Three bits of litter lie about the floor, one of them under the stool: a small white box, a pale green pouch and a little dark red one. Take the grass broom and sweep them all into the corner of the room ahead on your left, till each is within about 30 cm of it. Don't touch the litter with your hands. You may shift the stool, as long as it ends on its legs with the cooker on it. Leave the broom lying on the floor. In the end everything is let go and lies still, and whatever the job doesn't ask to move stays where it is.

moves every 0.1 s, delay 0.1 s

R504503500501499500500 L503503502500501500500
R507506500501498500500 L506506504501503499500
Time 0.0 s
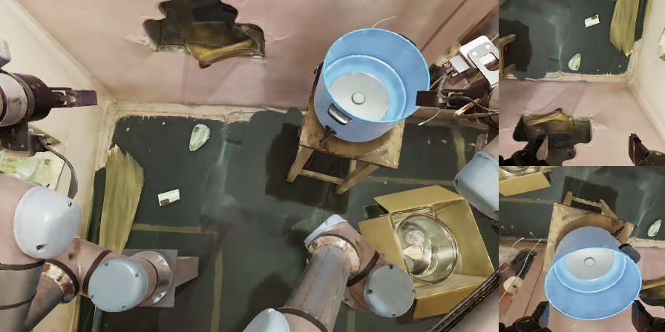C575 R588644324499587549400498502087 L406644326502587549400500504088

R518515501502495500500 L515515508502507498500
R527523502504493501500 L523523512503510497500
R542535502506489501500 L536536519504516495500
R554545503508485501500 L546547525505520494500
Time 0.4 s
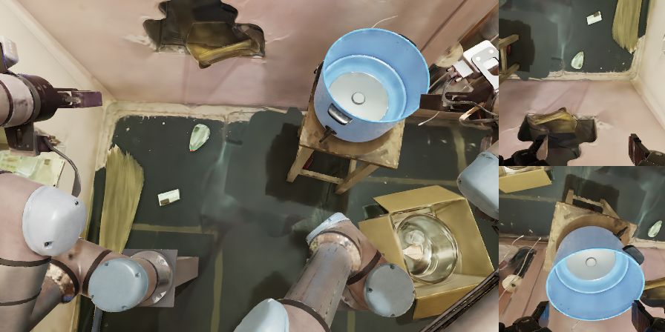C575 R592648324496586550400497497087 L409647328506586550401501510088

R566555503509482502500 L558559531507525492500
R575563503511479502500 L566567535508529491500
R581568503512478502500 L571573538509531491500
R585571503512477502500 L575576539509533490500
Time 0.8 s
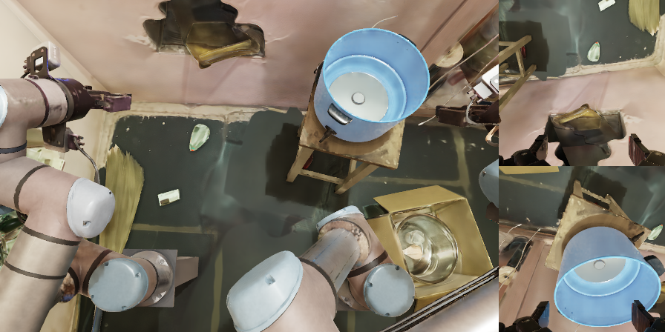C575 R608661325487582555402497481087 L423661336523583552405507531088

R584574504513476502500 L575577538509533490500
R583576505513476503500 L574576538509533490500
R574581507513475504500 L574577537509533490500
R566585509513474505500 L574577537509533490500
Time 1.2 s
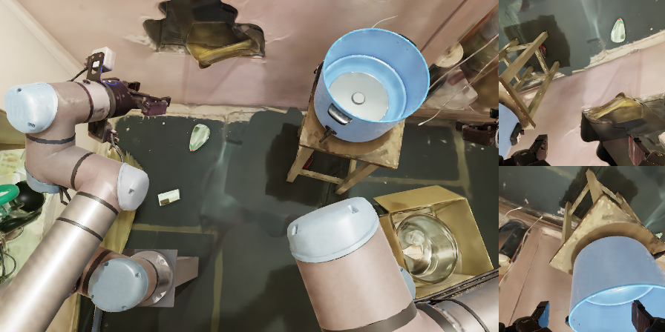C575 R628679327473576559408497462087 L441680346543576548418511556088

R554590513514472507500 L575578537510533490500
R544595517514471508500 L575579538510533490500
R532600520513470510500 L575579538510534489500
R523603523513470511500 L576579538510534489500
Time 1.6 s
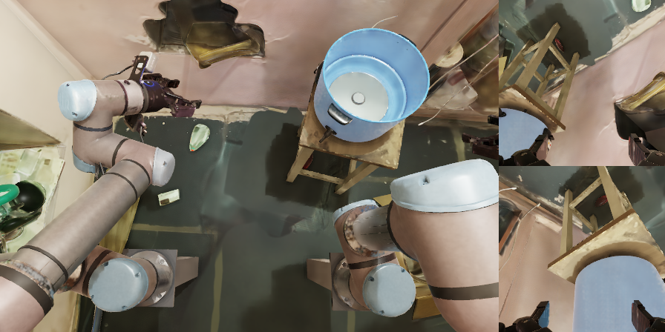C575 R640697329458569559418497444087 L457696354559569541434512575088

R515606525513469512500 L575578538510534489500
R511608526513468513500 L574578537509533489500
R505605526512469513500 L574578537509533490500
R500601526511470512500 L575579537509533490500
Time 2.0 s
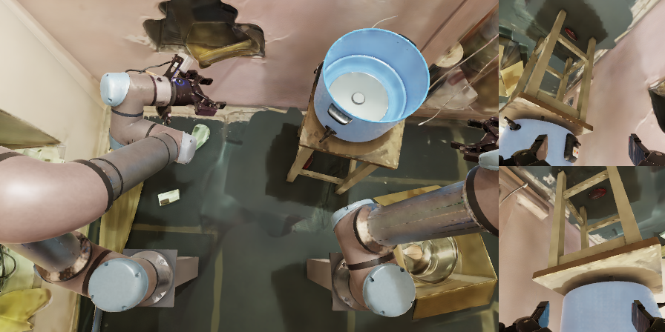C575 R645725336434556550438497422087 L477716365576560525462510592088

R491592526510473511500 L575577536509533490500
R484584526509476511500 L574576534509532489500
R473573526507479510500 L573571529508529490500
R465563525505482509500 L571567523506527490500
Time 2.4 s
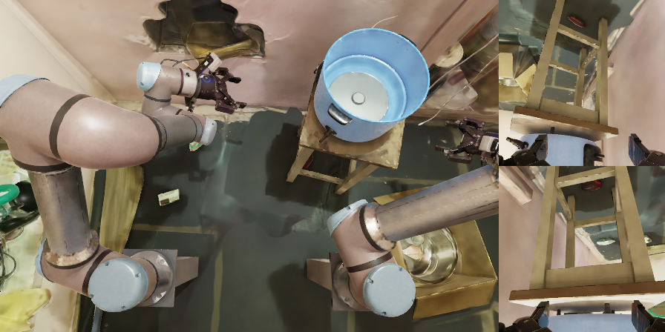C575 R643746342420546538456499410087 L495734374585552507489505599088

R461554524504485508500 L568559515505522491500
R459546523503487507500 L566552509503519492500
R462538520502489506500 L564546502502516493500
R466532518502491505500 L563541497501514493500
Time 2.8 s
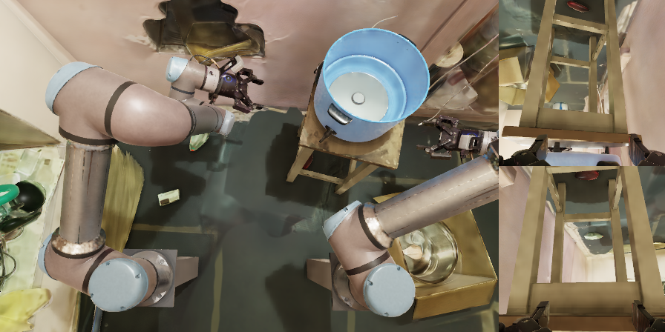C575 R634759348413539529468499405087 L511748378589545493507501600088

R473524514502493504500 L563538494500512494500
R480518510501495503500 L562536492499511494500
R487512507501497502500 L560534491499510494500
R492507504 L557532491499510494500
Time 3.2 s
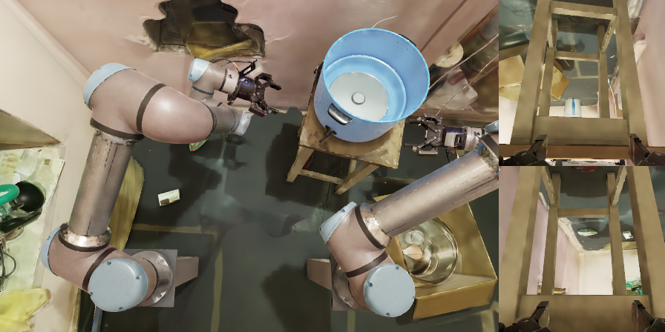C575 R628764351410536525473500404087 L524756377590541485516500599088

R496504502 L549527492499508495500
R498502501 L542523493499507496500
L532518494499505497500
L524514495500504498500
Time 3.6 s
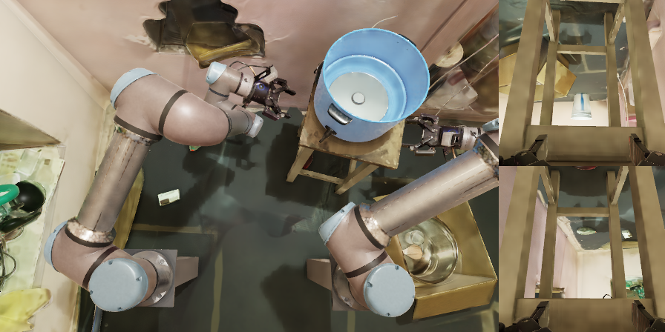C575 R627765351410536524474500403087 L537763375590537478523500597088

L515509496500503499500
L509506498
L505503498
L503502499
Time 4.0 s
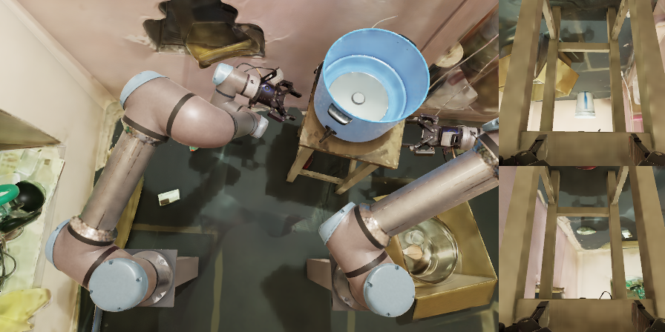C575 R627765351410535524474500403087 L541765374590536476525500597088

L502502499
L501502499
hold
hold
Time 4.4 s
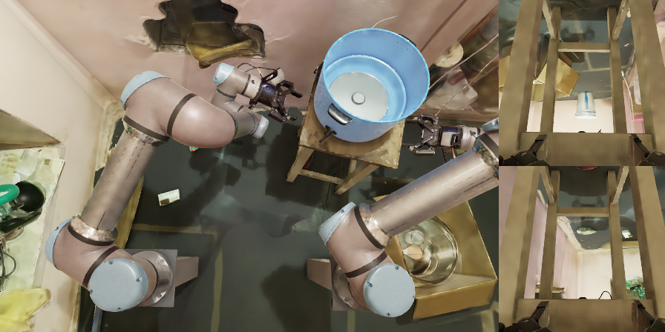C575 R627765351410535524474500403087 L541765374590536476526500597088

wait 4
R497500501 L504499499
R494499502 L507499498500500499500
R485498505500500502500 L517498496499500497500
R476497507501500503500 L526498494499500496500
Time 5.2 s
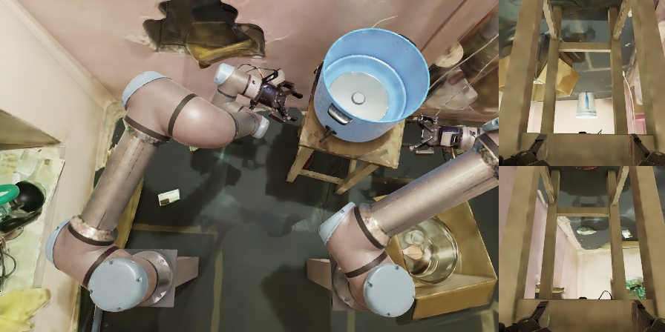C575 R626765352410535524474500403087 L542766374590536476526500597088

R473494509501500504500 L531495492499500495500
R471492509501500504500 L534493491499500495500
R476488507501500503500 L528490493499500496500
R482486506 L522487494499500497500
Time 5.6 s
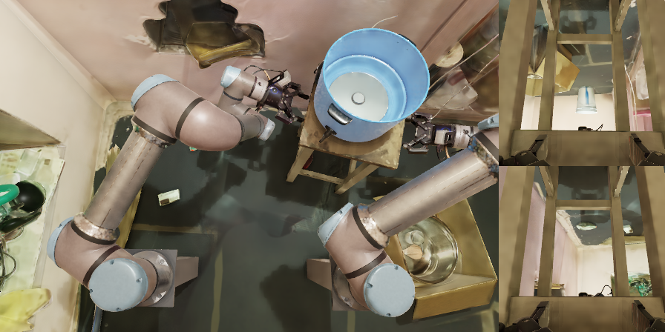C575 R620764354409532524474500403087 L550764372591532475526500597088

R488485503 L514486496
R493485502 L508486498
R496488501 L505488499
R498490501 L503488501
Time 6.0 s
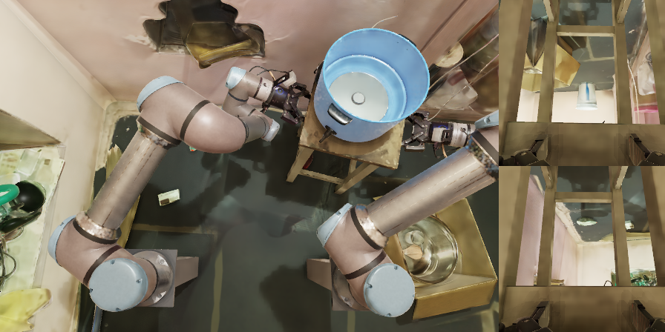C575 R617761354408531525474500403087 L553762371592531475526501597088

R499493500 L502489501
R499495500 L501492501
R499497500 L500494501
L500495501
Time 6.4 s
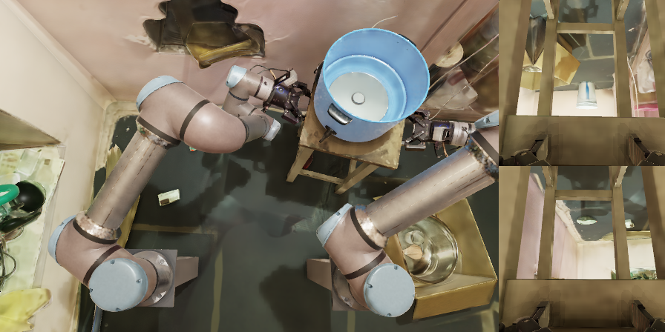C575 R617760355408531525474500403087 L553761371592531475526500597088

L500496500
L500497500
L500498500
hold
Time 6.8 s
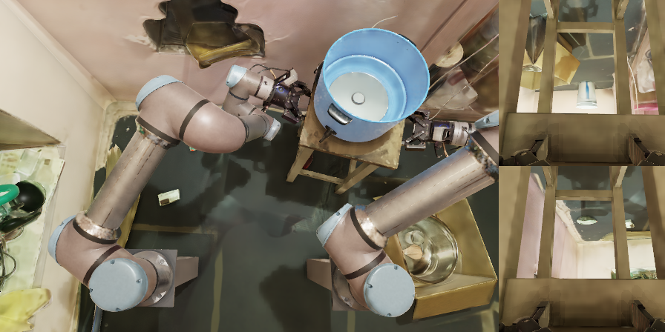C575 R617759354408531525474500403087 L553760371592531475526500597088

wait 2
R500496500 L500496501
R500493500 L501493500
R499491500 L501489500
R499489500 L501485500
R501488501 L503483500
R503488501 L505480500
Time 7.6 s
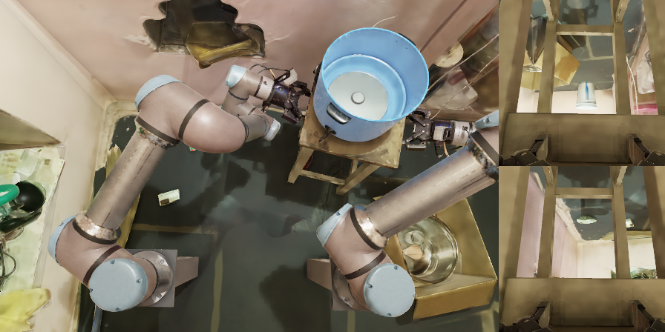C575 R616758354408531525474500403087 L553760371592531475526501597088

R507490501 L509479499
R511492500500499501500 L514479498
R516494500 L520478497500499499500
R522495500 L525479495
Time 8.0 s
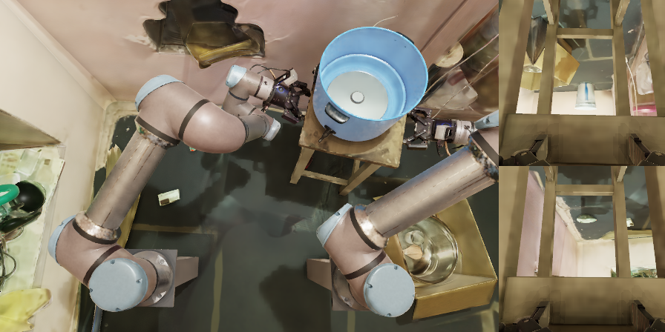C575 R617757355408532525474500403088 L554759371592532476525502597088

R526495500500498501500 L527483495
R531494499 L530485495
R537493499500497501500 L531486494501499498500
R537495500 L533487495
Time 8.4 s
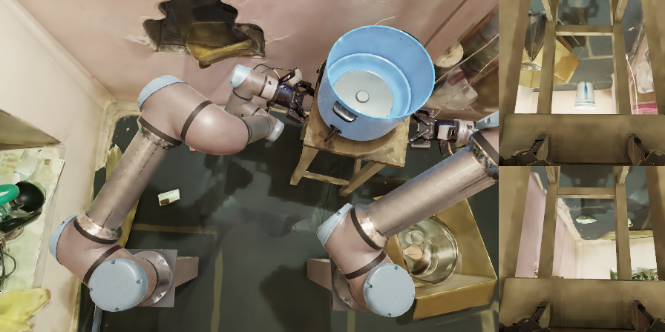C575 R620756354408531524475500403087 L557758370592531476524502597087

R532497500500498500500 L532490494501498499500
R532498500 L536491493
R537497500500497500500 L544489492501498498500
R540497500 L552486490501497498500
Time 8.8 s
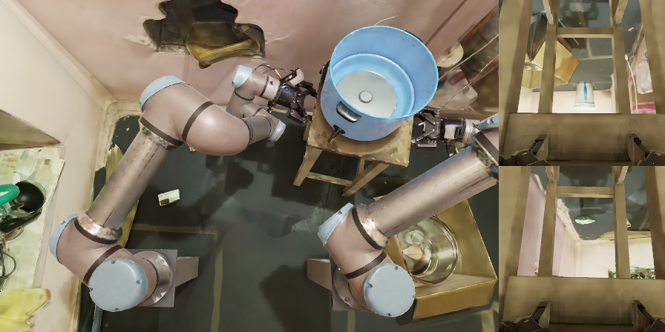C575 R624756354408531523476499403087 L558759370592532477524502597087

R538496500 L554484490502497498500
R533497500 L559484490502497498500
R527498500501498500500 L558484489502498498500
R531498500 L565483488501497498500
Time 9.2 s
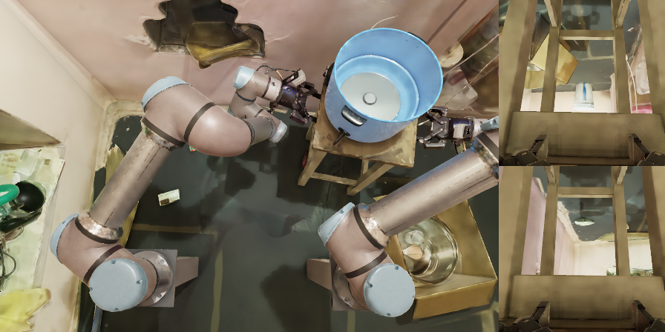C575 R631756354407531521478500403087 L559759370592532477523502597087

R531498499 L569484487501497498500
R530498500500498501500 L569484486501497497500
R534497499 L570483486502497497500
R529498499 L569483487501497497500
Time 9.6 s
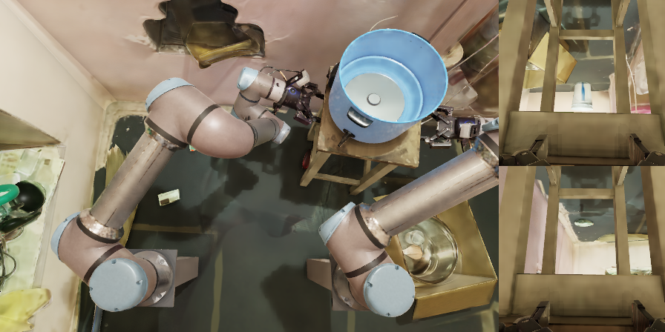C575 R638755354407532520479501402088 L567759370592533480521502598088

R516500499 L552485486501499497500
R500500500500500500500 L500500500500500500500
R500500500 L500500500
L502500500
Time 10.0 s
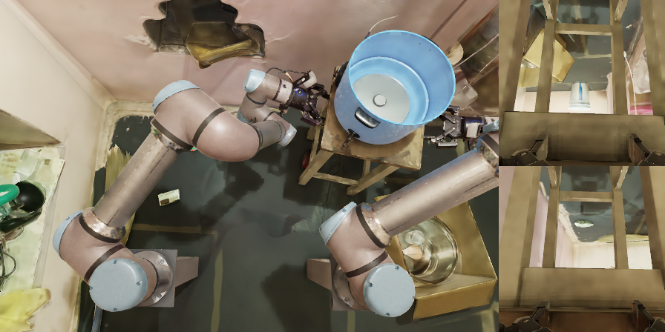C575 R639755354407531520479500402088 L568759369592533480520502598087

R498501499 L502500500
L502501500
L500505499
R500501500 L497509499
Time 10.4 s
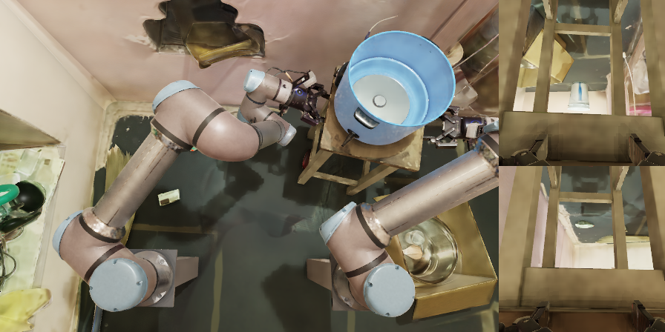C575 R639755354407532520479501402088 L568759369592533480520502598088

R501501500 L494513498
R502501500 L493514498
R502501500 L494512499
R502501500 L496509499
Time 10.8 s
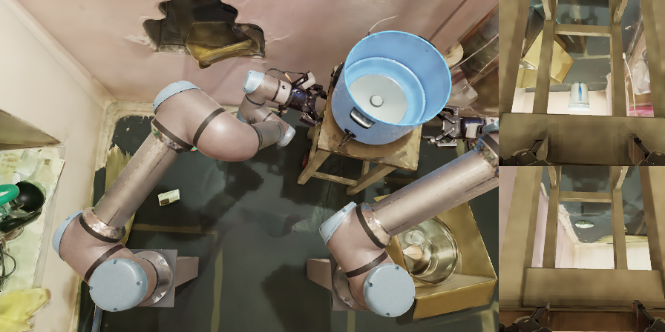C575 R639755354407532520479501402088 L568760369593532480520501598088

R502502500 L496508499
R502502500 L497507500
R501502500 L498506499
R501502499 L498506499
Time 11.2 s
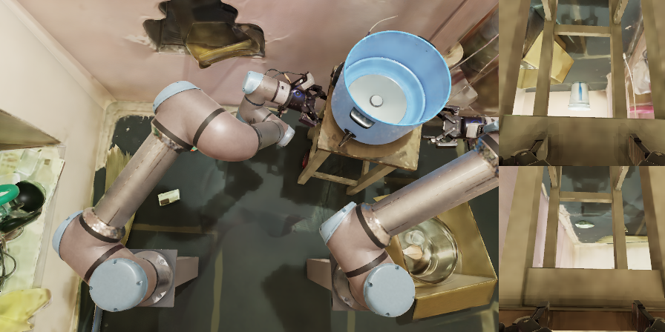C575 R639755354407532520479501402088 L567761369593532480520501598088

L499504499
L499503500
hold
hold
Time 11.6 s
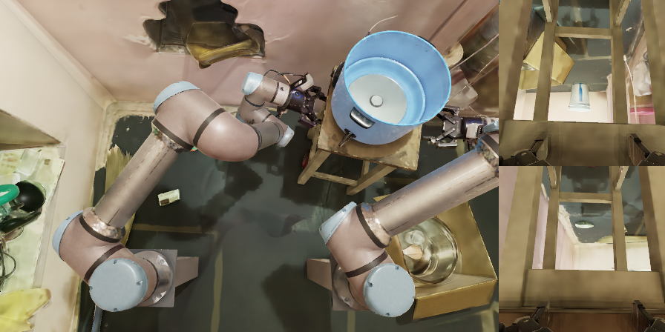C575 R639755354407532520479501402088 L567763369592533480520502598088

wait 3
R500501498
R500502497500501501500 L501499500
R500507492500502501500 L500499499
R501512488499503501500 L500500498500501499500
R499520488499503501500 L500501497500502499500
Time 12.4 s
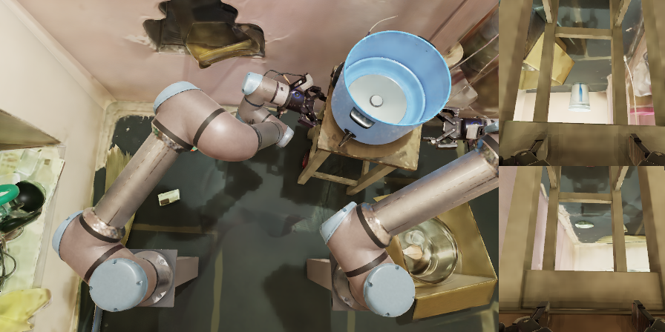C575 R640756353407532521478501402088 L567763369592533480520502598088

R498525489499503501500 L500501496
R491525494 L500503496501503499500
R485523498 L499504496501503499500
R480515502 L499504497
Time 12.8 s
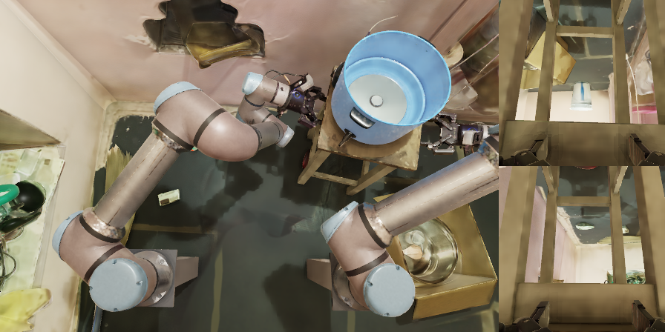C575 R639762351408531523476500403088 L567763368592532478522501597088

R477508505 L499504497
R479499505 L499503498
R483492504 L500502499
R489487503 L500500499
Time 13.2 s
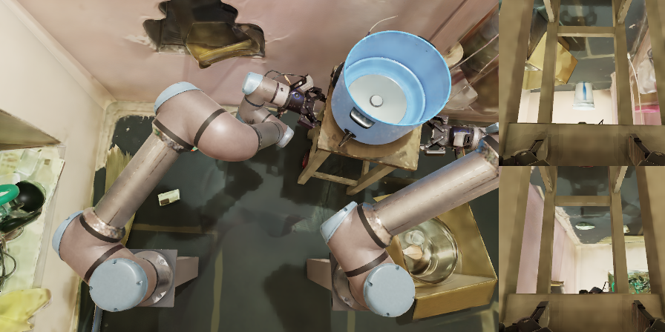C575 R634764351408531523476500403088 L567763368592531477524501597088

R493486502 L500498499
R496488502 L500496499
R498490501 L500493499
R499493501 L500492499
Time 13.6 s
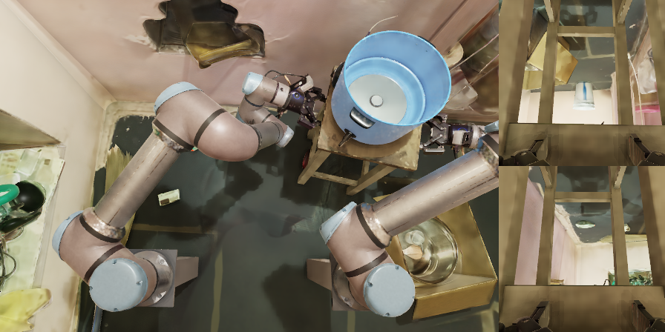C575 R632761352408531523476500403088 L567763367592531477524501597088

R499495501 L501491500
R500496501 L500493500
R500497501 L500495500
R500498501 L500496500
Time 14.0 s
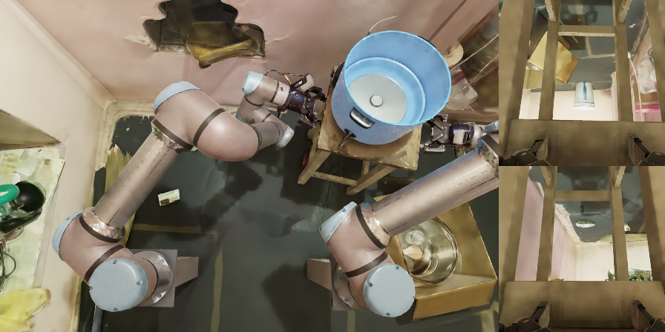C575 R632760352408531523476500403088 L567762367592531477524501597088

L500497500
L501497500
L501498500
hold
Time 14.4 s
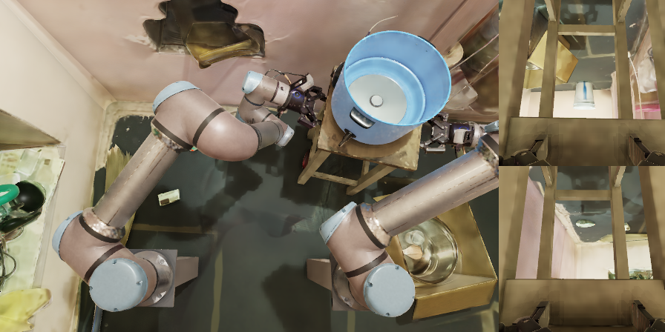C575 R632759352408531523476500403088 L567761367592531477524501597088

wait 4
R499500500 L501499500
R499499501 L501498501
R498499501 L502496502
R497498501 L502495502
R497498501500499501500 L502495502501500499500
R497498501 L502495502
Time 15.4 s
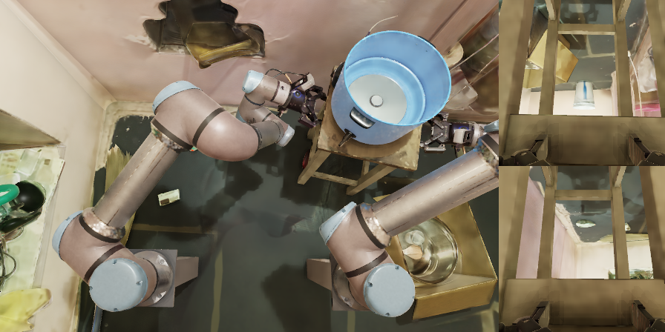C575 R632759352408531523476500403088 L567760368592531477524501597088

R498498501 L501496502
L501497501
L501497501
L501498501
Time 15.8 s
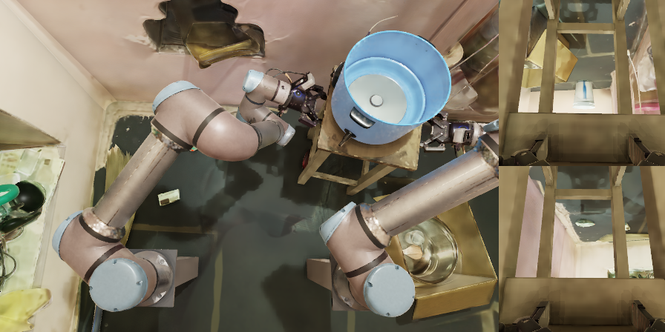C575 R632759352407531522476500403088 L567760368592531477524500597088

L501498501
L501498501
L500498500
hold
R499498499 L500496500
R499497499 L500494500
R499494500 L500492500
R499492500 L500490500
R500491501 L501489500
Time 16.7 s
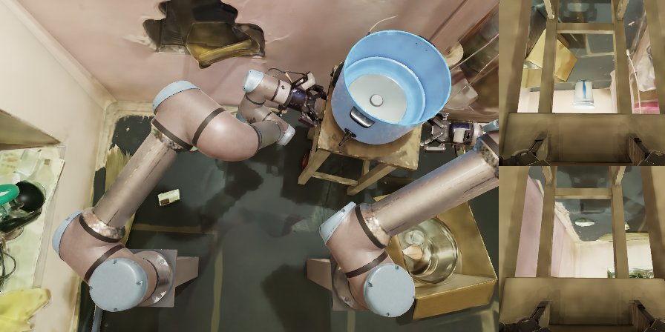C575 R632759352407530522477500403087 L567760368592531477524500597088

R501491502 L502488500
R504492504501498499500 L504488500500499499500
R507493506501497499500 L507488500500498499500
R511495508501496499500 L510489499500496499500
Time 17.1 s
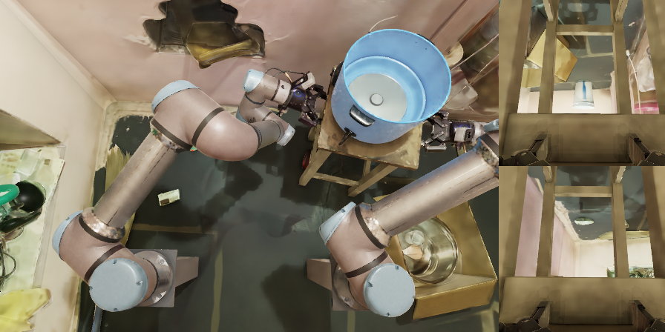C575 R632757353407530522477499403087 L567759368592531478523501597088

R514496510501494499500 L513491498501495499500
R516499512500493500500 L515491497501494499500
R517499514500493500500 L516491497501493499500
R514499512500494500500 L514492498501494499500
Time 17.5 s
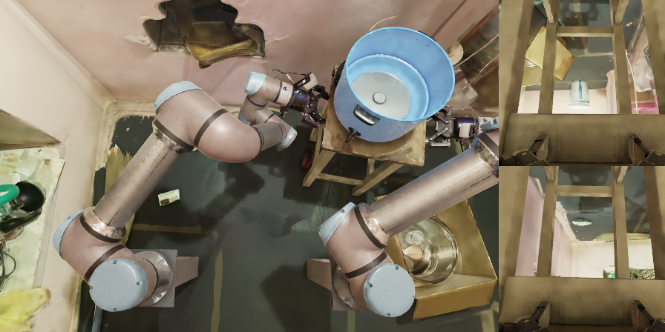C575 R635756355406530517482500402087 L570759367593532482519501598088

R515499513500494500500 L515491498501494499500
R515499513501493500500 L516492497501493499500
R514499512501494500500 L515491498501494499500
R514500512501493500500 L516491497501494498500
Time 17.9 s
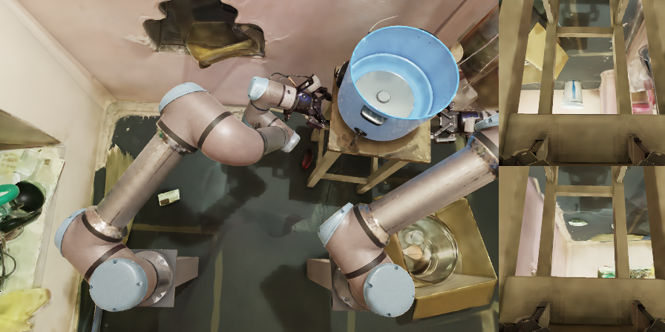C575 R639756359405530512487500401087 L573759367594532487513501599088

R515500513500493500500 L516491497501493498500
R513500512500493500500 L515491498501494498500
R514499512500493500500 L515492498501494499500
R514499512500493500500 L515493498501494499500
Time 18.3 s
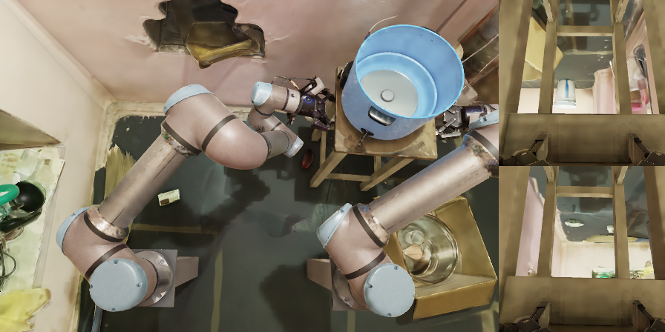C575 R643756362405530507492500400088 L577758366595532492508501600088

R512499510500494500500 L514493498501495499500
R512499510500494500500 L514492498501495499500
R511500510500495500500 L513492498501495499500
R509500509500495500500 L512492498501495499500
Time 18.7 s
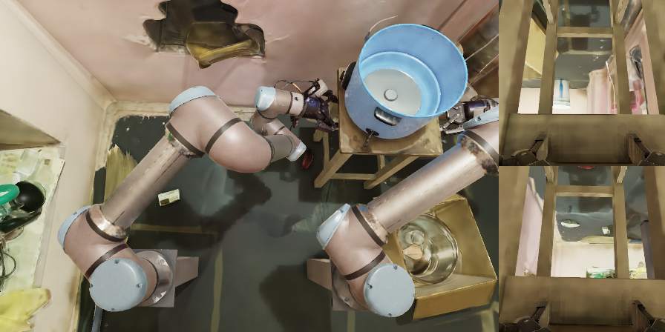C575 R646756364405530502497500400088 L579759366595532497503501600088

R508501508500496500500 L511492498501496498500
R508502507500496500500 L511493499501496498500
R506503505501497500500 L508495499501497498500
R504505503 L506497500
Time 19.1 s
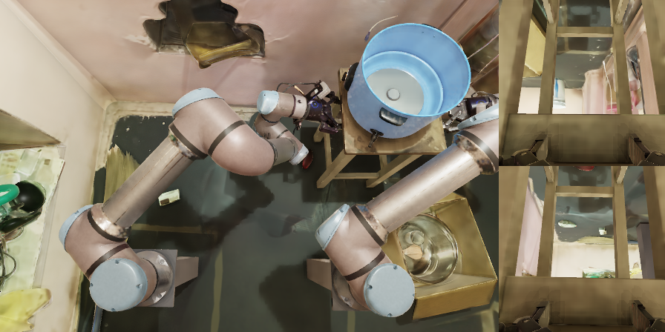C575 R648757366405530499501500400088 L582759365595532500500501600088

R501506502 L504500500
R500507501 L502503500
R500505500 L502502500
R500506500 L502501500
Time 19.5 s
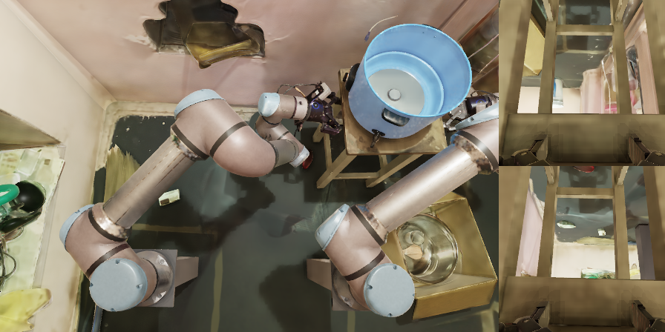C575 R648758366405530499502500400088 L582759365595532501498501600088

R499506500 L501503500
R499507500 L501504501
R500507500 L500505501
R500506500 L499506501
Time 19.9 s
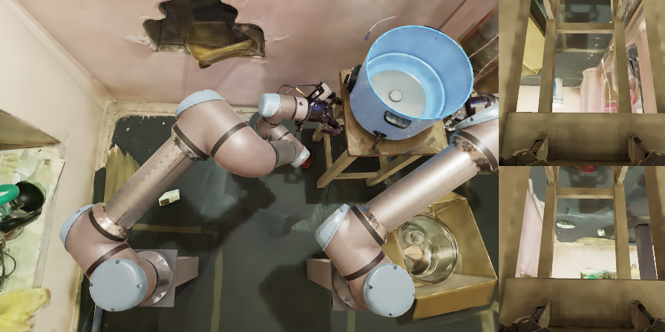C575 R648760366405530498502500400088 L583760365595531501499500600087

R501505501 L499506501
R502506500 L498506501
R503506500 L497507501
R502506500 L496507500
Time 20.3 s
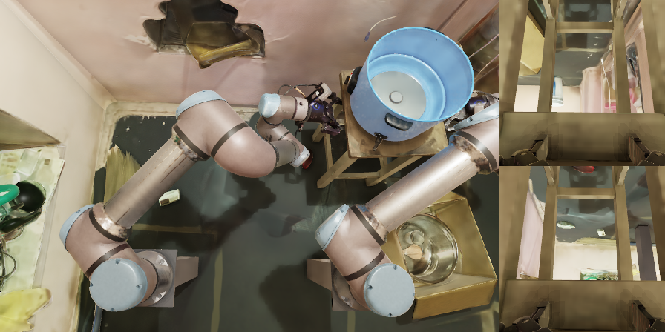C575 R648760367405530498502500400088 L583760365595530501499500600088

R502505500 L496507500
R502505499 L496506500
R502505499 L496506500
R502505499 L496505500
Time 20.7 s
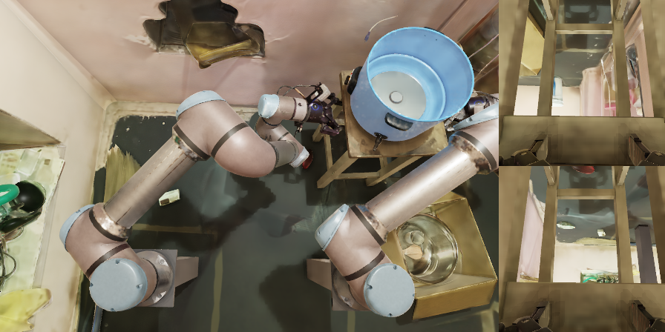C575 R649761367405530498502500400088 L582761365595530501499500600088

R502505499 L496505500
R502505499 L497505500
R501505499 L497505500
R501505499 L498505500
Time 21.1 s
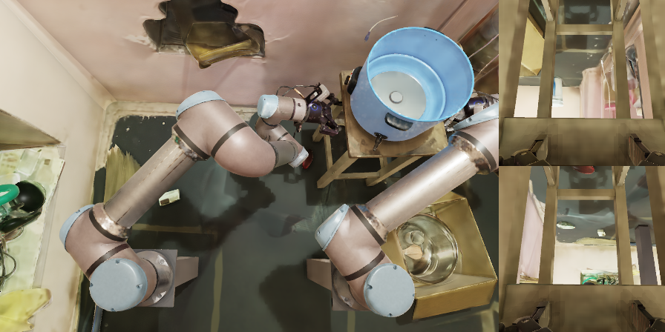C575 R649761367405530498502500400088 L582762365595530501498500600088

R500504499 L498504500
R499503499 L499503500
R498502499
R498502499
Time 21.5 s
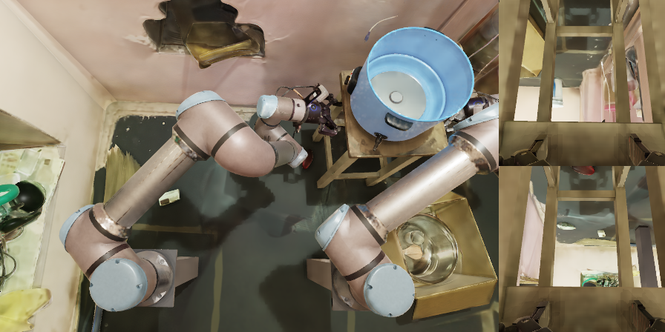C575 R649762367405530498502500400088 L581763365595531501498500600088

hold
hold
hold
hold
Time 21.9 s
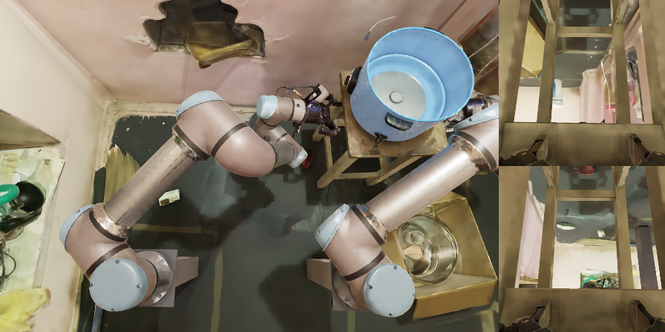C575 R648763366405530498502500400088 L581763365595531501498500600088

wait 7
R502500500 L497499500
R504500499 L493499499
R509501498 L482500498500500501500
R514502497 L472500497
R521504494499499499500 L456499497501499502500
R527505493 L444500496501498503500
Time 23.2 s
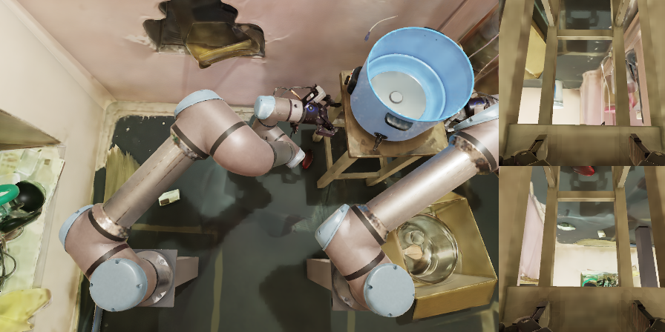C575 R650762366405531498502500400088 L577764364595532501498501600088

R531505492 L427499496500496504500
R533506491499499499500 L413499496500495505500
R531506492 L400498496499493506500
R528505492500499499500 L391497497499492507500
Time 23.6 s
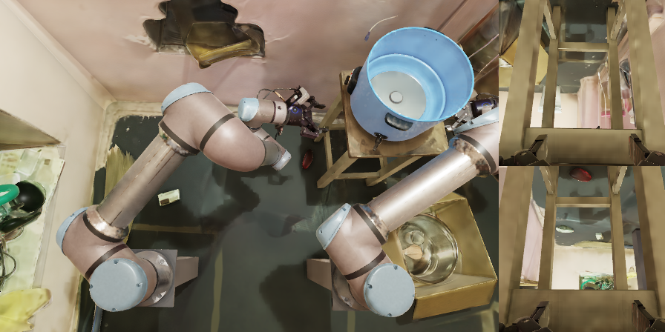C575 R658763365405532497503500400088 L559764364593535504495501600088

R522505494 L384496498499491508500
R517504495 L379495499498490508500
R511504496 L377495499498490508500
R507503497 L375495500498489508500
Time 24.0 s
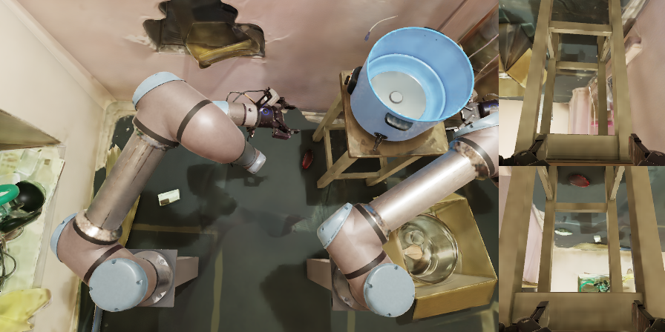C575 R662763364405532497503500400088 L535764363591541510488501599088

R504503498 L376495500498489508500
R502503498 L377495500498489509500
R501503498 L377495500498489509500
R501503498 L376495499498489509500
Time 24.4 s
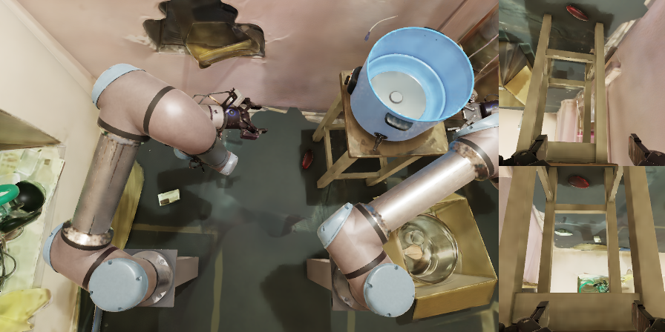C575 R664763364405532497503500400088 L505763364586547517479502598088

R501502499 L375496499498489509500
R500502499 L375496499498489509500
L374496499498489509500
L374496499498489509500
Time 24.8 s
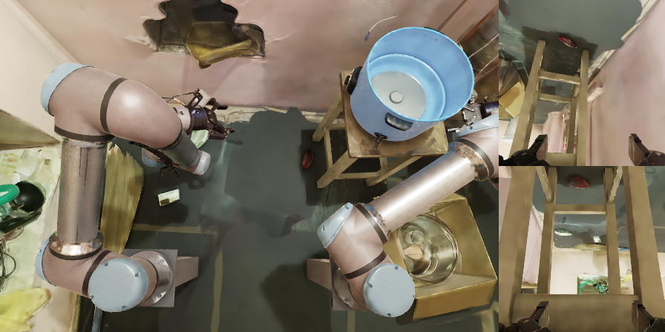C575 R664764363405532497503500400088 L472762364580555525469501595088

L375497496497488509500
L377498493497488508500
L381503483496486508500
L385507475496485508500
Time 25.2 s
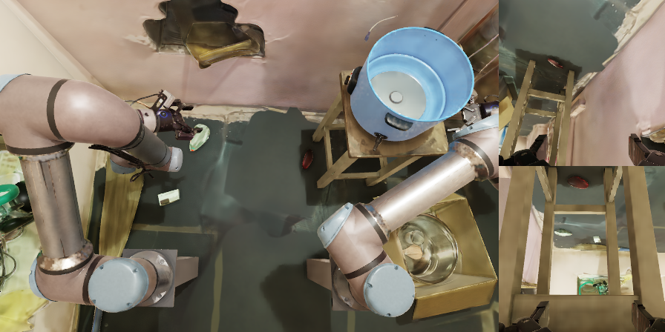C575 R664764363405532497503500400088 L442761363572561531460501591088

L392513462495483509500
L398518453494482509500
L403524440493480509500
L406529431492479509500
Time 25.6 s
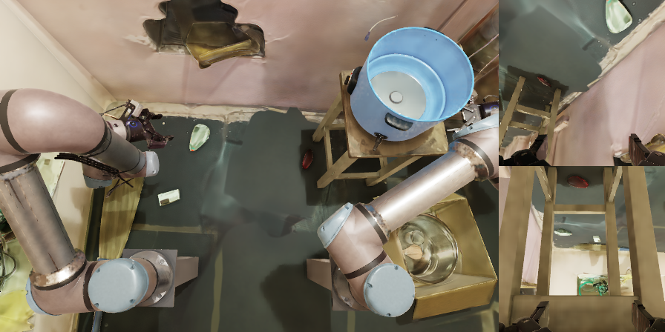C575 R664764363405532497503500400088 L416765354563568538447502585088

L408531425491478509500
L410533421491477509500
L411536418490477509500
L411536417490477509500
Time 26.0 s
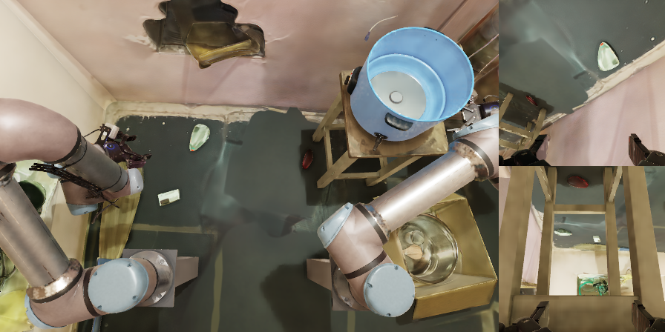C575 R664764363405532497503500400088 L394772337550575543432503573088

L412536417490477509500
L412537416491477509500
L417538416491477509500
L421540416491477508500
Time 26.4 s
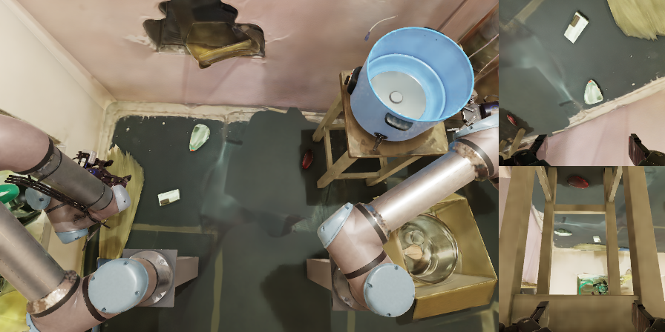C575 R664764363405532497503500400088 L372781318535582545419502559088

L428545413490477507500
L433550411490477506500
L441556408490476505500
L447561406490476505500
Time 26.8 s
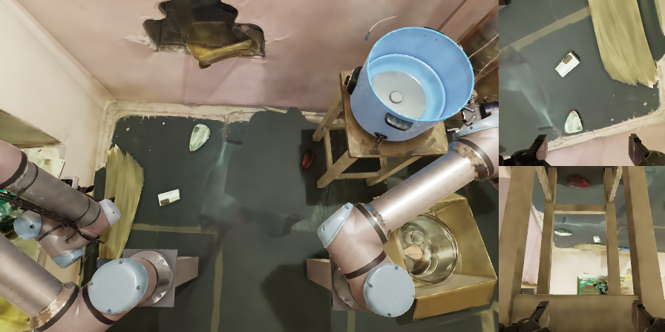C575 R664764363405532497503500400088 L357790300523586544410501544088

L452565405490476504500
L456568404490477503500
L460569403490479503500
L462569401491481502500
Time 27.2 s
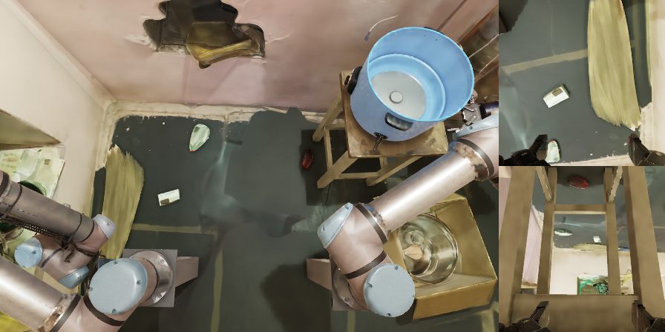C575 R664764363405532497503500400088 L343807275510591540403501523088

L466568400493484502478
L468567398494486502478
L473566397496490501478
L476564397497493500490
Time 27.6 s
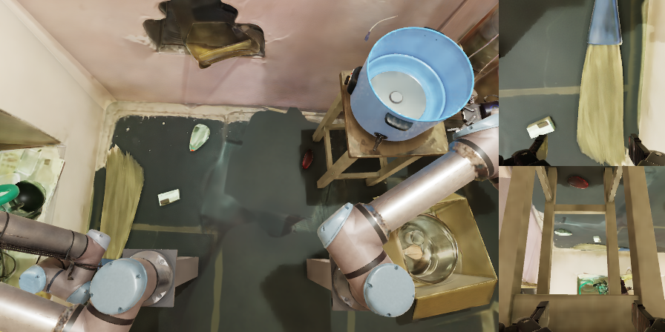C575 R664764363405532497503500400088 L334823251504593535401500510076

L478564396498495500490
L479563396499497500500
L479563395
L480564394
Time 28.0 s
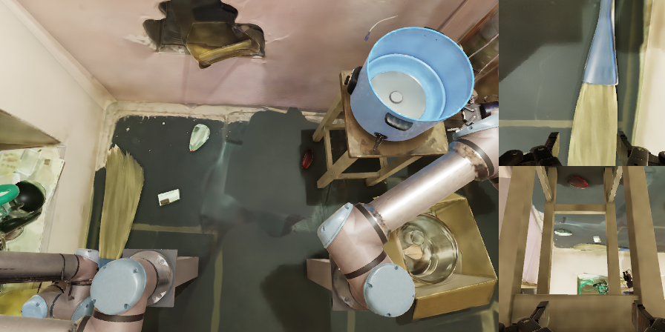C575 R664764363405532497503500400088 L328839226502594534400500506065

L480564393
L480564393500499500500
L480563393
L480563393
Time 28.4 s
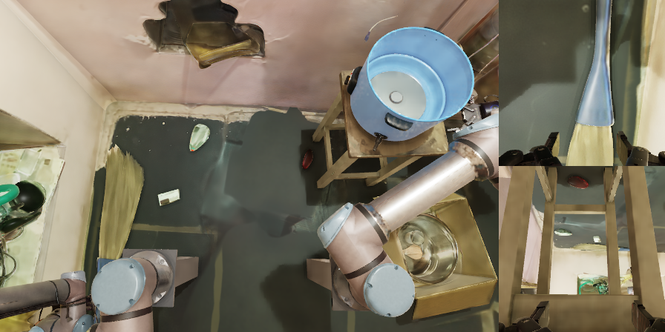C575 R664764363405532497503500400088 L324852204502594534400500506065

L481560399500498500500
L482557404
L485549416
L488543427
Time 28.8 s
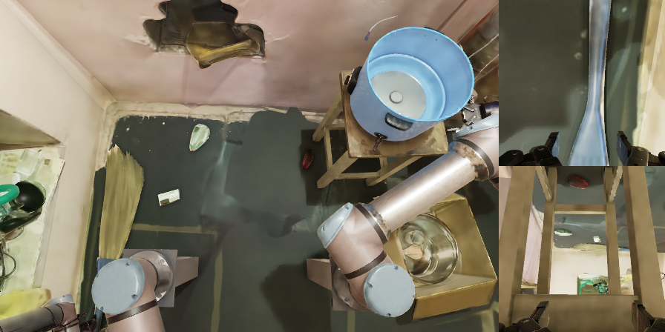C575 R664764363405532497503500400088 L318868177501594534400500504065

L491533444
L494525458
L497517474
L499510485
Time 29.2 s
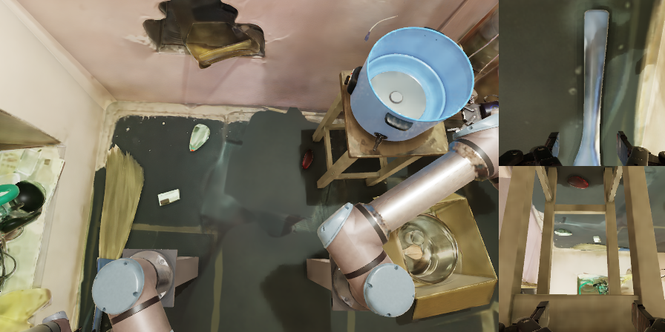C575 R664764363405532497503500400088 L315875164501594534400500504065

L501506492
L501504496
L502503498
L502502499
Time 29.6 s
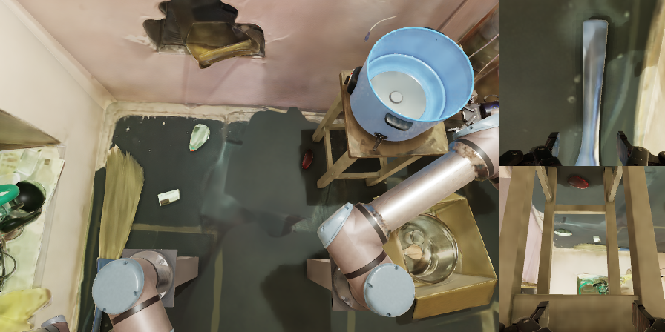C575 R664764363405532497503500400088 L315876162501594534400500504065

L502501500
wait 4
L500504503
L499507506
L497519514
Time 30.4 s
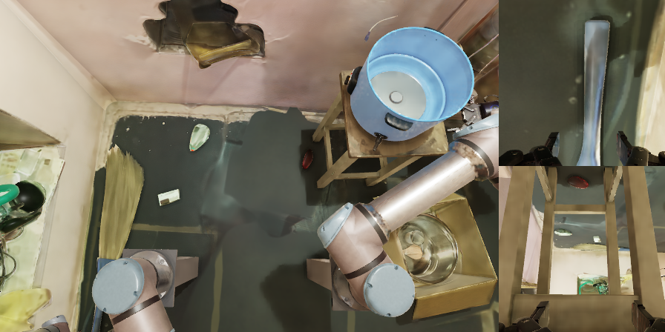C575 R664764363405532497503500400088 L316877162501594534400500504065

L494529522
L493540530
L492548536501501500500
L492550538
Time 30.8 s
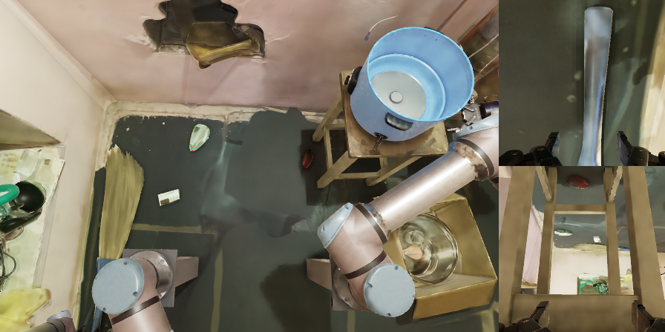C575 R664764363405532497503500400088 L315885168502594534400500504065

L493550537
L495544533
L497538528
L498532523
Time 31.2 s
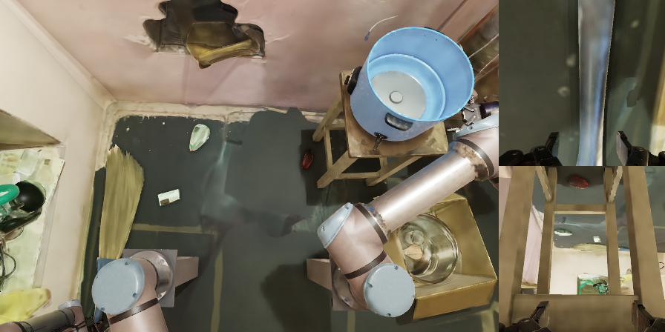C575 R664764363405532497503500400088 L314895175502594534400501505065

L499527519
L499520515
L498515511
L498509507500500500460
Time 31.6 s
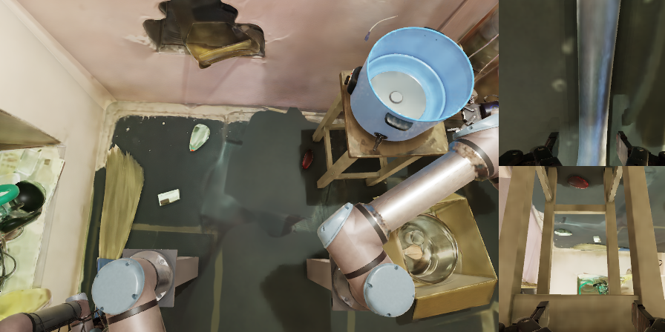C575 R664764363405532497503500400088 L314902180502594535400501505065

L498505504500500500460
L498502503500500500460
L498501502
L498500501500500500460
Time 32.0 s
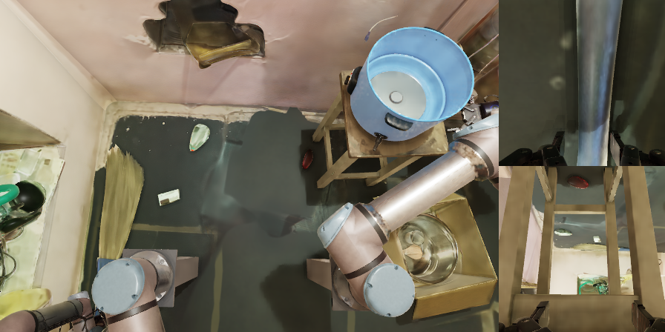C575 R664764363405532497503500400088 L314904181502594535400501505038

L498500501500500500462
L499500501500500500468
L499500500500500500468
L500500500500500500468
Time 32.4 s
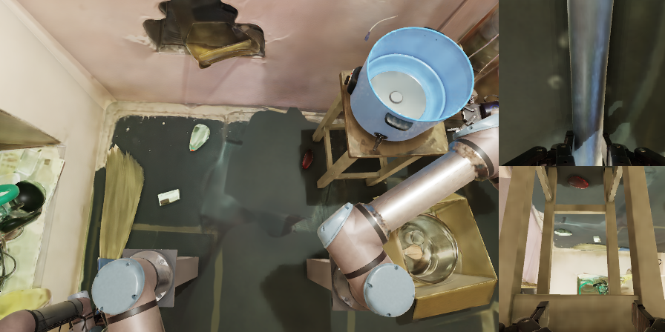C575 R664764363405532497503500400088 L314904182502594534400501505032

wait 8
L500494500
L500489500
L500473501
L499458500501500500490
L497436501502500501490
L498420503
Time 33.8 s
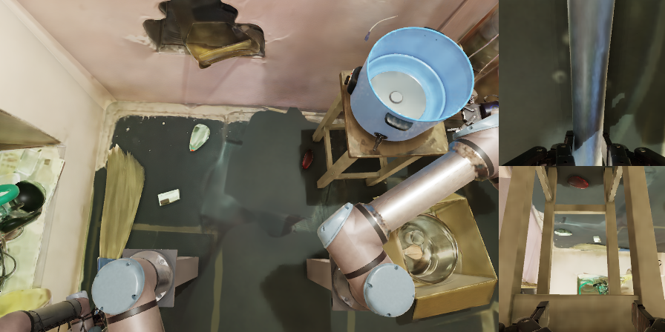C575 R664764363405532497503500400088 L314897182503594535400501505032

L499405505503500501490
L499394507503500501490
L500388510504500501490
L501385512504500501490
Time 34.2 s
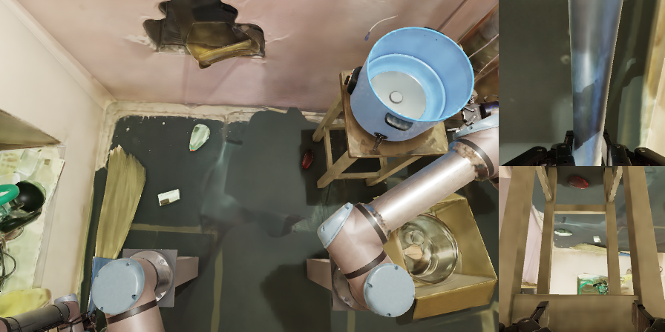C575 R664764363405532497503500400088 L314875184502593537400501505032

L501384516504500501490
L501384519504500501490
L502385522504500501490
L503386525504500501490
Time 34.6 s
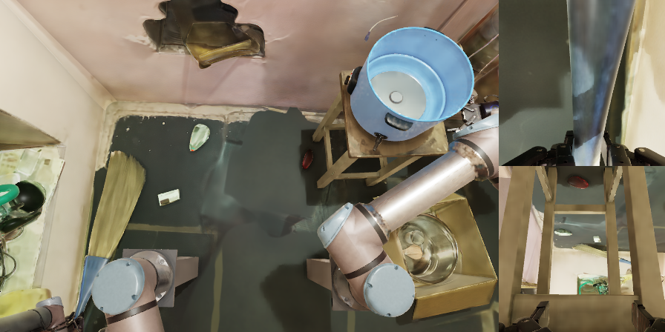C575 R664764363405532497503500400088 L314848188502591540400500505032

L504386528504500501490
L504387530503500501490
L504388534503500501490
L505390537503500501490
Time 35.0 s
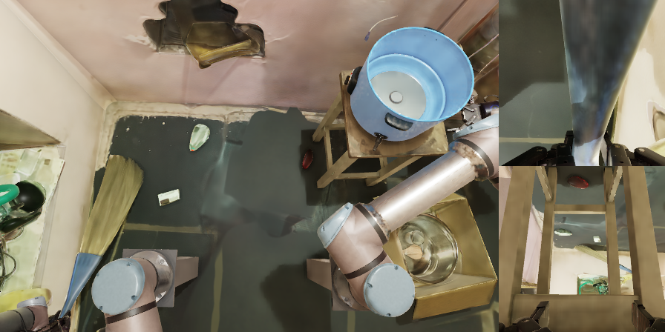C575 R664764363405532497503500400088 L314821194501590543400499505032

L505394546503504503490
L506399553503507506490
L506409565503513511490
L507419574503517515490
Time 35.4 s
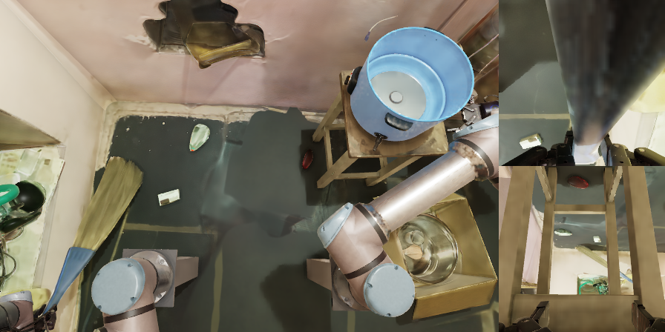C575 R664764363405532497503500400088 L315796206500589545400496508032

L506430584502523520490
L506438592502528524490
L507444598502532527490
L507448602502534528490
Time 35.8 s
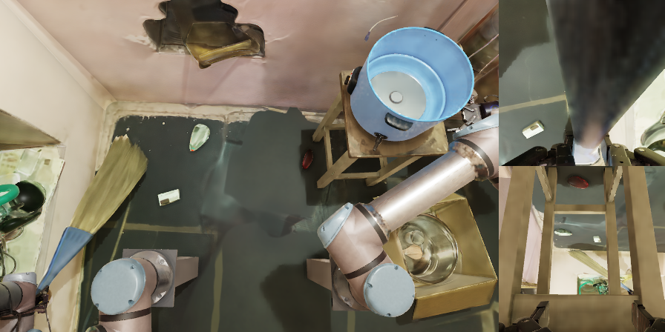C575 R664764363405532497503500400088 L316782223496588547405483524032

L508450604502535529490
L509451605503536529490
L510451606504536528490
L511451605504536528490
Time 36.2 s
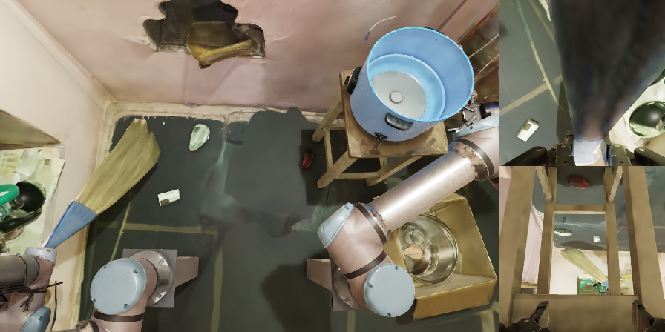C575 R664764363405532497503500400088 L318769251489585551425459552032

L512452605505537527490
L513452606505537526490
L513453604505536525490
L513454602505536524490
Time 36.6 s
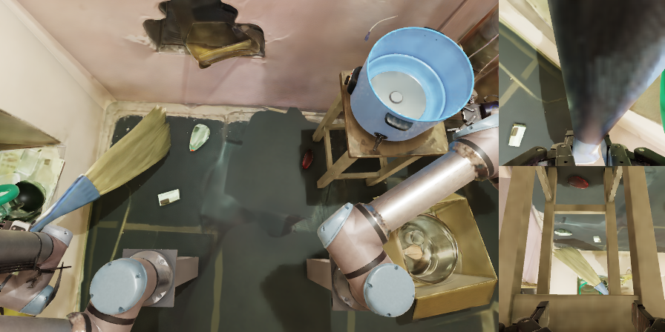C575 R664764363405532497503500400088 L320758276487581558454444569032

L512458591505532521490
L510462581505528519490
L508470562504522515490
L505477547504517511490
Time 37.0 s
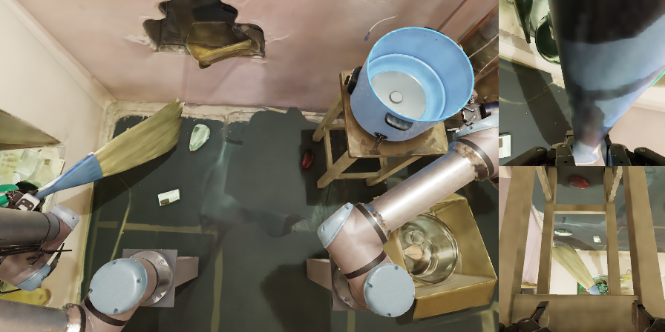C575 R664764363405532497503500400088 L323749298490577564483436575032

L503484530502511507490
L501490518502506505490
L501494509501503502490
L500496504
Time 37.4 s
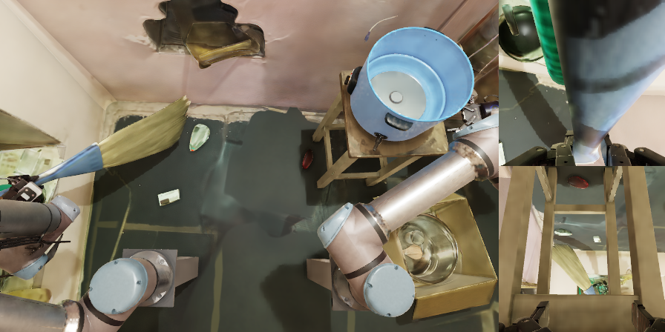C575 R664764363405532497503500400088 L324746304492575566493434575032

L500496502
L499497501
L500497501
hold
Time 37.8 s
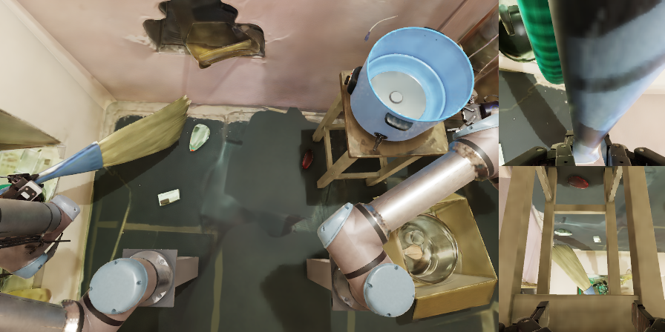C575 R664764363405532497503500400088 L324745305491575566494434574032

hold
hold
hold
hold
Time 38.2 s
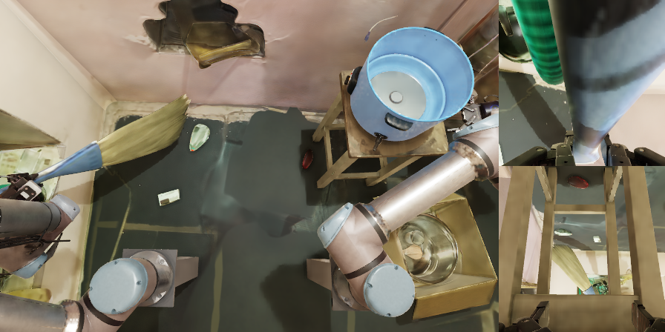C575 R664764363405532497503500400088 L324745305491575566494433574032

hold
L506503499500501500490
L512504500499502500490
L530509501499504500490
L546513502498506500490
L564520502497508500490
L577524503497509500490
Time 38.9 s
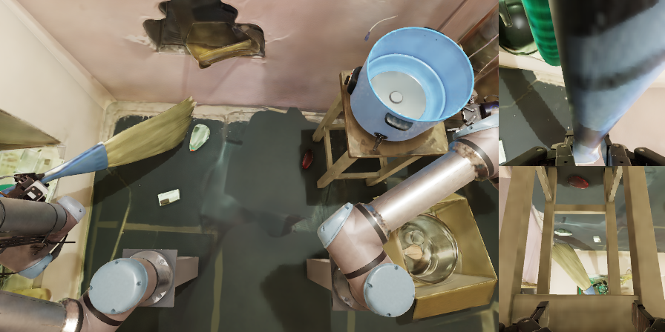C575 R664764363405532497503500400088 L331747306494575566497434575032

L575533502497509500490
L570541501497508500490
L550550500498506500490
L533557500498504500490
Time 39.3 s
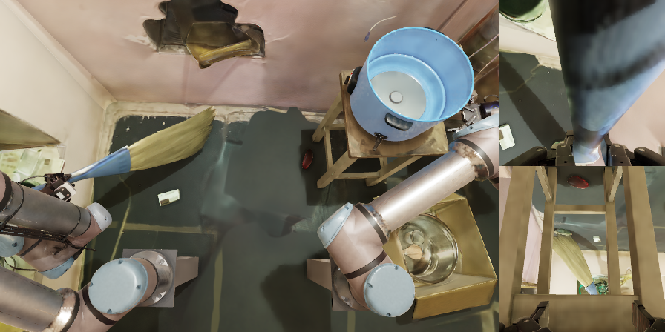C575 R664764363405532497503500400088 L349755307499577564503436577032

L511557499
L495556499500500500490
L479546499501498500490
L468537498501496500490
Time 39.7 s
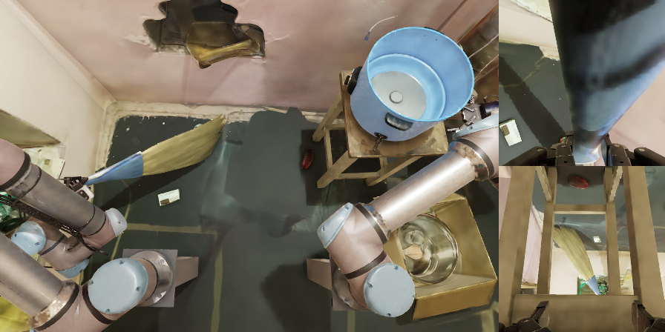C575 R664764363405532497503500400088 L352767307500577564504436577032

L460528497501495499490
L455522497502494499490
L451519496501493499490
L449516496501493499490
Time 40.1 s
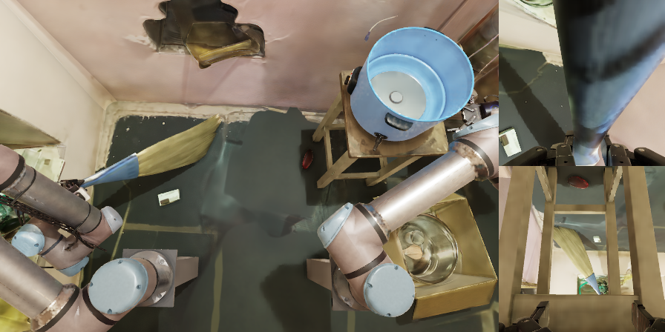C575 R664764363405532497503500400088 L342775306497576565500435576032

L446513497501492499490
L445511497501491500490
L444509497501490500490
L443506497501490500490
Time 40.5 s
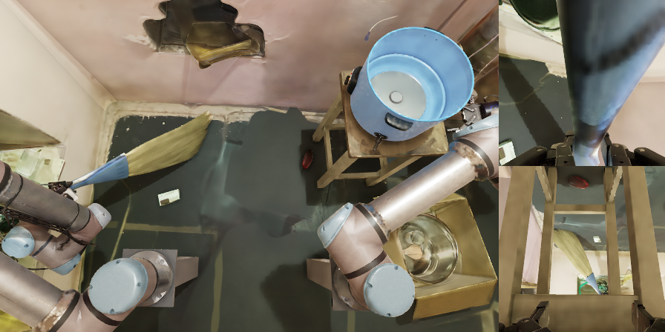C575 R664764363405532497503500400088 L330778306494576565495435576032

L445504495501489500490
L448502494500488500490
L452501491500487500490
L456500488500486500490
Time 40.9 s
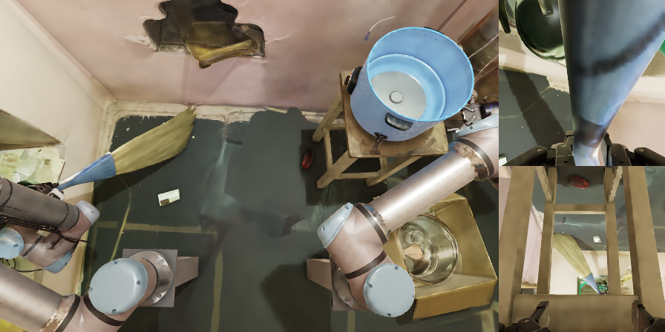C575 R664764363405532497503500400088 L317779305488575565488434574032

L461500485500485500490
L466500483500484500490
L471499482500483500490
L474499481500482501490
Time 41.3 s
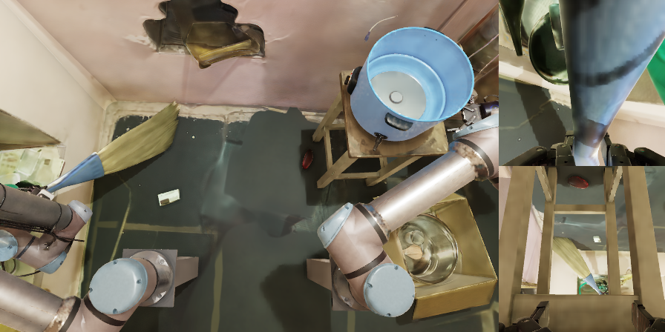C575 R664764363405532497503500400088 L308779301480575563479434572032

L479499481500482501490
L483500481500482501490
L488499483500481502490
L493497484500481503490
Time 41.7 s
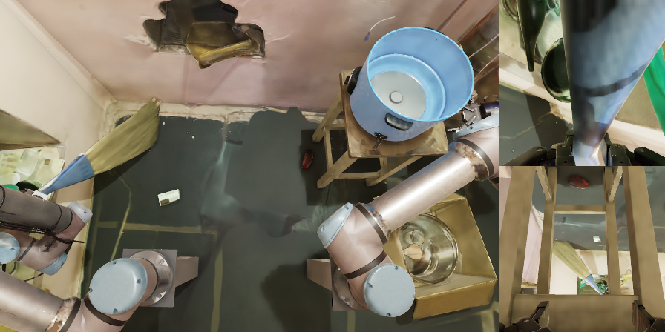C575 R664764363405532497503500400088 L303778297470575559469434568032

L498496488500482504490
L502494491499483504490
L505494494499485504490
L507494496499487504490
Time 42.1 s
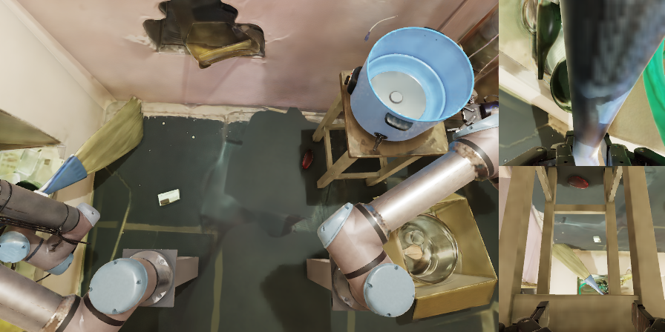C575 R664764363405532497503500400088 L303777295461574554462433564032

L506496498499490504490
L505497499499492503490
L509497499500495502490
L513496499500497501490
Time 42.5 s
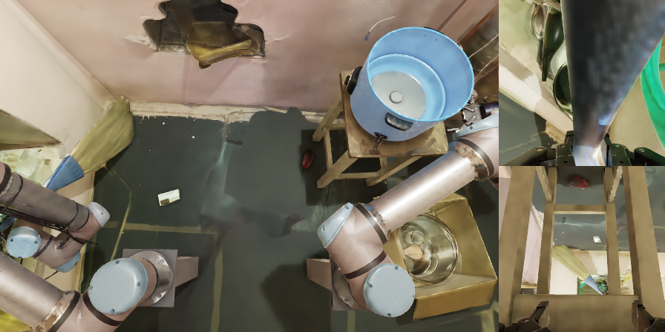C575 R664764363405532497503500400088 L304776294454573550458432561032

L527490498
L540484498
L555472498
L566461498
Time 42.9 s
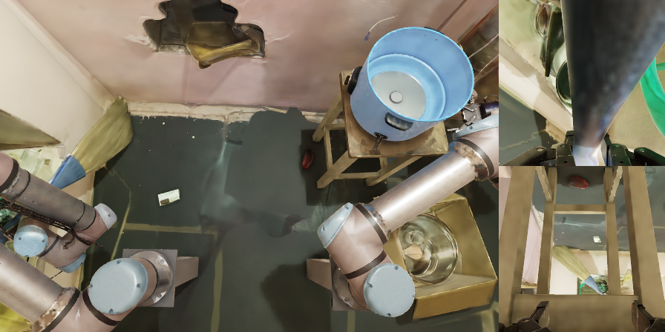C575 R664764363405532497503500400088 L312773294453573549458432560032

L573450503499504499490
L576441509500507498490
L579442519499514496490
L580445527498519494490
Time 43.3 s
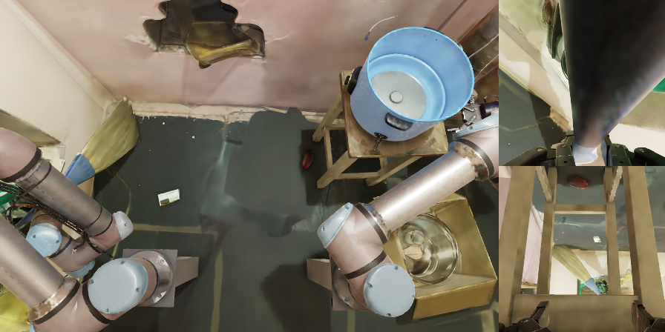C575 R664764363405532497503500400088 L329761296456574551459433562032

L584454538497525493490
L588464545496530492490
L593473551495532493490
L596480554495533494490
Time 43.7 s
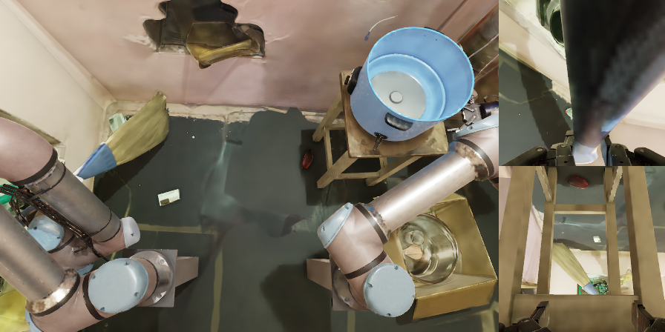C575 R664764363405532497503500400088 L349750306472578557469437571032

L600484554495533496490
L603486553495532497490
L607486549496531498490
L610485545497530499490
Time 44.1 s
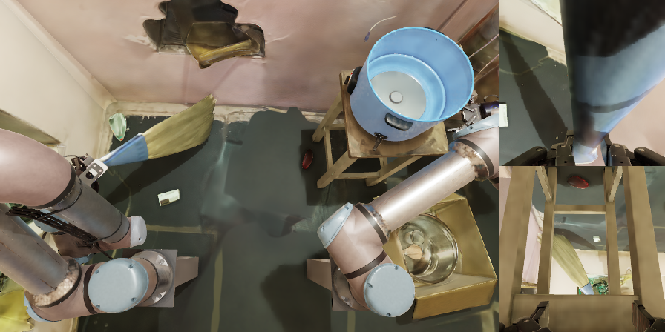C575 R664764363405532497503500400088 L370747318488580558486440579032

L613485540499529500490
L615485535500529501490
L614487529502528502490
L613488524503527502490
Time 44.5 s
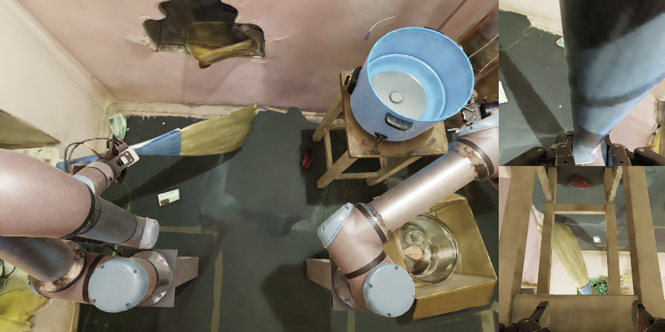C575 R664764363405532497503500400088 L400743329505581558508442581032

L602491518504524502490
L593493514504522502490
L573496509503517501490
L556497507503513501490
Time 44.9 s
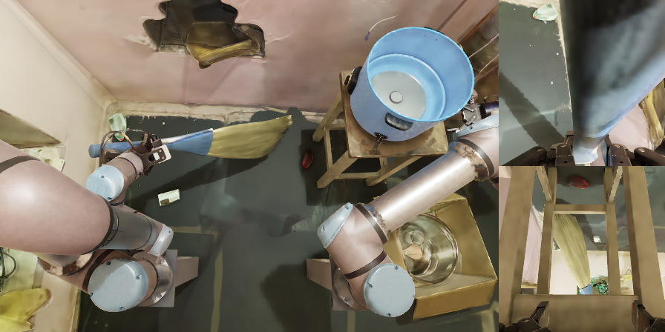C575 R664764363405532497503500400088 L424741333515580558525440576032

L536498504502508501490
L521499503501505501490
L511500502
L505500502
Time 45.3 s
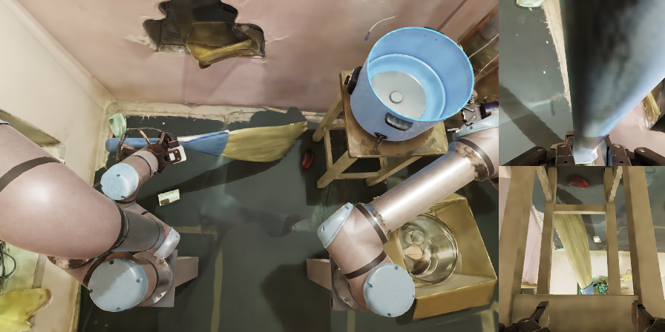C575 R664764363405532497503500400088 L433741334519579558530439573032

L502500501
hold
hold
hold
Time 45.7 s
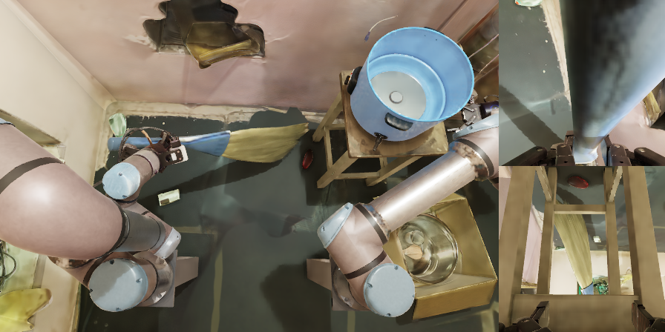C575 R664764363405532497503500400088 L433741334519579558531439573032

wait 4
L504503498
L508506496
L520515491499501499490
L531525486498502498490
L544535482497502498490
L555543480497503497490
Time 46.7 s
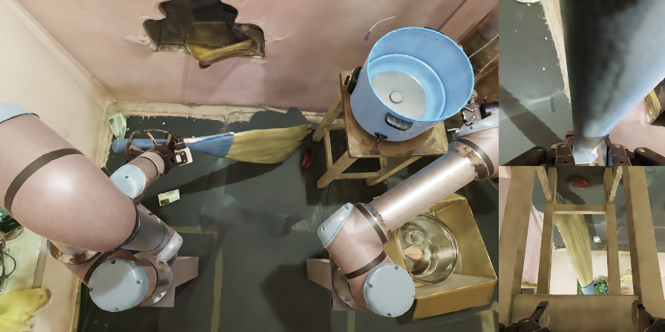C575 R664764363405532497503500400088 L439744332520579557531439573032

L558547479497503497490
L559549479498502497490
L552550483498502498490
L546550487499501498490
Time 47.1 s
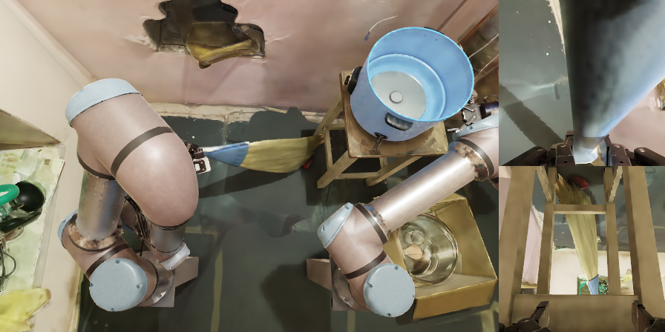C575 R664764363405532497503500400088 L453756328523580555531440574032

L533547492
L523544496499500498490
L508535500
L497526503500499499490
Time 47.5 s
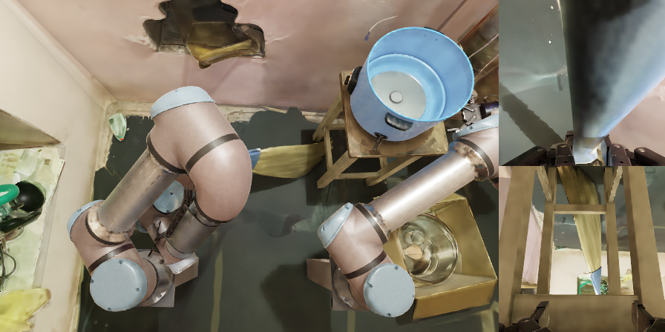C575 R664764363405532497503500400088 L461766326525580555531440574032

L484516505500497500490
L474508507501496501490
L465504508501495502490
L460501509501495502490
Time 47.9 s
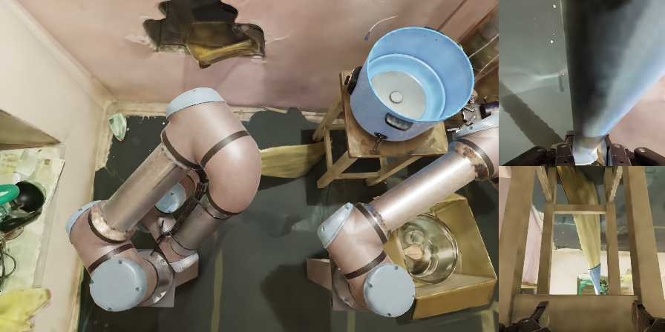C575 R664764363405532497503500400088 L457770328524580555529440574032

L454499511501495502490
L450499512501495502490
L446499513501494502490
L442500513500494502490
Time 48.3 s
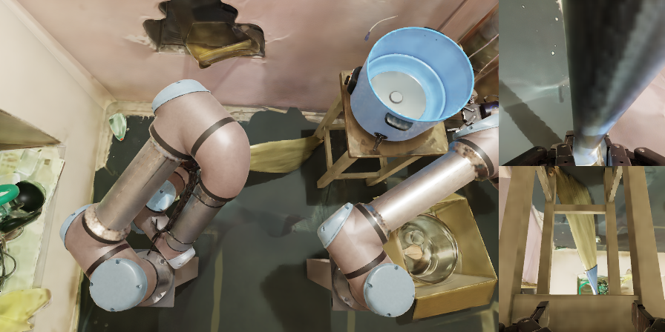C575 R664764363405532497503500400088 L446769331520579557527439575032

L438501511501493501490
L435502510501492501490
L433502508501491500490
L432503506501491500490
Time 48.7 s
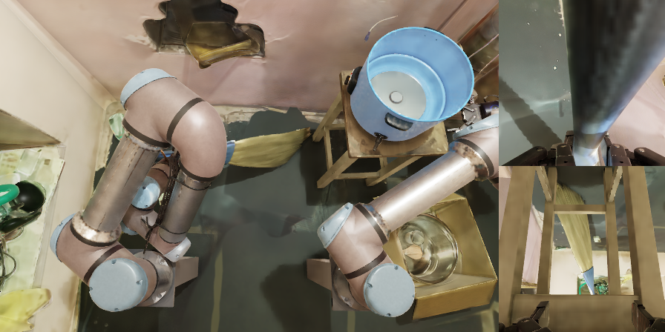C575 R664764363405532497503500400088 L431770333516579559523439576032

L432504502501490500490
L432505500501490500490
L432505496501489500490
L432506493501489500490
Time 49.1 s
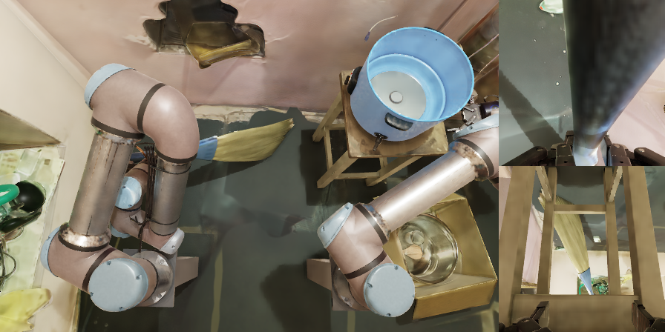C575 R664764363405532497503500400088 L417770334511579561517438577032

L434506491501489500490
L435506489501488499490
L436506487501488499490
L436506486501488499490
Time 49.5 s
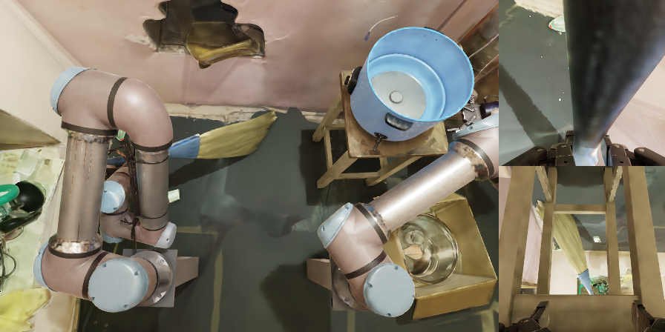C575 R664764363405532497503500400088 L399772332505578562509437578032

L436506484501488499490
L436506484500488499490
L437505483500488499490
L437506482500488499490
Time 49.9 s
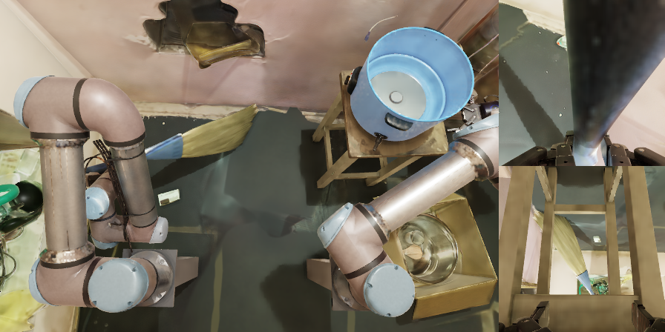C575 R664764363405532497503500400088 L384773329499578563501437578032

L437504482501488499490
L438504480501488500490
L439504478501488500490
L440505476501488500490
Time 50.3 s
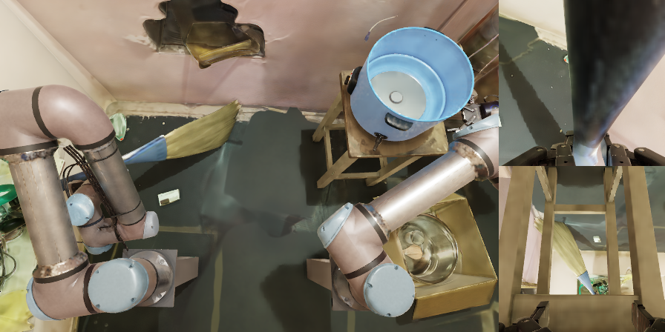C575 R664764363405532497503500400088 L369774324493577563493437577032

L442505474501488500490
L443506473501488500490
L443506472502489500490
L444506471502489500490
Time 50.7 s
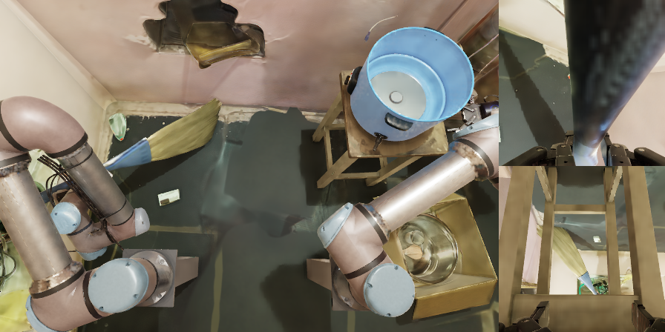C575 R664764363405532497503500400088 L355775318487577563485436575032

L444505471502489500490
L444505471502489500490
L444504472501489500490
L444504473501490500490
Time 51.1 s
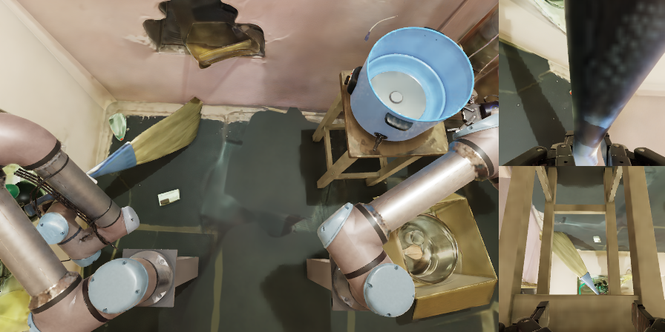C575 R664764363405532497503500400088 L342777311481576563478435573032

L445503475501490501490
L445502476501490501490
L446501478501490501490
L447501480501491501490
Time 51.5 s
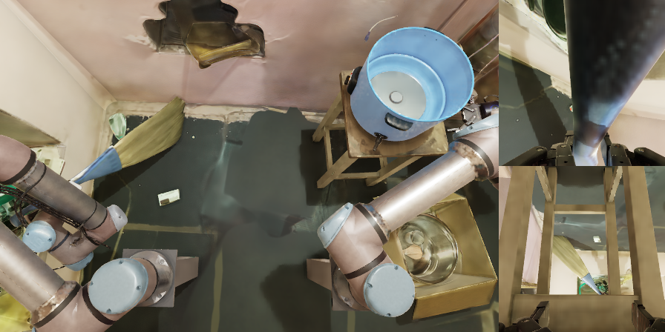C575 R664764363405532497503500400088 L328777306475575561473434570032

L448500482501491501490
L449499483501491502490
L451499484501491502490
L452498485500491502490
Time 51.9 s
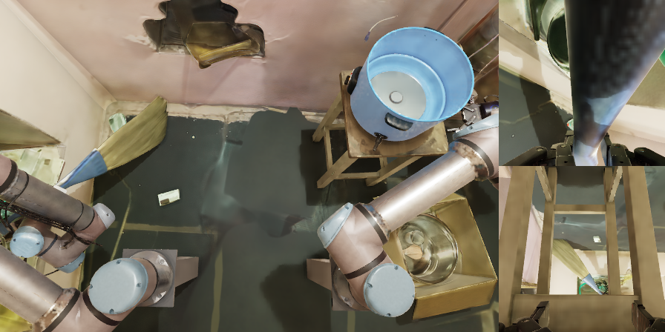C575 R664764363405532497503500400088 L316777301470574560469433567032

L456498487500491502490
L459498488500491502490
L465498490500492502490
L470498492500493502490
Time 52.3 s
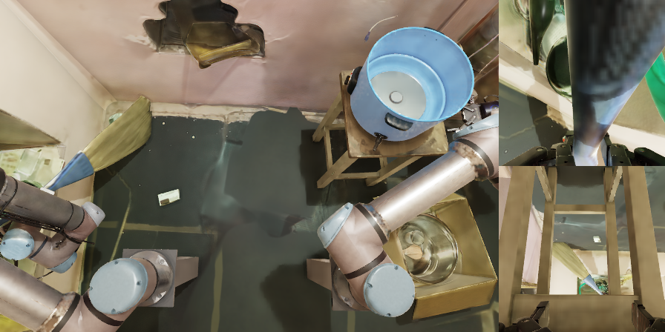C575 R664764363405532497503500400088 L306777298464574557465432565032

L477498494500494502490
L483499495500496501490
L489499497
L494500498
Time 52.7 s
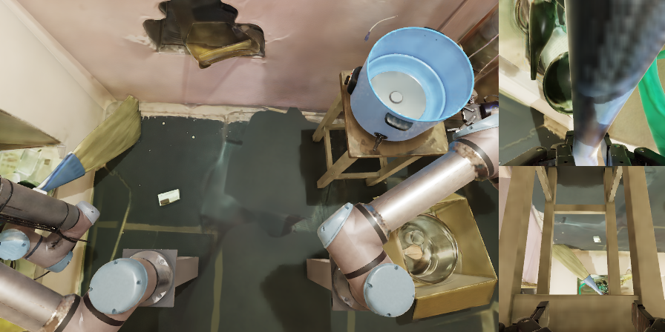C575 R664764363405532497503500400088 L300777297461573556463432563032

L497500499
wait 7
L506498500
L511496500
L527489499
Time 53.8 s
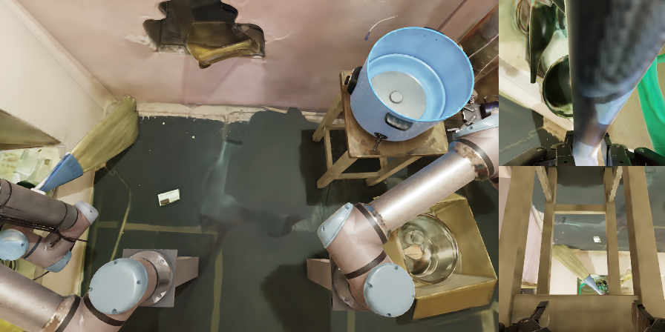C575 R664764363405532497503500400088 L300777297460573555462432563032

L540483499500499500490
L556470499500498499490
L567460500
L575446503498494497490
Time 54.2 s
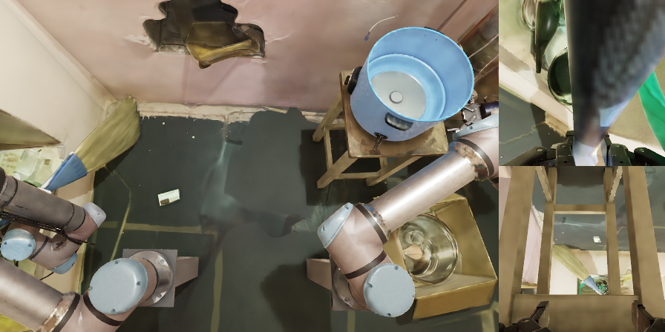C575 R664764363405532497503500400088 L310772297460573555461432563032

L579436506497491496490
L580433512495485494490
L579432516494481492490
L578440518493477491490
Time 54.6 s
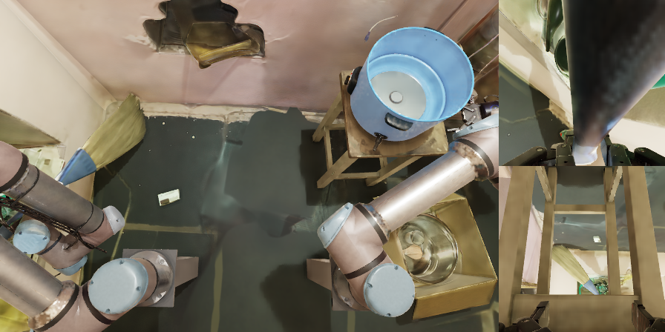C575 R664764363405532497503500400088 L329757299459577549453436561032

L576447519493474491490
L575456517493473491490
L558469512495479494490
L561472511495477495490
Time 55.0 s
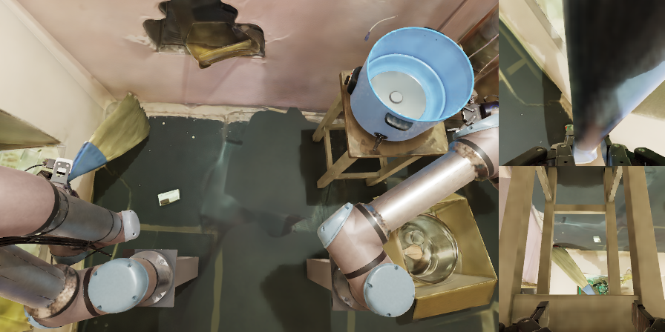C575 R664764363405532497503500400088 L346745305457583536436444553032

L570475511496475495490
L581477511496472496490
L595480511498469497490
L606483509498466498490
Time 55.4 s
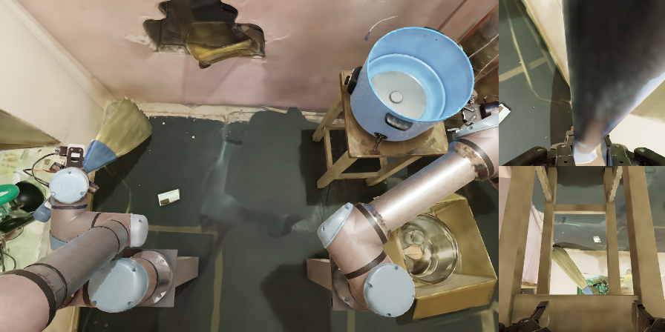C575 R664764363405532497503500400088 L359741307456586526426449543032

L617488507499464500490
L624492505499463502490
L628496504499463504490
L631500503499463506490
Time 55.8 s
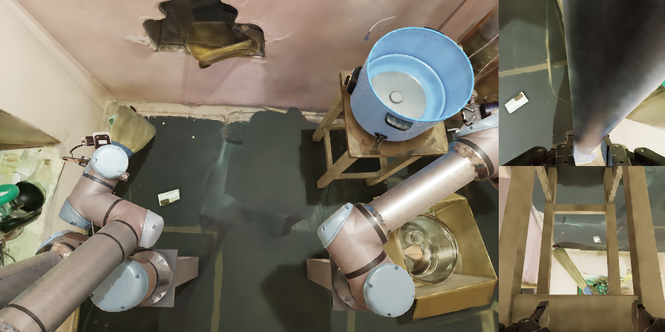C575 R664764363405532497503500400088 L386738310453587511415451522032

L632504504499464507490
L630506505498465508490
L626508509498467508490
L623509512498468508490
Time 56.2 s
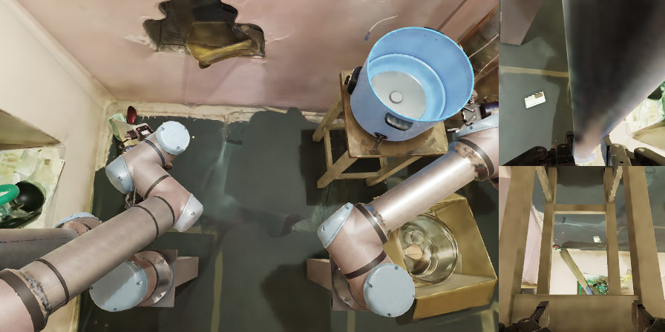C575 R664764363405532497503500400088 L417739312448585495415447497032

L619510517498469507490
L616510520498470506490
L615510524498470505490
L615510527498469505490
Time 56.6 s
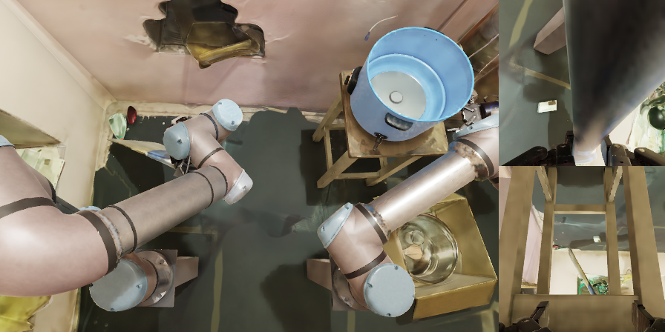C575 R664764363405532497503500400088 L445741317447582480421443476032

L615510531499468505490
L615511533499467505490
L615513534500466505490
L615515534501466506490
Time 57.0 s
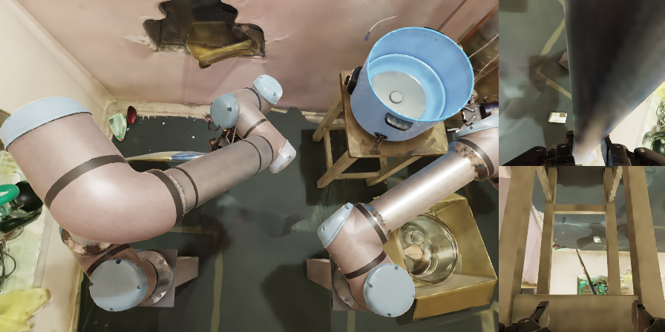C575 R664764363405532497503500400088 L473743325451580466432440457032

L613518532501466507490
L611521530501465507490
L599521525501469507490
L587521521501472507490
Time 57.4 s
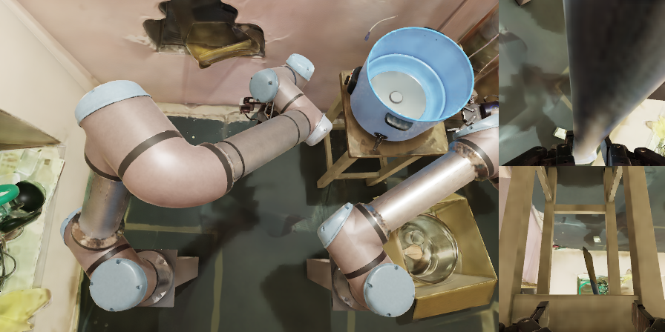C575 R664764363405532497503500400088 L500746333459579454451438439032

L567518516501478506490
L551515511500483505490
L533511506500489503490
L520508503499494502490
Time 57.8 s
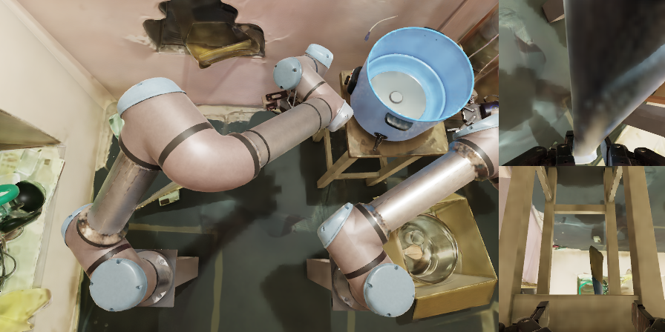C575 R664764363405532497503500400088 L515750337465577448465437431032

L510505500499497501490
L505504499
L502503499
L501503499
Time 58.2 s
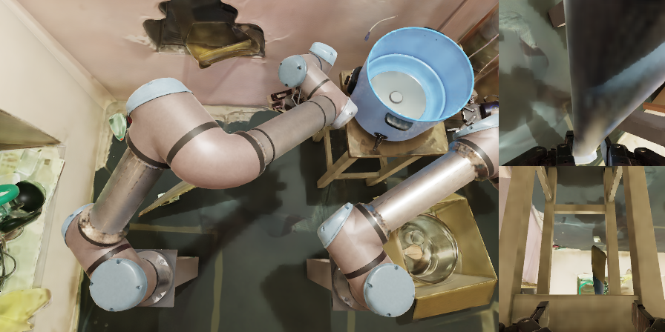C575 R664764363405532497503500400088 L518751338466577446467437430032

L500503499
L500502499
hold
hold
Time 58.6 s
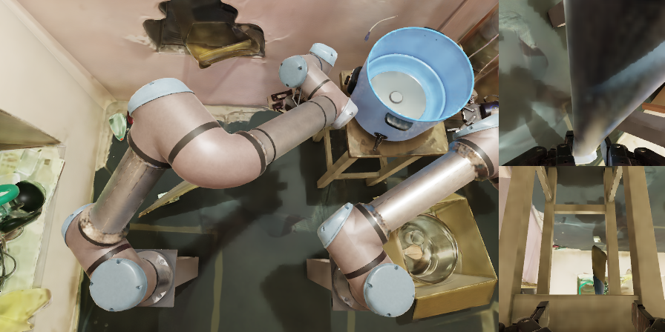C575 R664764363405532497503500400088 L518751337465577446468436430032

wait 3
L502500494
L504501487499502499490
L510506473498503497490
L515510460497505495490
L519521454497506493490
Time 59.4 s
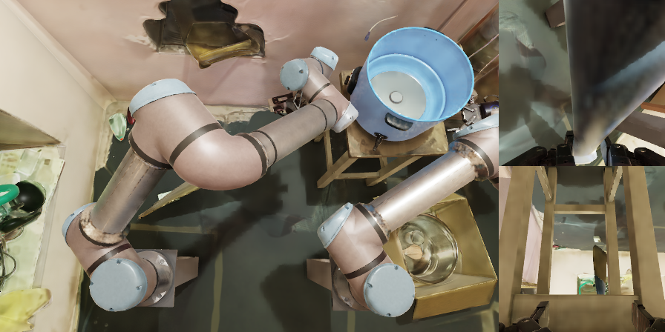C575 R664764363405532497503500400088 L519753333465576445466435432032

L520532451496506493490
L514543464497504495490
L509552477498503496490
L500553495
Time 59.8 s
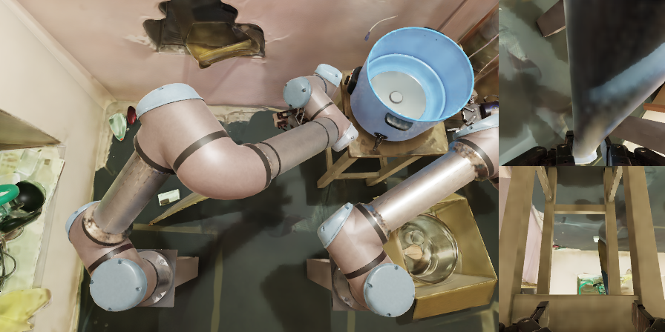C575 R664764363405532497503500400088 L524760323467577445460436435032

L493552509500501500490
L488543523501500502490
L483536534502499503490
L480529544502499503490
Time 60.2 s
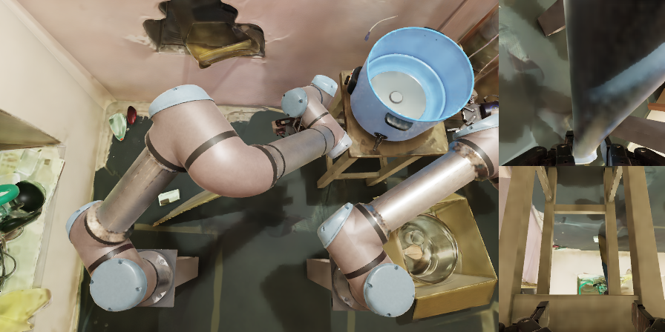C575 R664764363405532497503500400088 L522772325466576445459435435032

L477524549502499504490
L473520555502499504490
L469518559502499504490
L463514564502499503490
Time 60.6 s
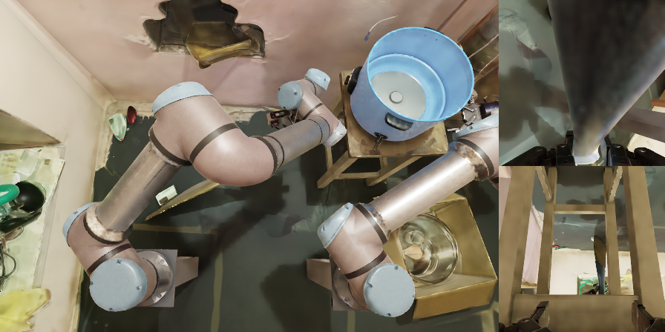C575 R664764363405532497503500400088 L517778337464576446462435434032

L459512568502500503490
L454508571
L451506573
L448504572
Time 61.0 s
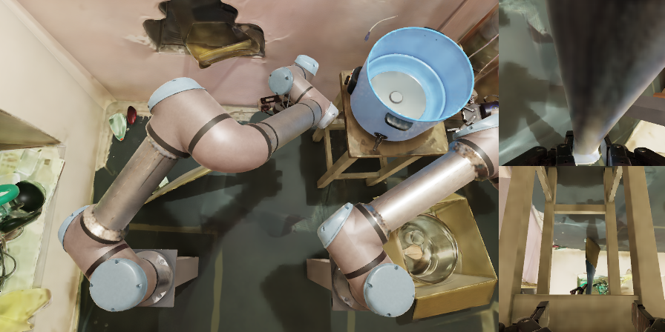C575 R664764363405532497503500400088 L507780353463576447463436433032

L447502572
L446501568500501500490
L445501566500502500490
L446501559501503500490
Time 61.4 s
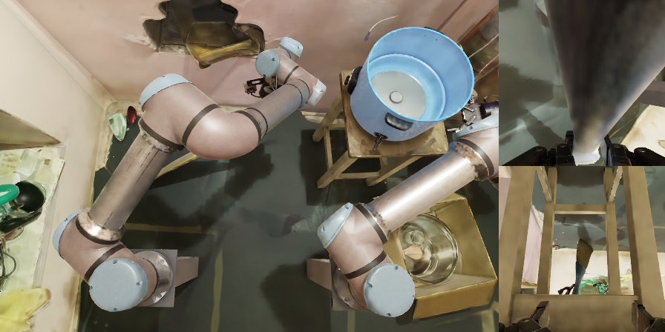C575 R664764363405532497503500400088 L496781368462576447463436433032

L447501553502504500490
L448501545503505501490
L450502540504505501490
L452504535505504502490
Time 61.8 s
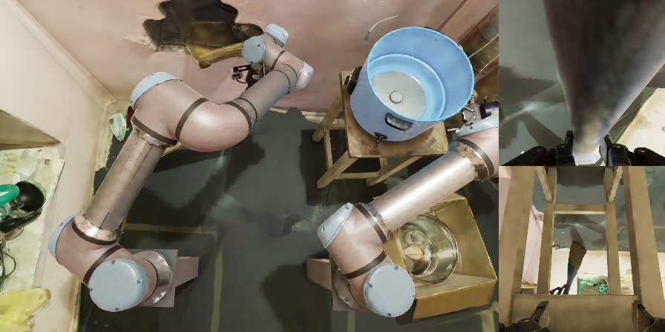C575 R664764363405532497503500400088 L482781382460577450461436433032

L454506532506504502490
L457510530507503502490
L459512529508503503490
L464513526508502503490
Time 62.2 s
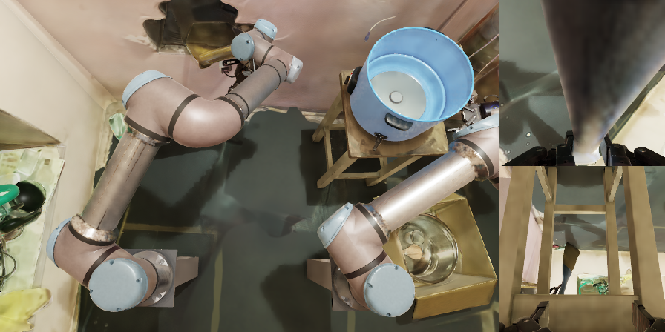C575 R664764363405532497503500400088 L473782388458578454460439432032

L470512524507501503490
L477510519506501502490
L483508514504500502490
L491504505
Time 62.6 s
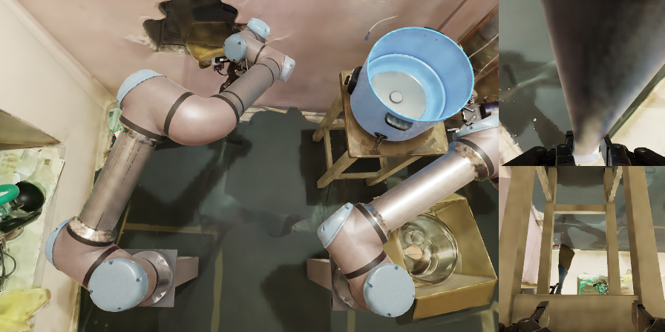C575 R664764363405532497503500400088 L466785394455580460460442429032

L497498499
L505485489
L511473481
L519461468504498502490
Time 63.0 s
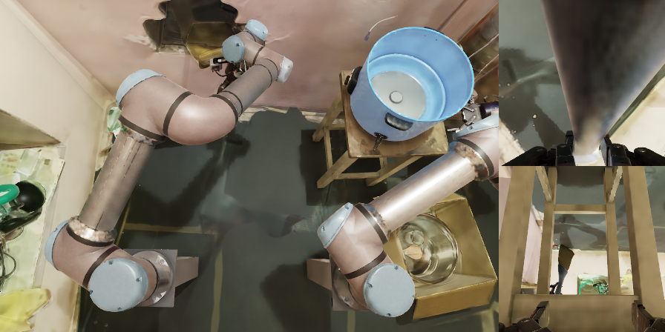C575 R664764363405532497503500400088 L465785393454580460461442428032

L523457457507496503490
L524464442512492505490
L523472431516489506490
L521490416522485506490
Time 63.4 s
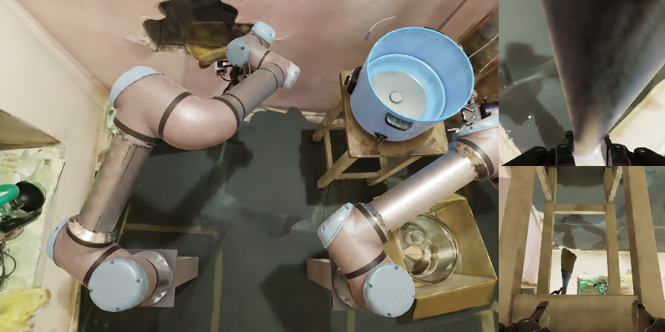C575 R664764363405532497503500400088 L470777384453580463465445425032

L518505405526482507490
L515517398530481506490
L512525394532480506490
L509529396532480505490
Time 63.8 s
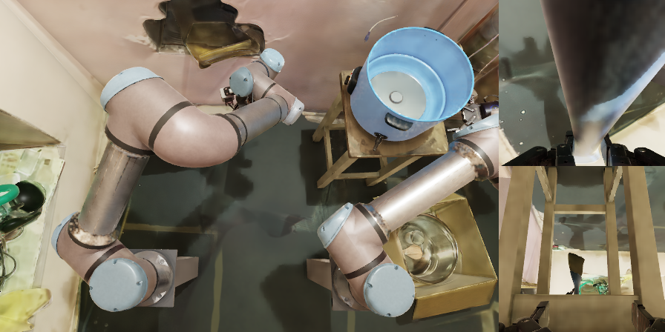C575 R664764363405532497503500400088 L475778360453584475481462409032

L507532398532480504490
L505531408529482503490
L503529418526484502490
L502523438520487501490
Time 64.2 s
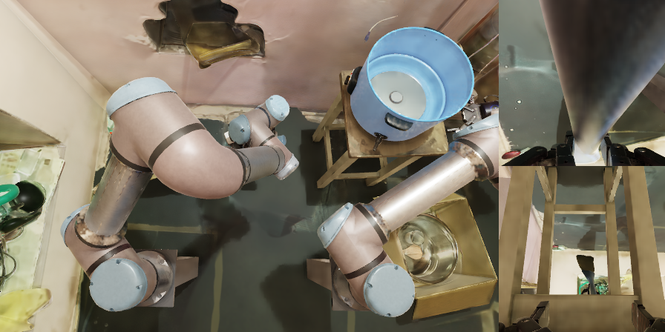C575 R664764363405532497503500400088 L477786336452587489497486401032

L501517454515491500490
L500511471510494500490
L500506484506497500490
L500502492503498500490
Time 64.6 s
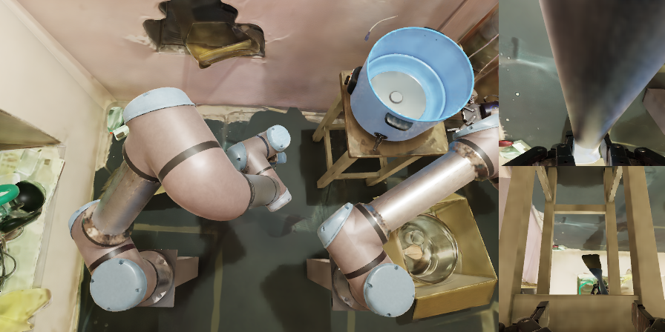C575 R664764363405532497503500400088 L477790326452588495504497400032

L500500497
hold
hold
hold
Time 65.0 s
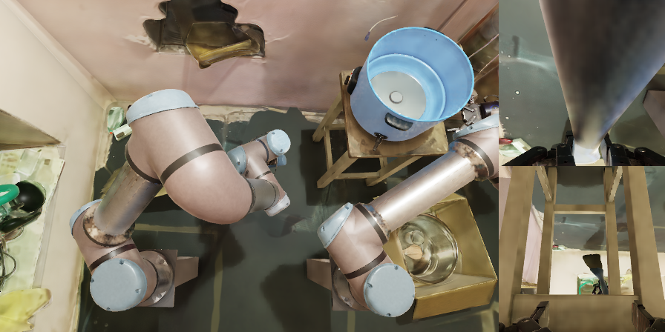C575 R664764363405532497503500400088 L477790324452588496505499400032

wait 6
L501505502
L501509504501500500490
L503522510501499499490
L503535515502498499490
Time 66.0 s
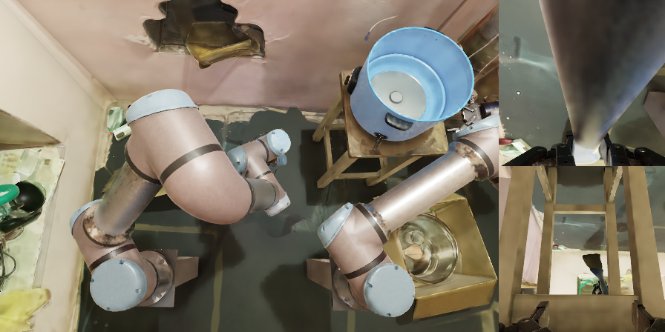C575 R664764363405532497503500400088 L478791325453588497505499400032

L508551519502497499490
L513564522503497498490
L522576519502497497490
L529585516502498496490
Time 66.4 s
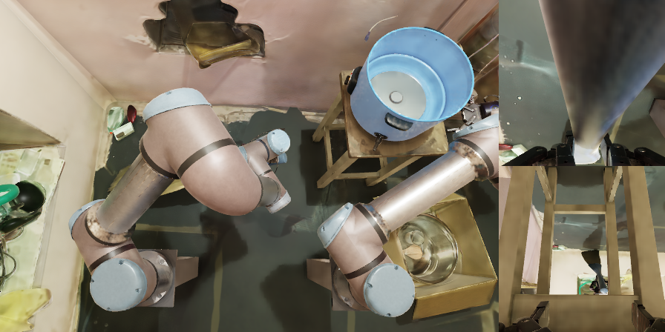C575 R664764363405532497503500400088 L480803330454589498507501400032

L536592511501498495490
L541597506501499495490
L542601503500499494490
L542603501500500494490
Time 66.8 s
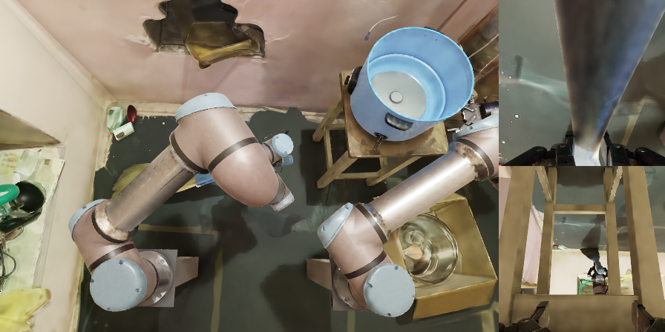C575 R664764363405532497503500400088 L489824333457590498508502400032

L539604500500500494490
L536604499500500494490
L532606499500500494490
L528607498500500493490
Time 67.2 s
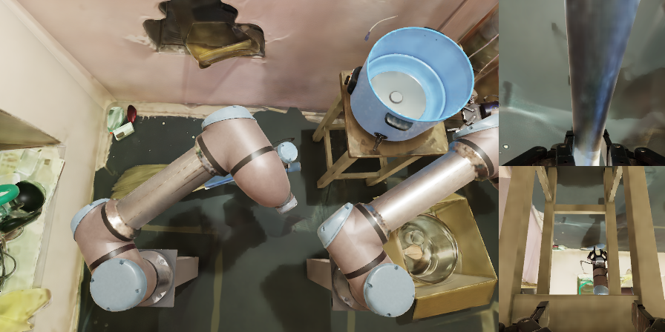C575 R664764363405532497503500400088 L499849333462593499508502400032

L524609498500500493490
L520610498500500493490
L516604498499500494490
L512598498499500494490
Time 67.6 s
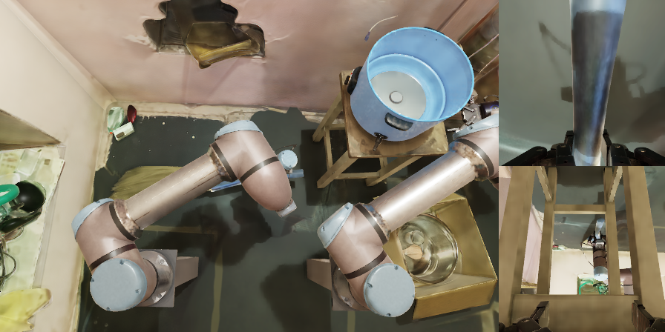C575 R664764363405532497503500400088 L505874333468595499509502400032

L508584498499500495490
L505572498499499496490
L502557498500499497490
L500546498
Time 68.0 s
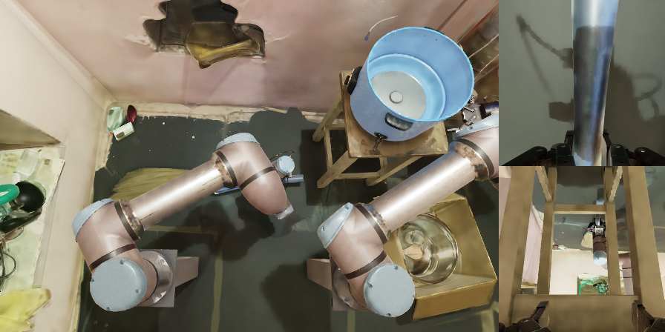C575 R664764363405532497503500400088 L507893333471596498509501400032

L499534498
L498525498500500499490
L498517498
L498511498
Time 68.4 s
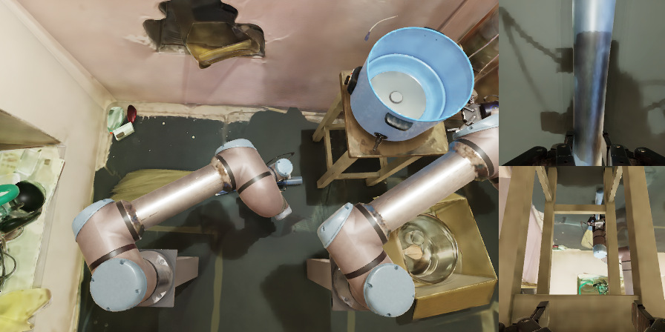C575 R664764363405532497503500400087 L508900333472596499509501400032

L498507498
L498504498
L498503498
L498502498
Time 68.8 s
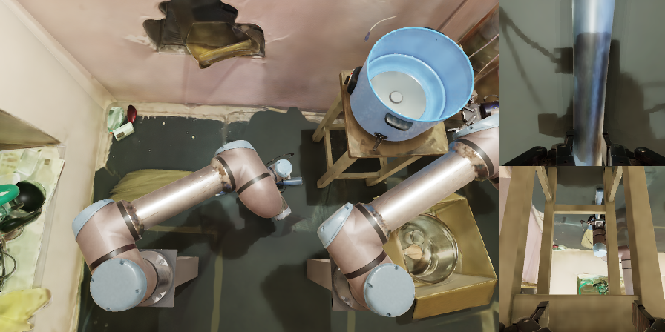C575 R664764363405532497503500400087 L508902333473596499509501400032

L498502499
hold
hold
hold
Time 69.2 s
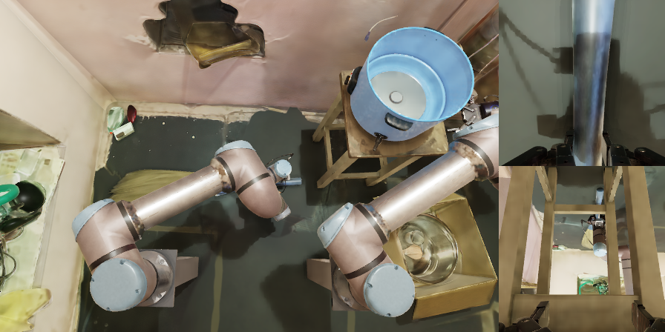C575 R664764363405532497503500400087 L507903333473596498509501400032

hold
hold
L501499500500500500534
L501499500500500500534
L501498500500500500534
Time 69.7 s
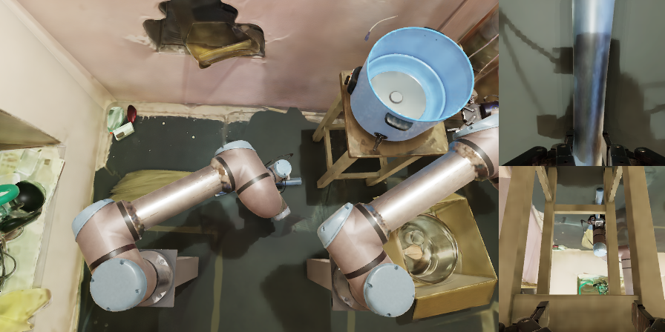C575 R664764363405532497503500400087 L507903333473596498509501400032

L501498500500500500534
L502494500500500500530
L503489500500500500513
L508475501
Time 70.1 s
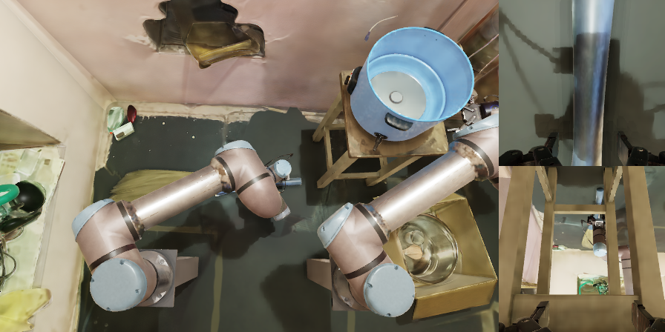C575 R664764363405532497503500400087 L507902333472596498509501400065

L511464501
L510448501
L507436501
L495427501
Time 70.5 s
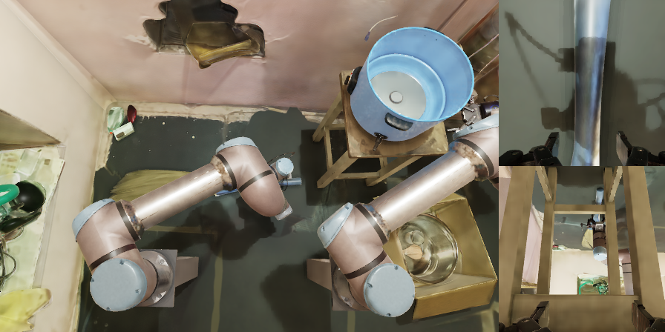C575 R664764363405532497503500400087 L509893333472596498509501400065

L484420500
L474421500
L467423501
L470437501
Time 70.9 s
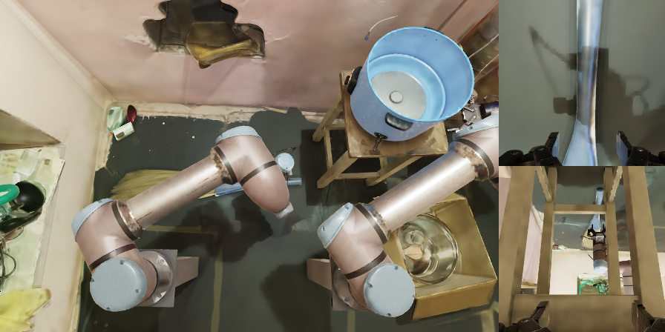C575 R664764363405532497503500400087 L505874333472596498509500400065

L475451501
L483468501
L490481501
L495489501
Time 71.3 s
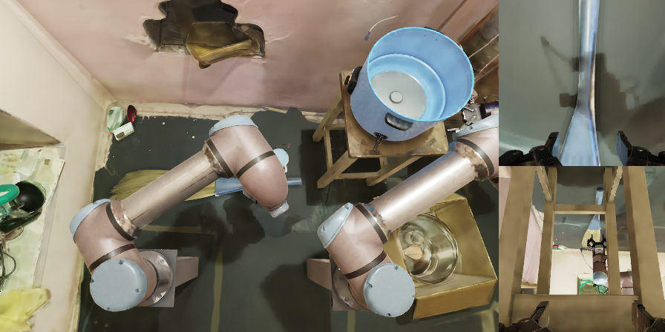C575 R664764363405532497503500400087 L499863333472596498509500400065

L498494501
L500497501
hold
hold
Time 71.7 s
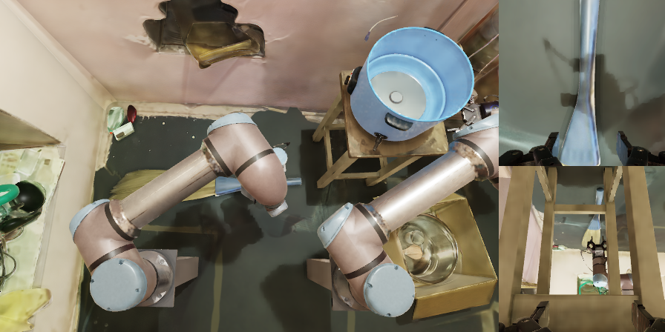C575 R664764363405532497503500400087 L498862333473596498509501400065

L501502500
L501502500
L501502500
L500502500
L499502499
L498502498
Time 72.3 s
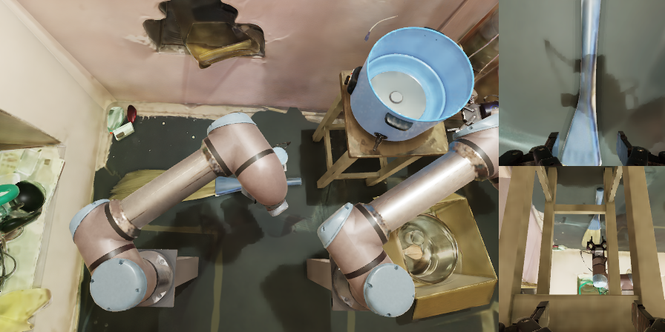C575 R664764363405532497503500400087 L499862333473596499509501400065

L498502498
hold
hold
hold
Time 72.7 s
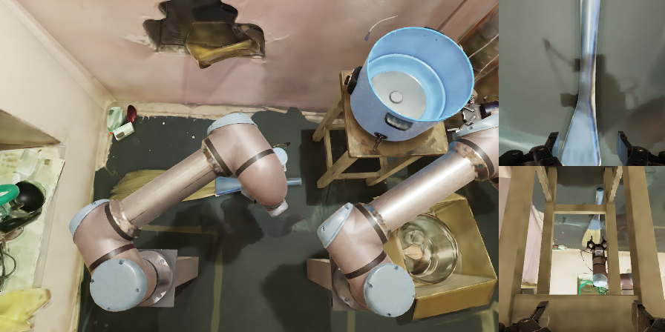C575 R664764363405532497503500400087 L498862333473596498509501400065

hold
hold
hold
hold
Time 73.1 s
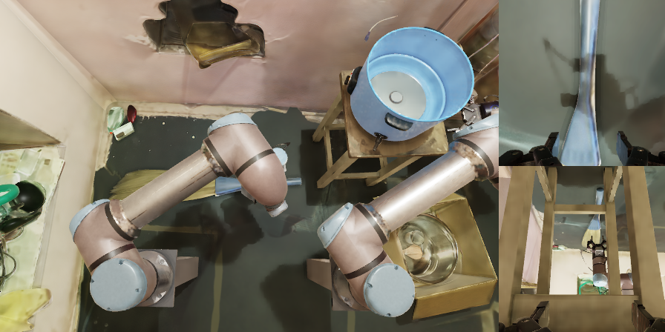C575 R664764363405532497503500400087 L498862333473596498509501400065

hold
hold
hold
hold
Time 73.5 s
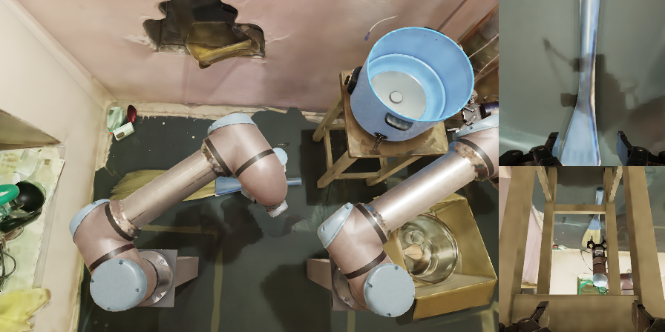C575 R664764363405532497503500400087 L498862333472596498509501400065

hold
hold
hold
hold
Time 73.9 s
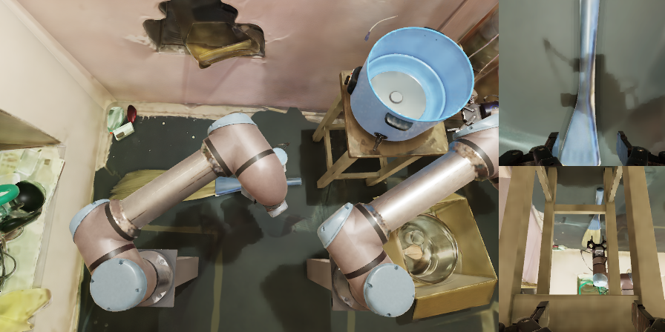C575 R664764363405532497503500400087 L498862333472596498509501400065

done
